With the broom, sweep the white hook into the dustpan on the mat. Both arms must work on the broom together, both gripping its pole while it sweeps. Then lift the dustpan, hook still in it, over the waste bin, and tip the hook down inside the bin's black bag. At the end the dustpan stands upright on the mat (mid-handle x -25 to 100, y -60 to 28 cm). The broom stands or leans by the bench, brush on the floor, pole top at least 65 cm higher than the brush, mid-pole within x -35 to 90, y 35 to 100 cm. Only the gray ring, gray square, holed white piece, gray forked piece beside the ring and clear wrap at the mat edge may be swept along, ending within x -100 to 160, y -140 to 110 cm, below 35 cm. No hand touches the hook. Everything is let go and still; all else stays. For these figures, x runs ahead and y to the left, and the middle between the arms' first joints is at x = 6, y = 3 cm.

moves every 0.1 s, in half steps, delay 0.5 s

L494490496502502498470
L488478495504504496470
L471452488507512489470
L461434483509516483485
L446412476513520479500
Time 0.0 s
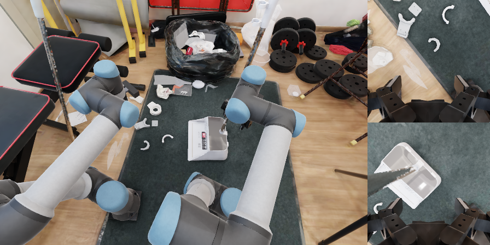C557 R560682370499600502569502428085 L436685376498600497571500429085

L442402474514522477500
L438396472516524475500
L440398472516524475500
L440398470516522475500
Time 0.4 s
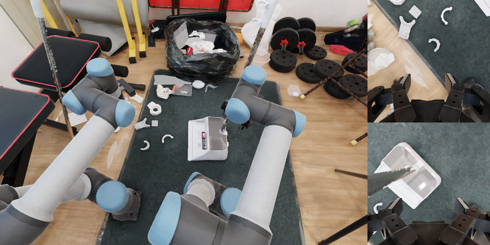C557 R560682370499600502569502428085 L433680375502600500567499426056

L440398470516522477500
L436400473514522477500
L436402475514522477500
L428408479511516481500
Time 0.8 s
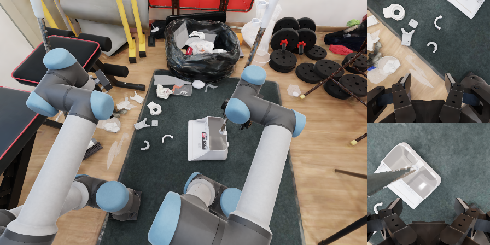C557 R560682370499600502569502428085 L421660370520598509554497416055

L421416484509510483500
L409426491505500490500
L401434495503494492500
L408440507501492492500
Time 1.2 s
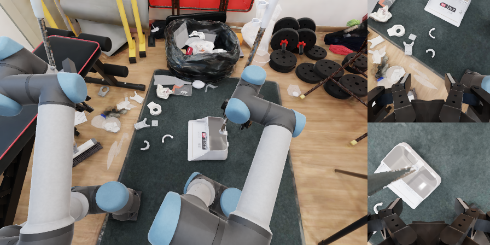C557 R560682370499600502569502428085 L412643366534593515543499410055

L419442518501494490500
L442446536501496484500
L457448549501498480500
L472452562500500476500
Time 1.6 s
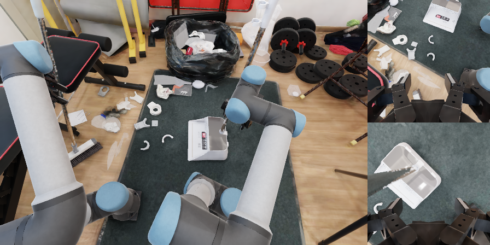C557 R560682370499600502569502428085 L397628363543588518539500408055

L477452566500500476500
L480456562500500476500
L482460555500500478500
L485472541499500484500
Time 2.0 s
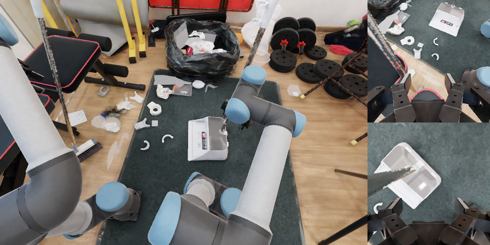C557 R560682370499600502569502428085 L383617368549585521542498409055

L490482529499500490500
L495494512
L498498504
hold
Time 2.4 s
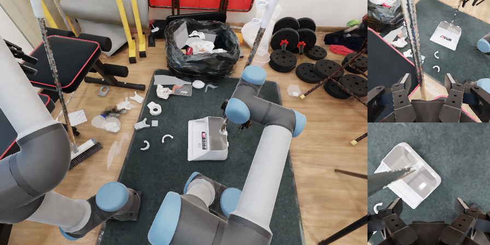C557 R560682370499600502569502428085 L379608379561577521541493409055

hold
hold
hold
hold
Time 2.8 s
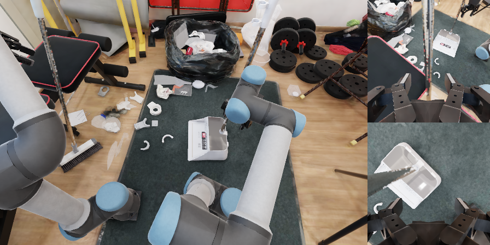C557 R560682370499600502569502428085 L378604384565573521540490409055

L502508502498500500491
L508512503500500500491
L516518505500500500491
L522520504
L522522504
L524522504
L524520504
L526522504
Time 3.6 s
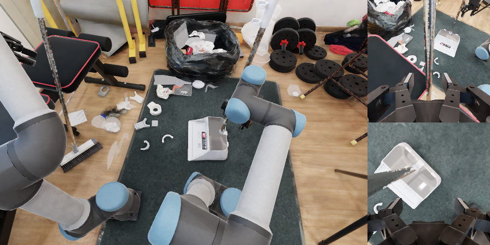C557 R560682370499600502569502428085 L379606384565573521541490409046

L520516503
L520516503
L522516504
L525520506
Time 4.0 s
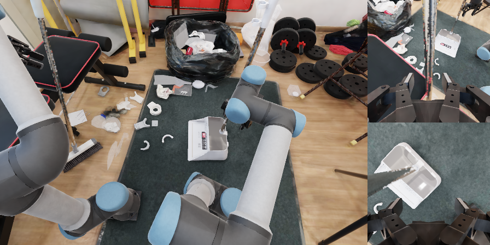C557 R560682370499600502569502428085 L382610385565573521541490409046

L522518504500502500500
L518514503
L512508499500502500460
L506502500500500500460
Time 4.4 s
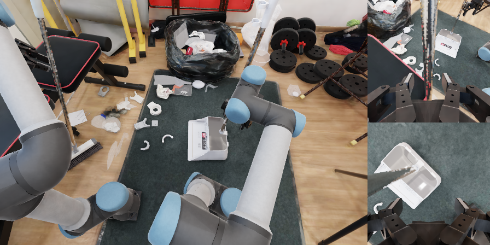C557 R560682370499600502569502428085 L385613386565573521541490409046

L504498498500500500460
L504498500500500500469
L504498498500500500483
L502498500500500500484
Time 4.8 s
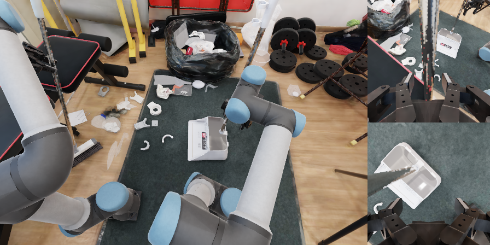C557 R560682370499600502569502428085 L388617387565573520540490409046

L502500500500500500484
hold
hold
hold
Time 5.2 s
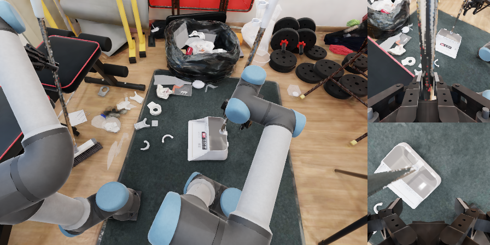C557 R560682370499600502569502428085 L388617387565573520540489409017

hold
L502492498
L502484496
L509468491
L515458489
L533448486
L543444487
L559444488502500498490
L563446489
L571448489504500494490
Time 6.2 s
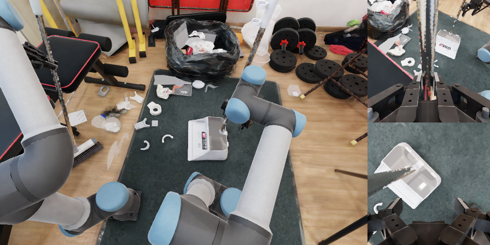C557 R560682370499600502569502428085 L390613386565573520540489409017

L570448491505500490490
L566450493505498488490
L560454496505498490490
L546468497504498494490
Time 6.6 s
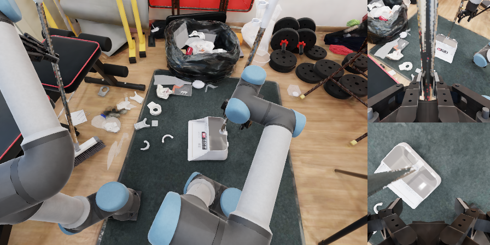C557 R560682370499600502569502428085 L398604384566572520540489409017

L532478496
L514490497
L504496498
hold
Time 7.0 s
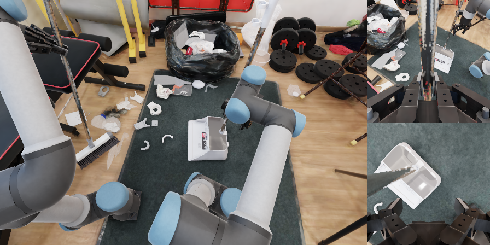C557 R560682370499600502569502428085 L410595382570568523540489409017

hold
R502500494500500500470 L506500504502498498490
R503500486500500500470 L511502509502494498490
R506500475500500500473 L519504515500490500490
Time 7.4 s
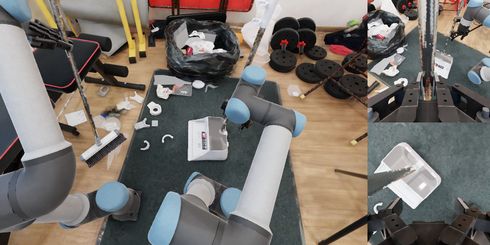C557 R560682370499600502569502428085 L416591382571566524540489409017

R506500471500500500488 L521506518498486502490
R508500467 L525506518498486500490
R504500478 L517506513500490500490
R503500480 L519506513500490500490
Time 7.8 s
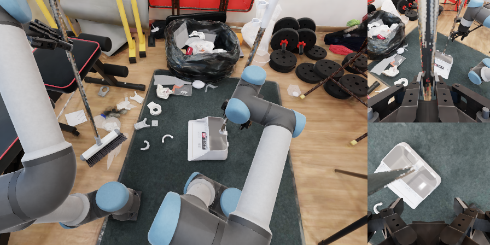C557 R560682369499600502569502428074 L416591382572565525541490409017

R499500480502498500500 L519506517500488500490
R498500474502496498500 L526508520500484500490
R498500478 L521506516500486500490
R491502487504494498500 L523508516498488502490
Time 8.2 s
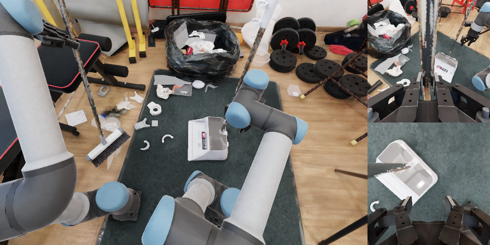C557 R561682364499600502569502428055 L420592386569566530548489413017

R483502493506490496500 L523508518498488500490
R478502498508486495500 L526510520500486500490
R480502497506488496500 L521508516500486500490
R476502502508488495500 L521506516500486502490
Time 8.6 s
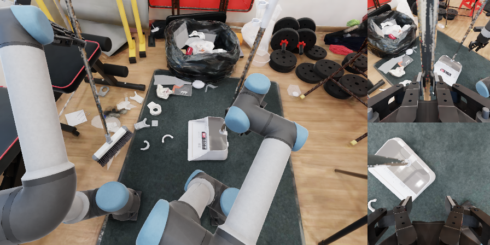C557 R561682360500600502570502429055 L424593389566566536555490417017

R472502506508486493500 L521506516498486502490
R469502508510484493500 L523508518500486500490
R471502508510484493500 L521508516500488500490
R468502506510484493500 L521508518500488500490
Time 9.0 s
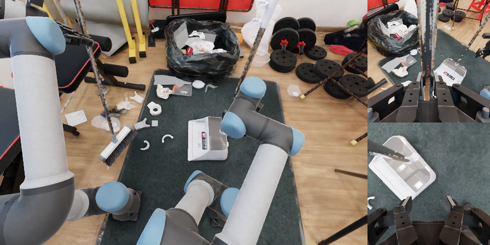C557 R559682359502600506574502433055 L428594392564566540561489421017

R469502508510484493500 L523508518498486500490
R467502508510484493500 L523508518498486500490
R469502508510484493500 L523508516500486500490
R469502508508484493500 L521506518500486500490
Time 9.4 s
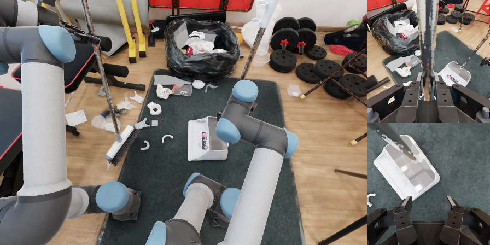C557 R554683360505599511580503440055 L432595395559566546568489427017

R469502508508484493500 L523508518500486500490
R469502508510484493500 L524508520500486502490
R471504508510486493500 L521508518500488502490
R471502508510486495500 L521506518500486500490
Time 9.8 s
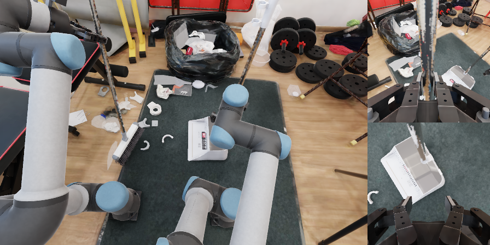C557 R548683361507598517585503448055 L436596398555567550573489433017

R469502510510486495500 L521506518500486500490
R469502512512484495500 L525508518500486500490
R471502512512486495500 L521508516500488500490
R471502514512486497500 L521510516498488500490
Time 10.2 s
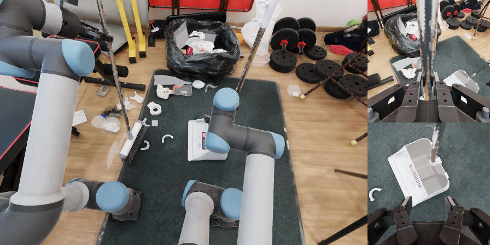C557 R542684363509597523590502457055 L441597402551567555579490440017

R471502516512486497500 L521510516498486502490
R471502518512486497500 L523512518498486502490
R473502518512488497500 L521512518498488500490
R471502518512488499500 L519514519496488500490
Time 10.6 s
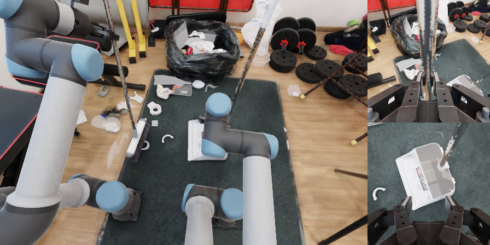C557 R536684365510594531594501467055 L445598405545567559584489447017

R471502518512486499500 L519516517496488502490
R471504518514486499500 L521518518494488502490
R473504518512486497500 L519518517496490502490
R471504518512488497500 L519518517494490502490
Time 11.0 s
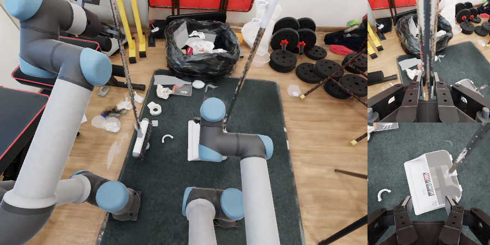C557 R531684368509592539597502474055 L449600408540568562588489455017

R471502518512486497500 L519518517494488502490
R471502518514486499500 L521520518494488502490
R471502518514486499500 L519518517496488502490
R473504518512488499500 L515518515496492502490
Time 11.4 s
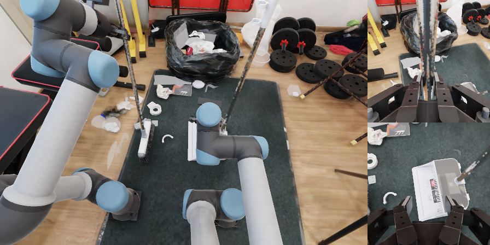C557 R527685371506588546598503482055 L452602411535570563591489461017

R475504516510490497500 L513518511496492502490
R479504514508490497500 L511520511496494502490
R479502512508490499500 L511518509496494502490
R483502511508490499500 L509516509496496502490
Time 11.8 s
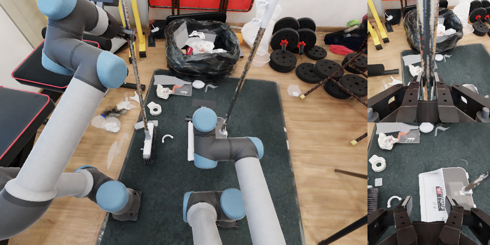C557 R522685374503584555600503491055 L456606414529572563594489468017

R483502511508492499500 L509516507498496502490
R488502507504496500500 L506510506
R488502505504496500500 L504512504
R490502505504496500500 L502510504
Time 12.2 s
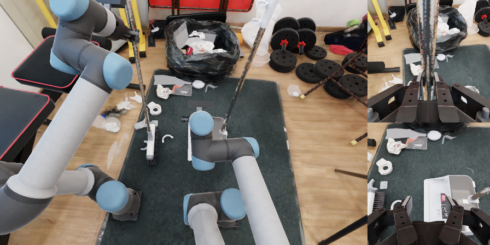C557 R518685377500580559600502497055 L458608415526574562595490472017

R488502507506494498500 L500514504498498500490
R488502507504494500500 L500512502
R488502507504494500500 L500512502
R490502507 L500512502
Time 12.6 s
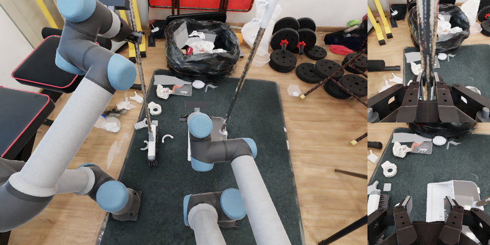C557 R515685378498578563600502501055 L459610416524574562596490474017

R492502505504498500500 L500510502
R492502505502498500500 L500510502
R492500505504496500500 L500508502
R494502504 L500508502
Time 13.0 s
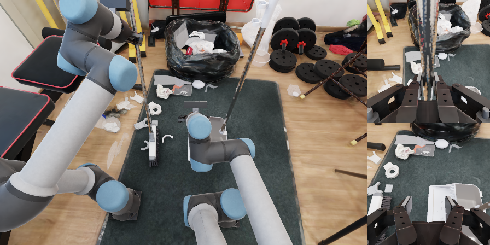C557 R513685380496576565600502504055 L460612416524575562596490475017

R494500504 L500506502
R494500504502498498500 L500506502
R494500502 L500504500
R494498502 L500506500
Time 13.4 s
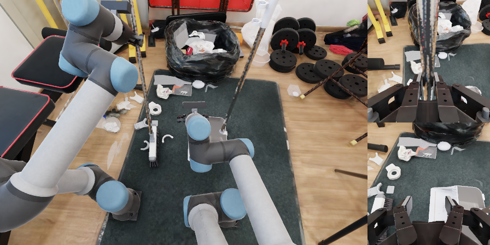C557 R512685380495575566600501506055 L460614417524575562596490475017

R496500502502498500500 L500506500
R494500504 L498506500
R494500504502496500500 L498506500
R494500504 L498506500
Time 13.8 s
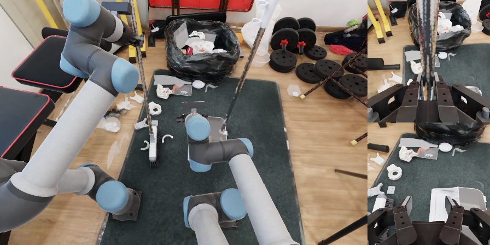C557 R512686381495574567600501507055 L460614417524575562596490475017

R494498504504496500500 L500508500
R494498504 L498506500
R496498504 L498504500
L498504502
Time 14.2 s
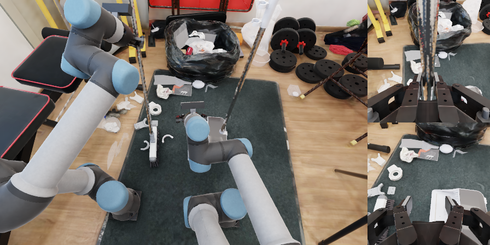C557 R511686381494573568600500508055 L460615417524575562596490475017

L500504502
L500504502
L500504500
hold
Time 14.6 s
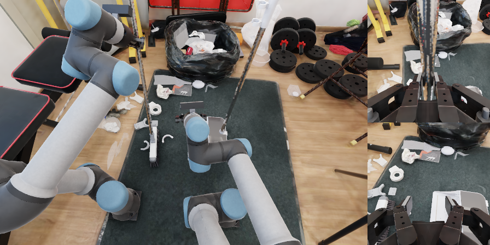C557 R510686382493572569600500510055 L460616417524575562596490475017

L498504500
L500504502
L500504502
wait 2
R477482510502494504500
R414440530509480509500 L500504500
R335390548515464517500 L500504500
R279364548520454523500 L500504502
R276374530516454523500 L500504502
R332414510511466517500 L500504502
R418460500505484508500
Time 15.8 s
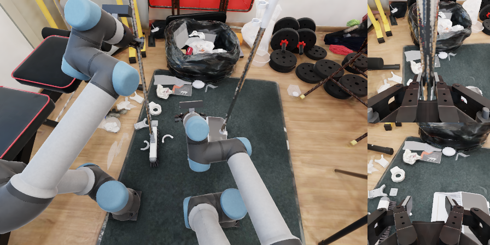C557 R507683383491571569599501512055 L460616417524575562596490475017

R480490499
hold
hold
hold
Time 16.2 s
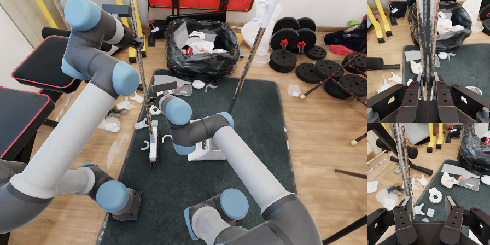C557 R471661391463561570592511539055 L460616417524575562596490475017

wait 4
R496506504500500500491
R493510511500500500491
R489516517500500500493
R487518521
R485518521
R487514515
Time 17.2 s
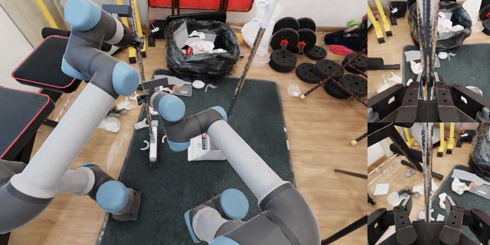C557 R465658391459559569590512543054 L460616417524575562596490475017

R487514515
R485516517
R484518521
R487512515
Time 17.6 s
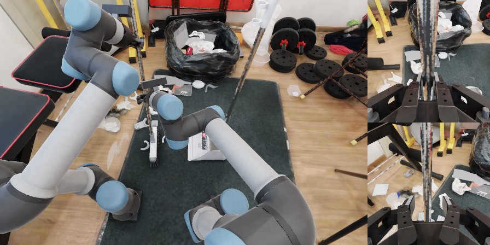C557 R463662394459559569590512542046 L460616417524575562596490475017

R489510513
R489510513
R491508509500498500460
R496504502500498500460
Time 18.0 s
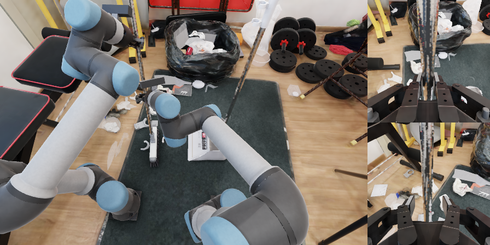C557 R461664397459559569590512542046 L460616417524575562596490475017

R498500498500500500460
R500498500500500500473
R500498500500500500484
R500498500500500500484
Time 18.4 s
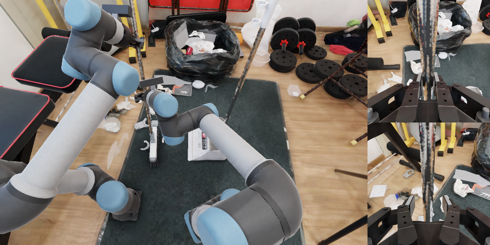C557 R459667400459559569590512543043 L460616417524575562596490475017

R500498500500500500484 L500504500
L500504500
L500504500
L500504500
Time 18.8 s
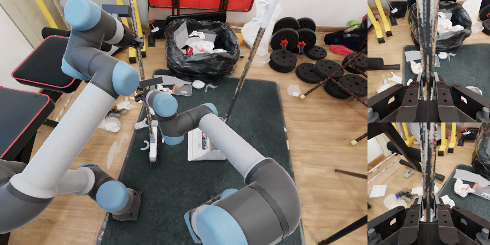C557 R459667400459560569590512543017 L460616417524575562596490475017

L500504500
R510498501 L512502503
R518496505500502502490 L523498506
R527494506 L533496508498500504490
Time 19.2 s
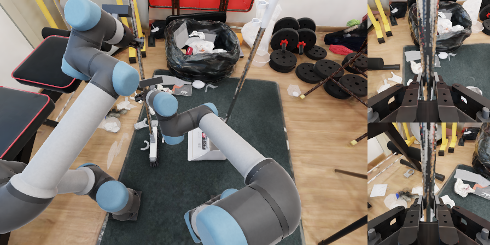C557 R459667400459560569589512543017 L460616417524575562596490475017

R523494506 L527496506
R525496506502502502490 L529498506
R525498506 L529500508500502502490
R529498506500502504490 L535500509
R527498506 L533500510500504502490
R527498506500502504490 L533500510
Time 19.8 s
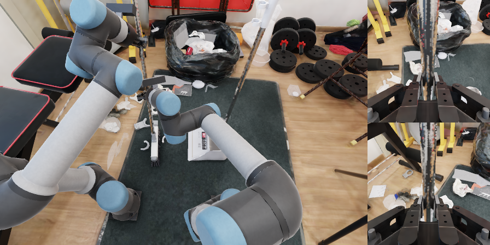C557 R462666401459559569590513542017 L463616418523575562596491475017

R527498506 L533500510498504502490
R529496506502504502490 L535498509
R527496506 L533498508500502504490
R527498506500502504490 L533500508
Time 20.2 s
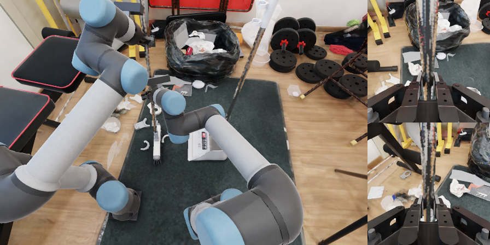C557 R467666402459559570590515541017 L469615419523575562596492474017

R527498506 L533500508500502504490
R529498506500502504490 L535500509
R527498506 L533500510
R527498506 L533500510500502502490
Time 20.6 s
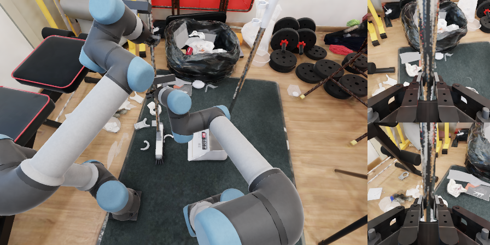C557 R471666404459558570590515540017 L474615420523576561596493472017

R527498506500502502490 L533500508
R529498506 L535500507498504504490
R527500506500502504490 L533500508
R527498506 L535500509
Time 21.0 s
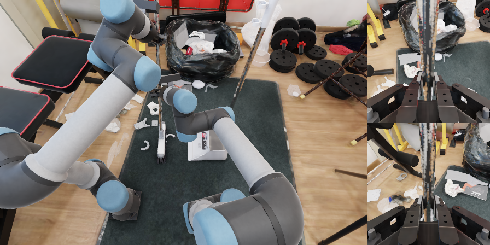C557 R475666405459558571591517539017 L480615422522576561596495472017

R527500506502502504490 L535500509500502502490
R529500506 L535500509
R527500506500504502490 L533500508500502502490
R527498506 L533500508500502502490
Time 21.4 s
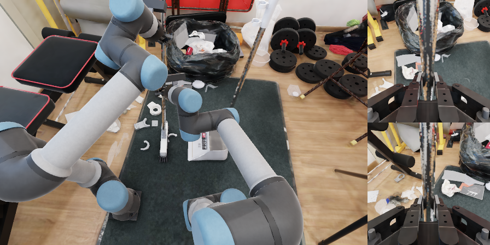C557 R480666406459557571591518538017 L485615423522576561595496470017

R527500506500502502490 L533500508
R527498506502502504490 L535500507500502504490
R524498504 L533500508
R527498506 L533500508500502504490
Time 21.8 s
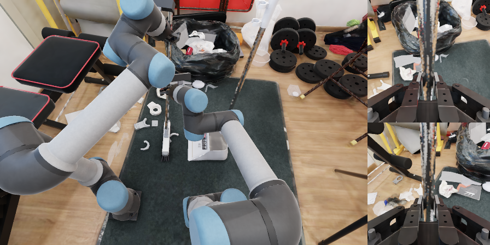C557 R485666408459556572591519537017 L491616424522577560595497469017

R527500506500502502490 L533500510
R529500506 L535502509500504502490
R524500504 L531502508
R526500500499500490490 L508498505499502490490
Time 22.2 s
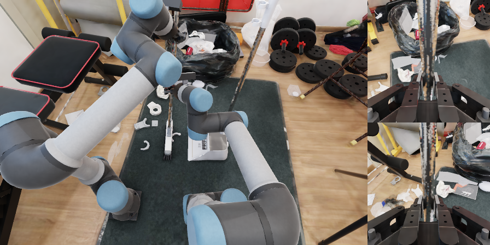C557 R489666409460556573591521535017 L497616425521577560595499468017

R528498498500500476490 L488494503498500476490
R532498496500500466490 L476494502498500466490
R532496498500500466490 L472494502499500464490
R530496498498500478490 L492496501500500478490
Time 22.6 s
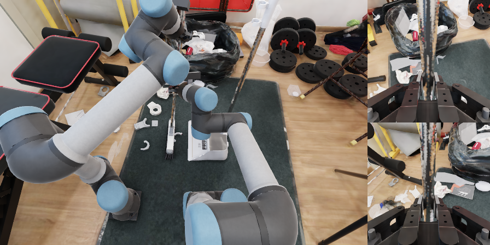C557 R494666411460555573592522534017 L502616427521577560594500467017

R526494498499500492490 L510494499499500490490
R526496496 L528494498
R528496496 L528496500
R530498498 L530498500
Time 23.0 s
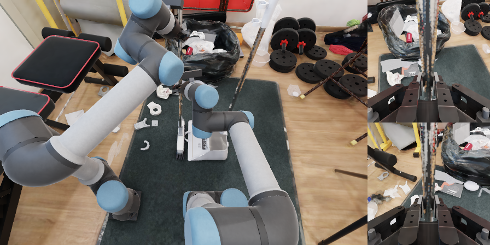C557 R500666411469561573594508533017 L501616427533574559593486466017

R530498498 L530498500
R530500498 L530498500
R530500496 L532498500
R516496499 L520494503
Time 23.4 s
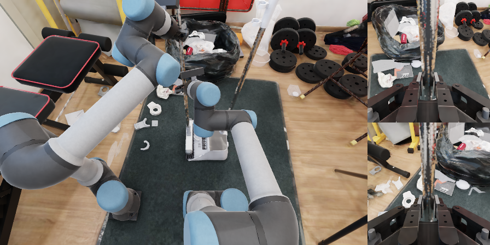C557 R506665410473563573594502533017 L503615427538572558592479466017

R504490500 L510488503500500502490
R490478503500500504490 L500476504500500506490
R486470503501498508490 L500466504501500508490
R480460505501498510490 L500456506501500510490
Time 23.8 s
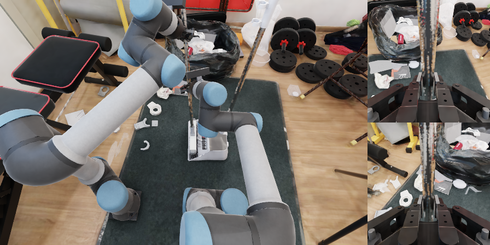C557 R511665410473563573594502533017 L508615427538572559592479466017

R478456506501500512490 L501454508501500510490
R478456506501500510490 L499454508501500510490
R480462505501500510490 L499460508501500510490
R486472503500500506490 L500470506503500508490
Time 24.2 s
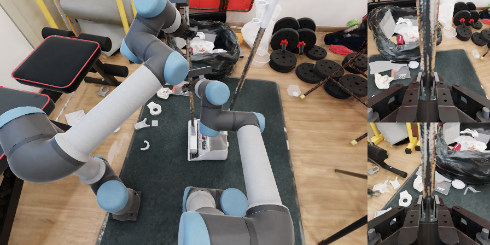C557 R510661411471562573594504533017 L509611427536573559592482466017

R490482503 L502480504
R494492500 L500490502
R496496500 L500494502
hold
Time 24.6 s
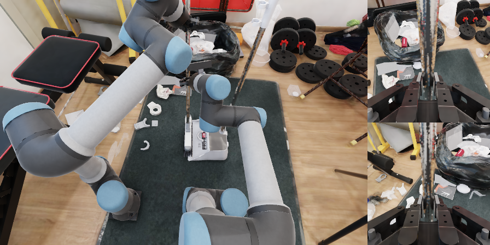C557 R507655412468560573594509533017 L509604428532575559593487466017

hold
hold
hold
hold
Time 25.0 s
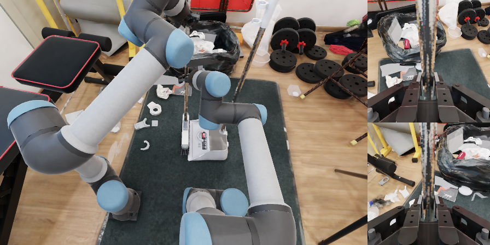C557 R506651412467559573594511533017 L509601429530575559594490466017

hold
R498500500500498502539
R498500500500498502539
R500500498500500502539
R502500496500500500527
R506496494500500500514
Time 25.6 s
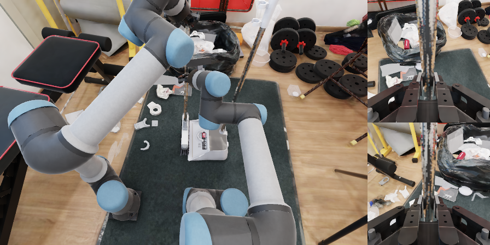C557 R506651412467559573594511533017 L509601429530575559593490466017

R505494490
R511488483
R513484479
R512484477
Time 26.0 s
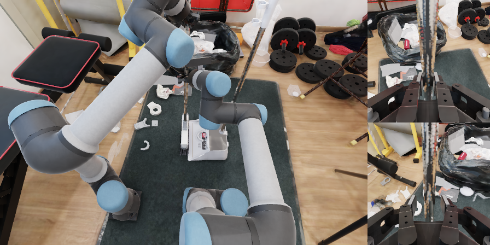C557 R506651412466559573593512534047 L509601429530575559593490466017

R512484477 L496500500
R512482477 L494500498
R514482475 L490500499
R513484479 L490498497
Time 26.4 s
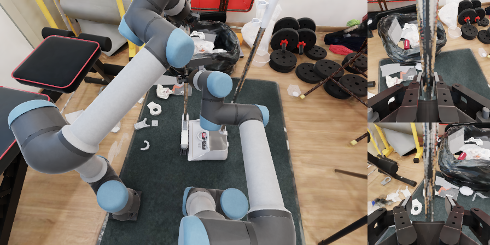C557 R507649410466559573593512534055 L509601429530575559593490466017

R515488479498502500500 L480498497502500500490
R516492479498504498500 L471498494
R518494477 L464498495504500498490
R513494483498502498500 L471498494
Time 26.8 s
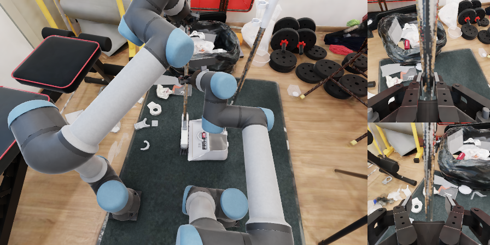C557 R509646405466559573593512534055 L508601429530575559593490466017

R513502487496502500500 L471500494504498498490
R513508487496504498500 L469498494
R515510485496506498500 L463498493504500500490
R515512485496506498500 L466498494
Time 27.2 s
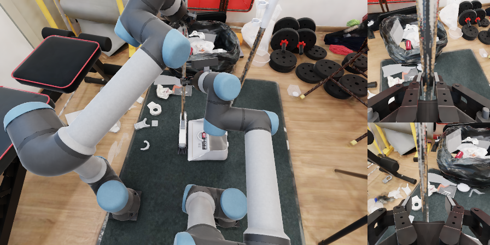C557 R511644401467560573594512533055 L505601429530574560593490466017

R515514487494506498500 L465500491504502500490
R515514487496504496500 L465500491
R515516487494504496500 L465500487502502498490
R515514487496504498500 L467500488502504498490
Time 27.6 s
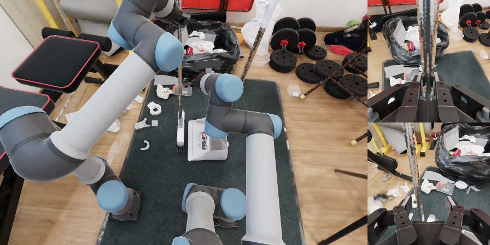C557 R513644399469562572594512531055 L500600428530572562594490466017

R515516487494506498500 L469500486
R515516487496506498500 L469502484500506500490
R515516485494506496500 L469502482500508500490
R515516485496506498500 L469502482500508500490
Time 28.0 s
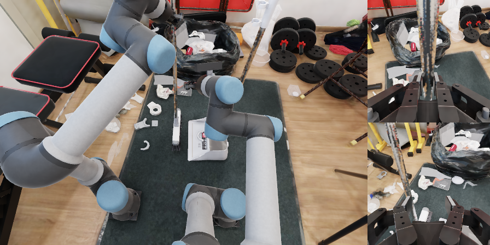C557 R515646396472564571596510528055 L494600427531571563593490465017

R515516487494506498500 L469502482500508500490
R515516487496506498500 L468502480500508500490
R515514487494506496500 L468504480500508500490
R515514487496506496500 L470504480500508500490
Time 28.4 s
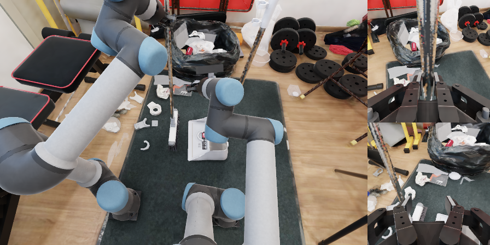C557 R518649394476567570597510524055 L489599424534570562592490461017

R515514487494506498500 L471502482500508500490
R515514485496504498500 L468502480500508500490
R515516485494506498500 L468502480500508500490
R515516487496506496500 L468504480498508500490
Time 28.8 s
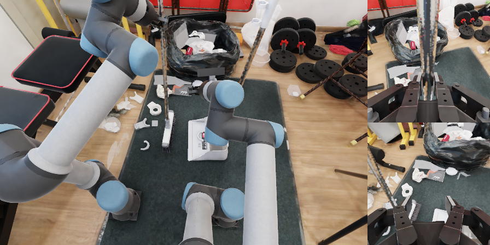C557 R520651392479569569597509521055 L484599422537570561590490457017

R515516487494506498500 L471504482498508500490
R515516487494504498500 L470504480498508500490
R515516485494506498500 L470504480500508500490
R513516487496506496500 L470504480500508500490
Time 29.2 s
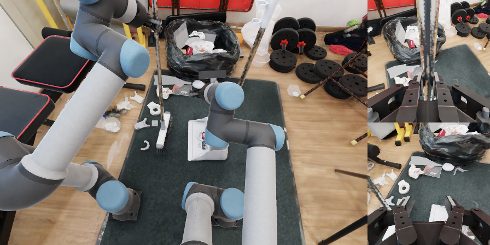C557 R522653389482571568598508518055 L479599419540570559587490453017

R515516485496506498500 L468504480500508500490
R513518485494504498500 L468504480500508500490
R515518485494506498500 L468504480500508500490
R513518487494506496500 L470504480500508500490
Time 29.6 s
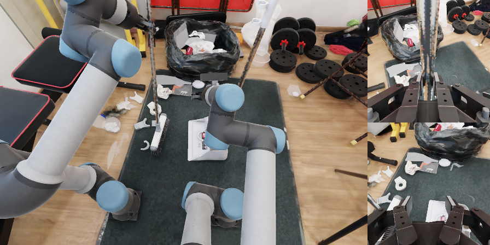C557 R525655387485574566599507514055 L474599416543570557585490448017

R515516487496506498500 L470504480498508500490
R513516485494504498500 L470504480498508500490
R515518485494504498500 L470504480498508500490
R513518485494504496500 L470502480500508500490
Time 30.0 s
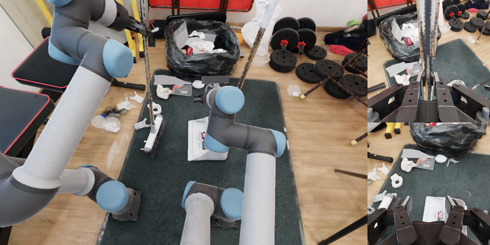C557 R527657384488576564599506511055 L469599413546570555582490444017

R515516487496506496500 L470504480500508500490
R513516487496506498500 L470504480500508500490
R515516485494506498500 L470504478500508500490
R513516485494506498500 L470504480498508500490
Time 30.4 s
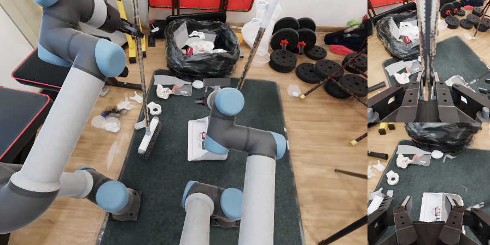C557 R529659382492578562600504508055 L464599410549570552579490440017

R515518487494504498500 L470504480498508500490
R515518489496504498500 L470502480498508498490
R515518487 L470502480500508498490
R513516487496504498500 L472502480500508500490
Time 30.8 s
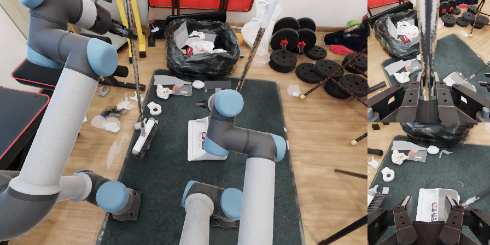C557 R532662380495580560600503504055 L459599406552569550575490435017

R513518489 L472502480500508500490
R514520493498500498500 L472502480500508500490
R514520493 L470500478500508498490
R514520493498496500500 L470498478500508500490
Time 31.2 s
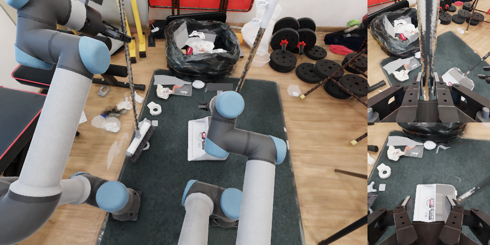C557 R534664378498582558600501502055 L454599404554570547572490432017

R514520493 L470498478500508500490
R514522495498494500500 L472498480500508500490
R514522497500494500500 L472500480500508500490
R514522497500494500500 L473498482500508500490
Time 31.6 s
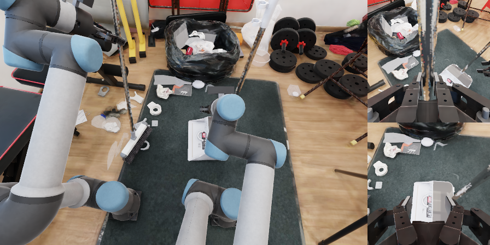C557 R536667376499582557600500501055 L449600401557569544569490428017

R514522497500494502500 L473500482500508500490
R512522495500494500500 L473500482500508498490
R514522495500494500500 L471500482500508498490
R512522495500494500500 L473500482500508498490
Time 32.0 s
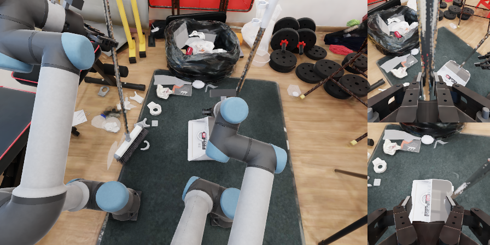C557 R539669375498583556600500504055 L444600397559570541565490425017

R514522497 L473500484500508500490
R512522497500494502500 L473500482500508500490
R514522495500494502500 L471500482500508500490
R512522495502494502500 L473500482500508500490
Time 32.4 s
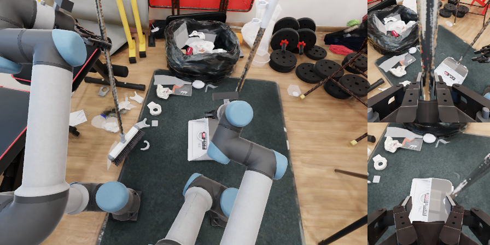C557 R541673374495582556600500509055 L439600394561569538561490421017

R512522495502494500500 L473500484500508500490
R512522497 L473500484500508498490
R514522497500494500500 L473500482498508498490
R514520497500494502500 L473500482498506498490
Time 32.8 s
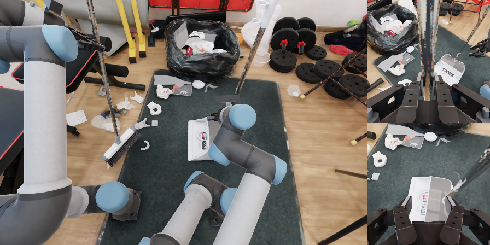C557 R543676374493582556599500512055 L434600391563569535557490418017

R514520497500494502500 L473500482500506500490
R512522497500494502500 L473500484500508500490
R512524495500494500500 L473500482500508500490
R512522495500494500500 L473500484500508498490
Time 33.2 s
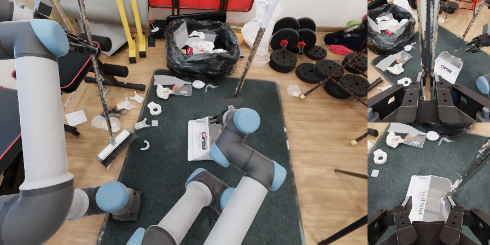C557 R545680373491582557599500516055 L428600388565569532552490415017

R512520495500494500500 L473502482500508498490
R512522497500494502500 L473500484500508500490
R514522497500494502500 L471500484500508500490
R514522497500494502500 L473500486500506500490
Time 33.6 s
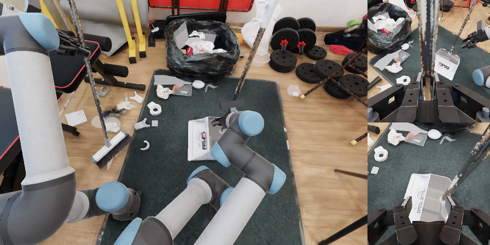C557 R547682373488582557598500520055 L424600385566569529548490413017

R514520497502494502500 L471504488498506500490
R512522499504494502500 L471508492
R514522499506494504500 L468510494498504502490
R512520499506494504500 L473510494
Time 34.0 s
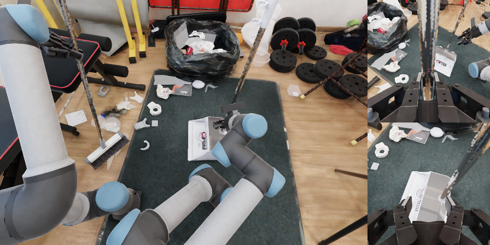C557 R549686372486582556597500524055 L419600382568569525543490410017

R512518501508494505500 L474510498498502502490
R512518503510492505500 L474514500498502502490
R514518505513492507500 L470516502498502504490
R514518505513492507500 L472516502498500504490
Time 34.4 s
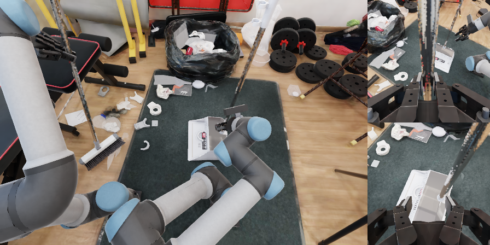C557 R552689372483581557596500528055 L414600381568570523540490409017

R512518505513492507500 L472516502496500504490
R513518507515492507500 L472518504
R515516507517492509500 L470518504496500504490
R515516507517492511500 L472516504
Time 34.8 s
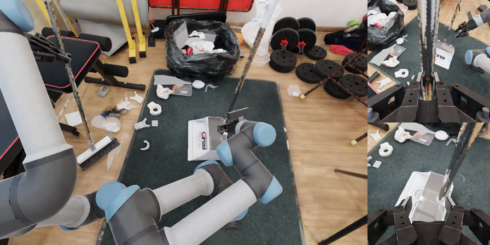C557 R554692372478577560594501533055 L409602380567571521539490408017

R515516507517490511500 L472516502498500504490
R515518507515490509500 L472516504
R515518507515492509500 L470516504498500504490
R515518507515492509500 L472514504
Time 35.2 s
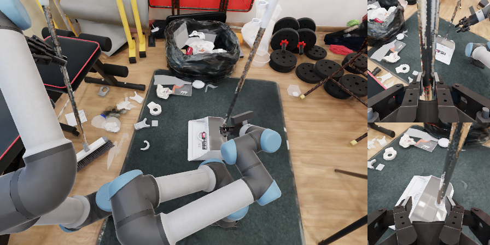C557 R556694373471570565592502539055 L404605381566573520539490408017

R510512505511496507500 L482510501
R508512505511496507500 L484510501
R508510503511496507500 L484510501
R510514505513494507500 L480512503
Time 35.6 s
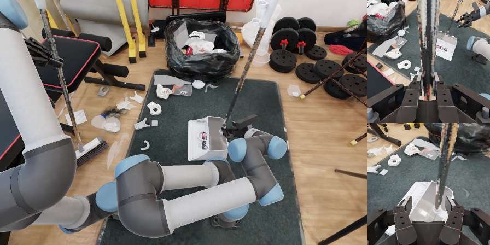C557 R559697374463562569589503545055 L398608382564575519539490408017

R510512503511496507500 L482512503
R510510503509496507500 L484510503
R510508503508496505500 L486510501
R508508503506496504500 L488508501498500502490
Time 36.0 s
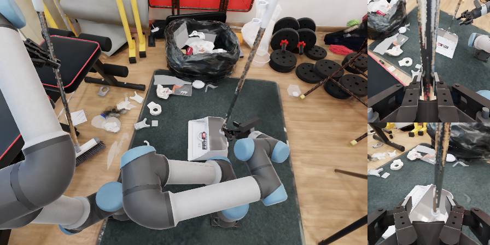C557 R560699375458555572587503549055 L395610383563575519539490408017

R506506504506498504500 L490508501
R506506504506498506500 L492510501
R506506504506498506500 L494510500
R506508502504498504500 L494510500
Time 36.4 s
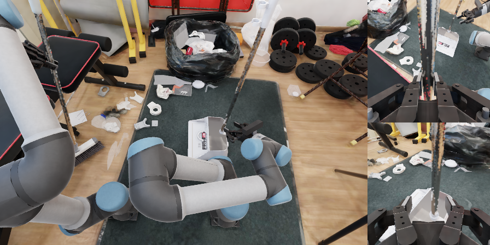C557 R562700376453549574585503552055 L392612383563575519539490408017

R506506502504500504500 L494510500
R506506502504500504500 L494510500
R504506502504500504500 L494510500
R504506502504498504500 L494510500
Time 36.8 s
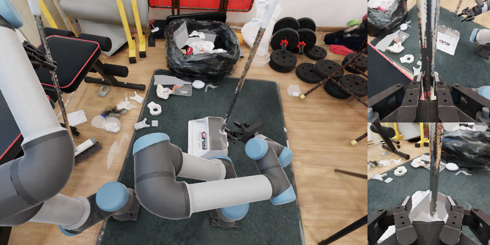C557 R563701376450545574584502555055 L390613384562576519539491408017

R504506502 L494510500
R504504502 L494510500
R504504502502500502500 L496510500
R504504502 L496508500
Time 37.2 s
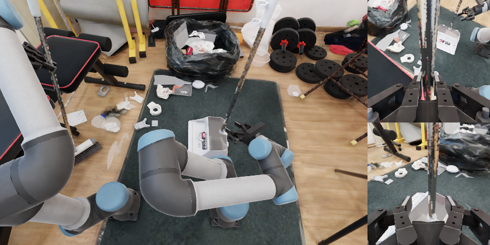C557 R564702377449542575583502556055 L389614384562576519539491408017

R504504502504500504500 L498508500
R504502502 L498508498
R504504502504500504500 L498510498
R504504502 L500508498
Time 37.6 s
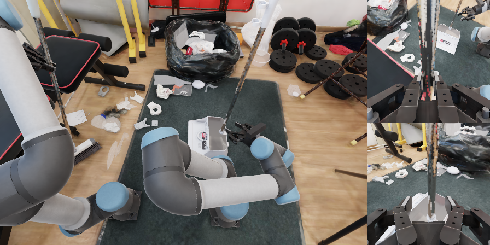C557 R564702377448541575582502557055 L388615384562576519539491408017

R502504502502498502500 L500508498
R502504502502500502500 L500508496
R502502502 L500506496
R504502500 L502504496
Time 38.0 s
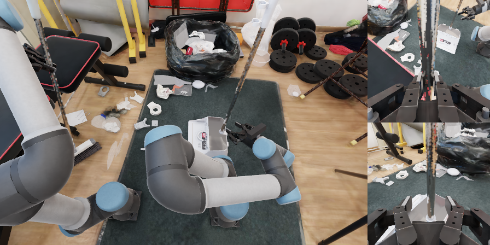C557 R564703377447539575582502557055 L388616384562576519539490408017

L502502498
L502502498
hold
hold
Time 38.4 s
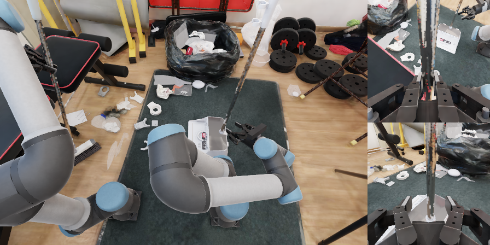C557 R565703377446537575581502558055 L388617384562576519539490408017

R496504506502498500491 L500502498500500498539
R491506513500498500491 L500502498500500498539
R485510521500498500492 L500502498498500498539
R484510523 L500502500498500500530
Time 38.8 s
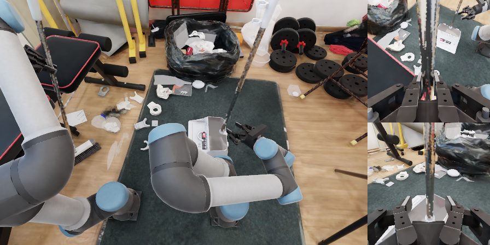C557 R565703377446537576582502558055 L388617384562576519539491408017

R482512525 L500502500500500500518
R487508519 L500500500500500500507
R485510519 L502500500
R485510521
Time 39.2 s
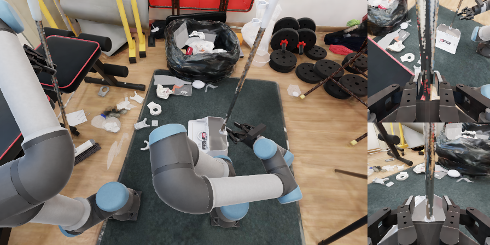C557 R564704379445537575581502558046 L388617384563576519539490408031

R480514526
R485510521
R487508517
R489506515
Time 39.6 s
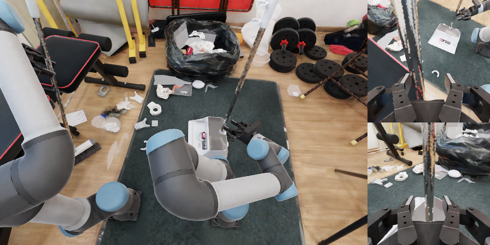C557 R562706383445537575581501558046 L388617384563576518539490409055

R491506511500498502460
R494502504500498502460
R498500500500500500460
R500498500500500498473
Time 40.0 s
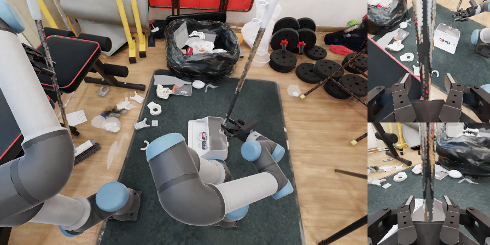C557 R559708387445537575581501558046 L388617384563576518539490409055

R500500500500500498483
R500500500500500500483
R500500500500500500483
hold
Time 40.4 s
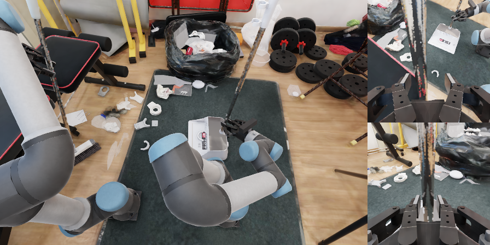C557 R558709388444536575581502559023 L388617384563576518539490409055

hold
hold
hold
R500486500 L488486497
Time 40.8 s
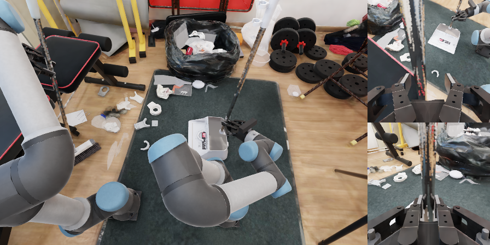C557 R558709388445536575581502559018 L388617384563576518539490409055

R500472500500502502490 L475470494
R500456500 L461454489
R500452502500502504490 L455450487
R502452502502502504490 L455452487
R502456502 L459458491
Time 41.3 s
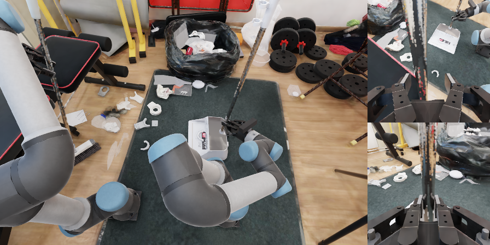C557 R558708388445537575581502559017 L388617384563576518539490409055

R502472500 L474478496
R504486502 L486492499
R504498502 L496504500
R504498502 L496502500
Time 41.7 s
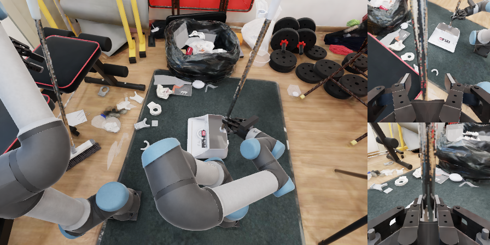C557 R558702388445536575581504558017 L382609382562576518539490408055

L496504500
L496502500
hold
hold
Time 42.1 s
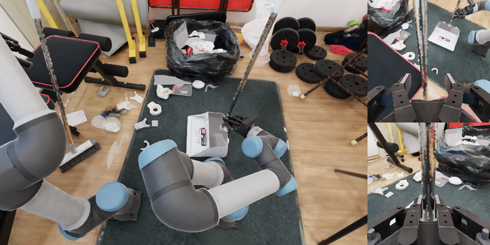C557 R558698388445535576582504558017 L378604381562576518539490408055

hold
hold
R500488504500502502490
R500478506
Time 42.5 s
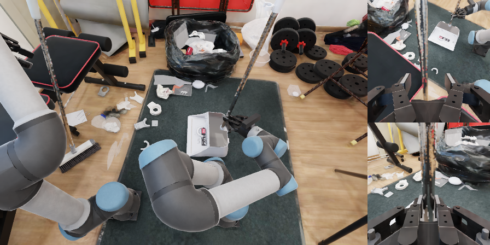C557 R558697388445534576582504558017 L378605381563576518539490409055

R501452514500504500490
R499434520500506500490
R500422528500508500490
R498426532500508500490
R499440540
R497450546502504500490
R500462550
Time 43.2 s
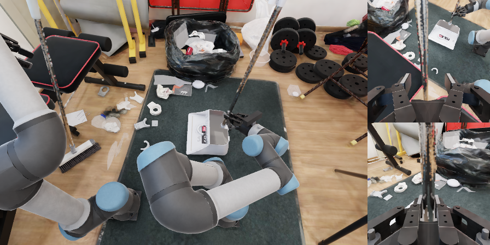C557 R559690391447534577583504555017 L377605381563576518539490409055

R500464552502504502490
R498468556
R498466558502504502490
R499462566
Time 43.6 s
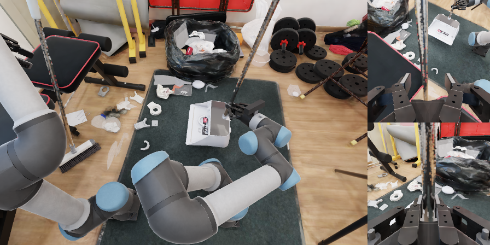C557 R559680396450534579585504552017 L377605381563576518539490409055

R499458574502504502490
R500448588502506502490
R499444596504508502490
R502438604506508502490
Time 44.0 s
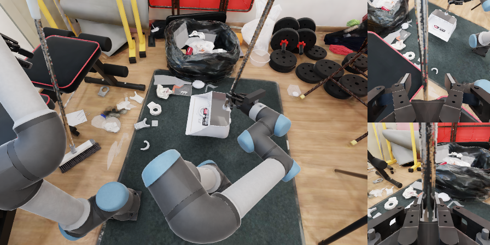C557 R559672406452533581586503550017 L377605381563576518539490409055

R500438608508506501490
R502436610510508501490
R500436610514508501490
R502434608516510501490
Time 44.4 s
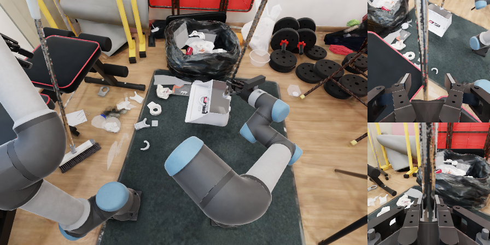C557 R560664420454531583588503547017 L377605381563576518539490409055

R500436608518510501490
R500436608518510501490
R500436608518510501490
R502436608516508501490
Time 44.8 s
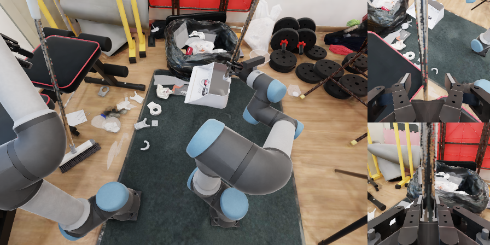C557 R560652440458526587590501543017 L377605381563576518539490409055

R502436608514508499490
R500436608508504499490
R500436608504504498490
R500436608
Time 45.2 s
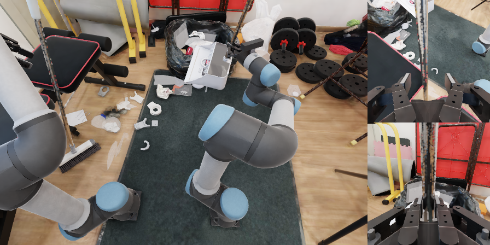C557 R561640460464515592593496537017 L377605381563576518539490409055

R500438610
R500438608502502498490
R500438608
R500438608
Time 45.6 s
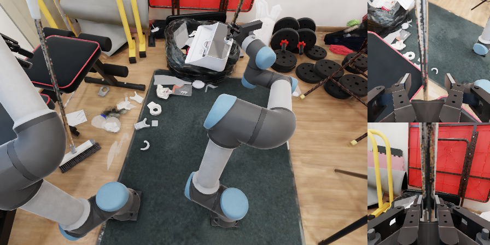C557 R561626482468508594594493533017 L377605381563576518539490409055

R500438608500502498490
R499446600502502496490
R499450592502502494490
R497468568499504488490
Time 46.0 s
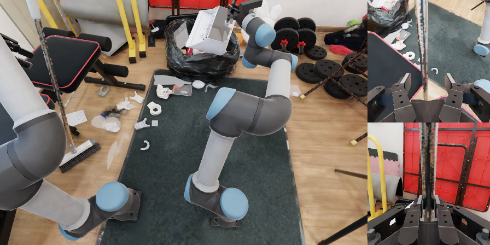C557 R562615499469508595594492532017 L377605381563576518539490409055

R495482546497506482490
R496498524497506484490
R495504514496508476490
R497512508496510468490
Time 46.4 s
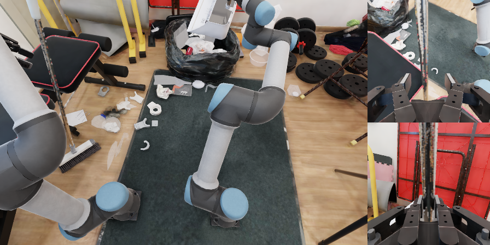C557 R562604517470507595595489531017 L377605381563576518539490409055

R494514506493512458490
R494510506493512458490
R492506505493514458490
R494502502495514458490
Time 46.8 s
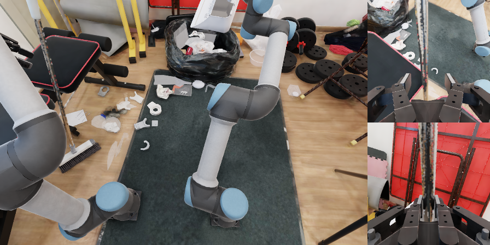C557 R563600526475512596594480527017 L377605381563576518539490409055

R492502501495512458490
R492500501495512458490
R480500501497504460490
R472504502499498462490
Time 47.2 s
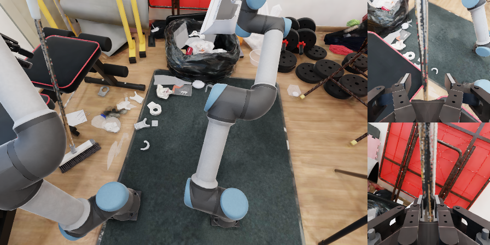C557 R562603527485521597589459522017 L377605381563576518539490409055

R474506504500496474490
R474508504500494478490
R472508504501492480490
R466512504500488478490
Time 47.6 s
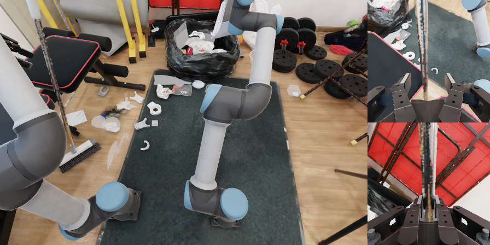C557 R562605528499526596577438518017 L377605381563576518539490409055

R472510504501492482490
R474512504499492484490
R474512504499492484490
R474514506499492484490
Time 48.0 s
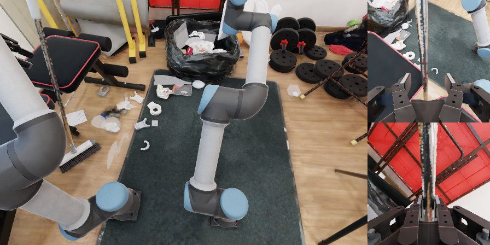C557 R558606529501526596564426520017 L377605381563576518539490409055

R476514506501494486490
R478514506499494488490
R482512503499494490490
R484510503499494490490
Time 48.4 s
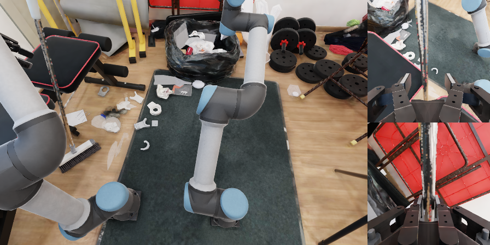C557 R553607529498526596552418523017 L377605381563576518539490409055

R484510503499496492490
R484508503499496492490
R484508503499496492490
R486508503499496492490
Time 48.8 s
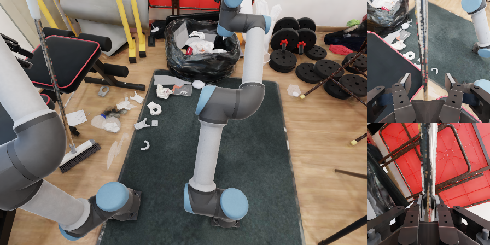C557 R550608529496527596545414525017 L377605381563576518539490409055

R486508503500496494490
R488508503500498494490
R488506503502498494490
R490506503
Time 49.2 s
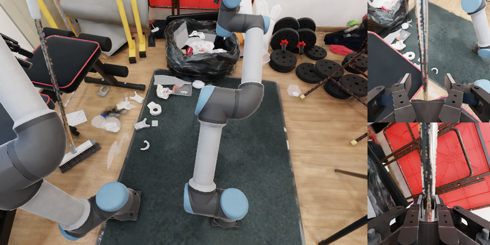C557 R548609530495527596540412526017 L377605381563576518539490409055

R490508503500498496490
R490510503
R490510503500496496490
R490508503
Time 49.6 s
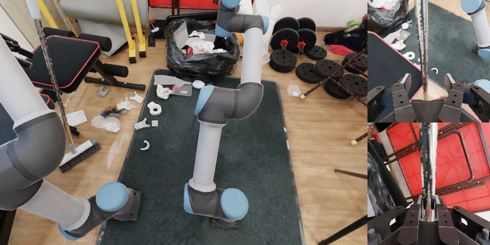C557 R546609530495527596536411527017 L377605381563576518539490409055

R490508503500498496490
R492508503498498496490
R492508503500498494490
R492506503
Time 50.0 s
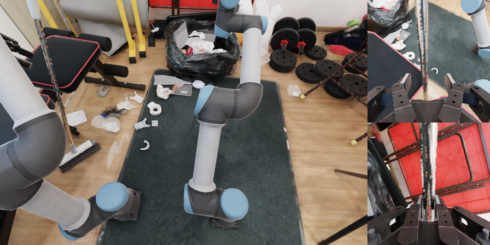C557 R545610530494527596533410527017 L377605381563576518539490409055

R494506502500498496490
R492506503
R494506502
R496504502
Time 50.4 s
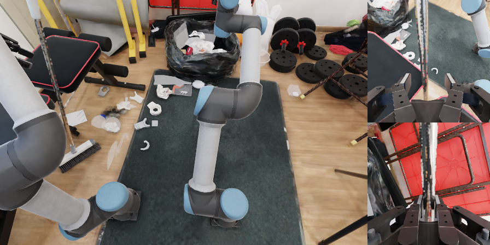C557 R544610530493527596531409528017 L377605381563576518539490409055

R498504502
R498504502
hold
hold
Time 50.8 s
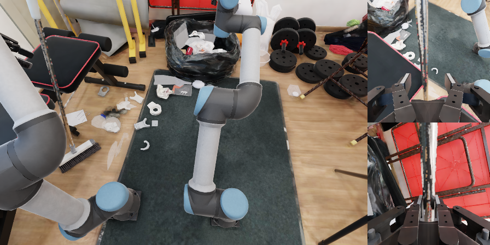C557 R543610530493527596528408528017 L377605381563576518539490409055

hold
R504498498
R519496487496500504490
R542492467493500513490
R564486443487500521490
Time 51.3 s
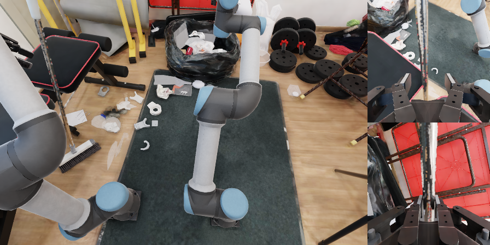C557 R543611531493527596528408528017 L377605381563576518539490409055

R580480420486500529490
R589480397483502535490
R591482375481504541490
R586490353479504548490
R578496336480506552490
R563502321480506556490
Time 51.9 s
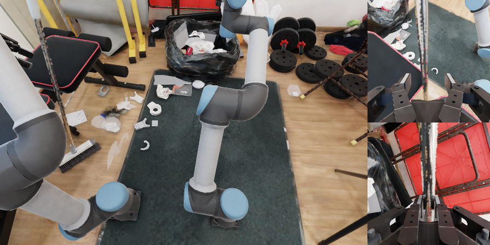C557 R551611525490532594536413534017 L377605381563576518539490409055

R547508314480508558490
R528516313480508558490
R513524321482510555490
R500528334486510553490
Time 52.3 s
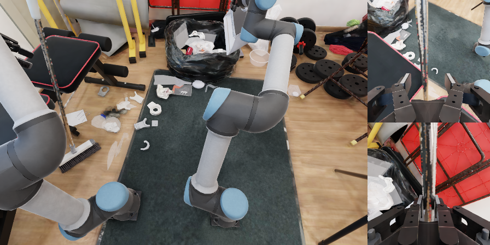C557 R566610502482540590558431543017 L377605381563576518539490409055

R489530350488508551490
R483530371489508545490
R480528395493506537490
R484522423496506528490
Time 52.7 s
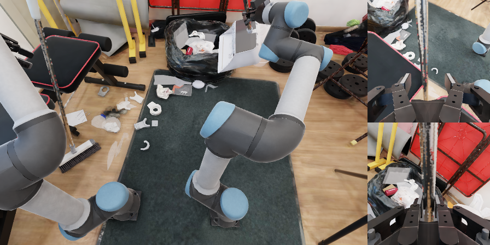C557 R574613470471543586580462546017 L377605381563576518539490409055

R491514453497504518490
R494504478499502508490
R497500492
hold
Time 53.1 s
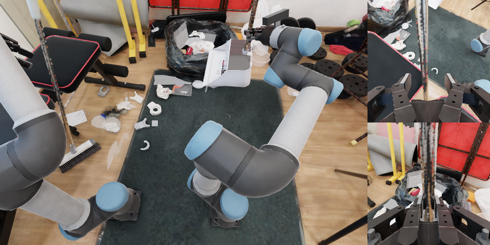C557 R573619444463539584590492544017 L377605381563576518539490409055

hold
hold
hold
hold
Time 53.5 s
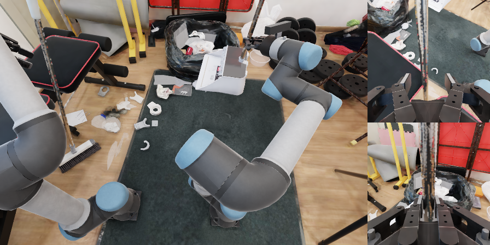C557 R571621436460536584591502542017 L377605381563576518539490409055

R506522502
R525580506498498500490
R545660507498496498490
R556728498498494498490
R549768478498494498490
R529776454498494500490
R503758434500494502490
R481718427502494502490
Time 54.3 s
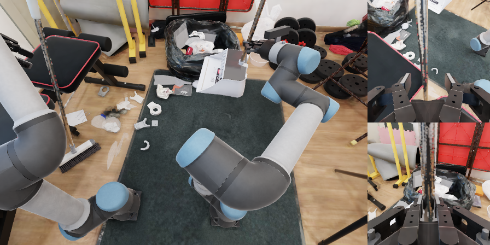C557 R574633437460537584590502543017 L377605381563576518539490409055

R471662434
R475600454
R488544479
R498512496
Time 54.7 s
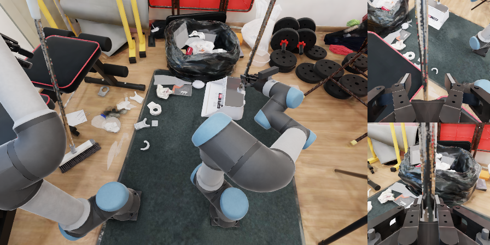C557 R580676431457538582589501546017 L377605381563576518539490409055

hold
hold
hold
hold
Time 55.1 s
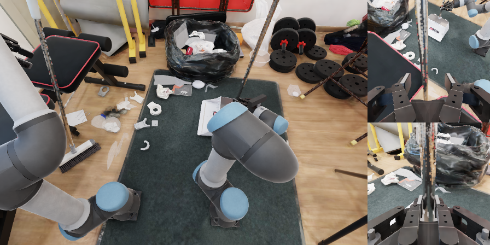C557 R576703421455537581588501548017 L377605381563576518539490409055

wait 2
R500504500
R500510500
R500520500
R500526500
R498524498
R498518498
R498510498
R498508498
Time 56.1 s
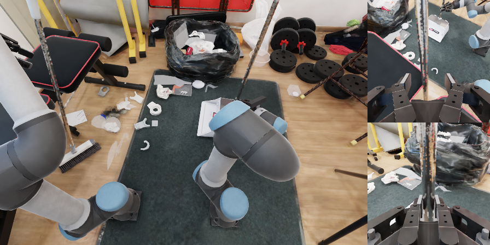C557 R576705421455537581588501548017 L377605381563576518539490409055

R498504498500500502538
R500502496500500502538
R500502496500500502538
R502502494500500500527
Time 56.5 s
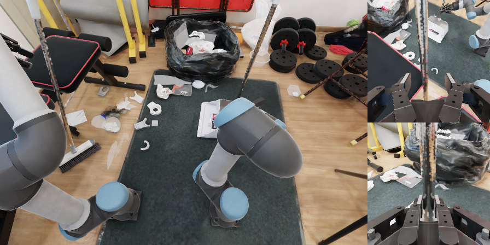C557 R576708421455537581588501548017 L377605381563576518539490409055

R503496490500500500514
R507490483
R514474469
R521464458
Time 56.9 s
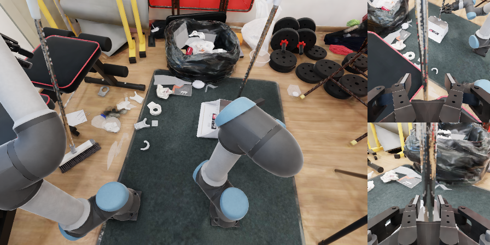C557 R576708421455536581588501548035 L377605381563576518539490409055

R524454450
R525456452
R519464462
R514474475
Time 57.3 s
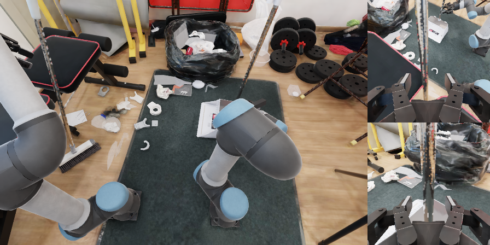C557 R577707419455536581588502548055 L377605381563576518539490409055

R505488488
R502494494
hold
hold
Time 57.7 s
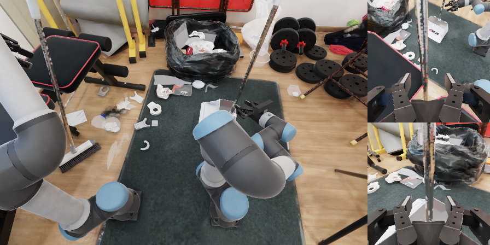C557 R582699411455536581588502548055 L377605381563576518539490409055

hold
hold
hold
hold
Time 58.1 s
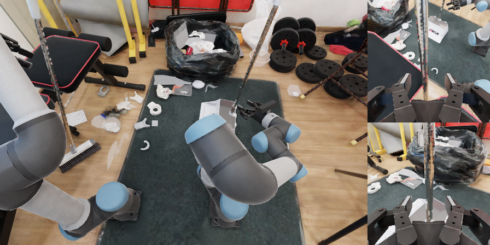C557 R583697408455536582588502548055 L377605381563576518539490409055

hold
hold
hold
hold
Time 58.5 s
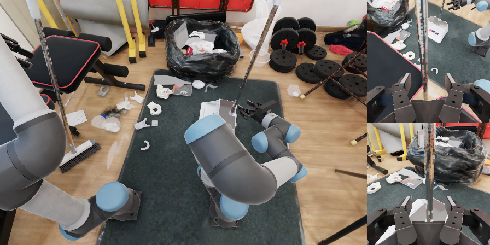C557 R583697408455536582588501548055 L377605381563576518539490409055

hold
hold
hold
hold
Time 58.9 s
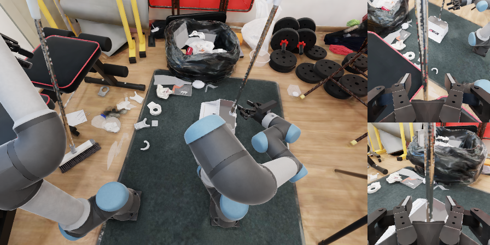C557 R583697408455536582588501548055 L377605381563576518539490409055

done
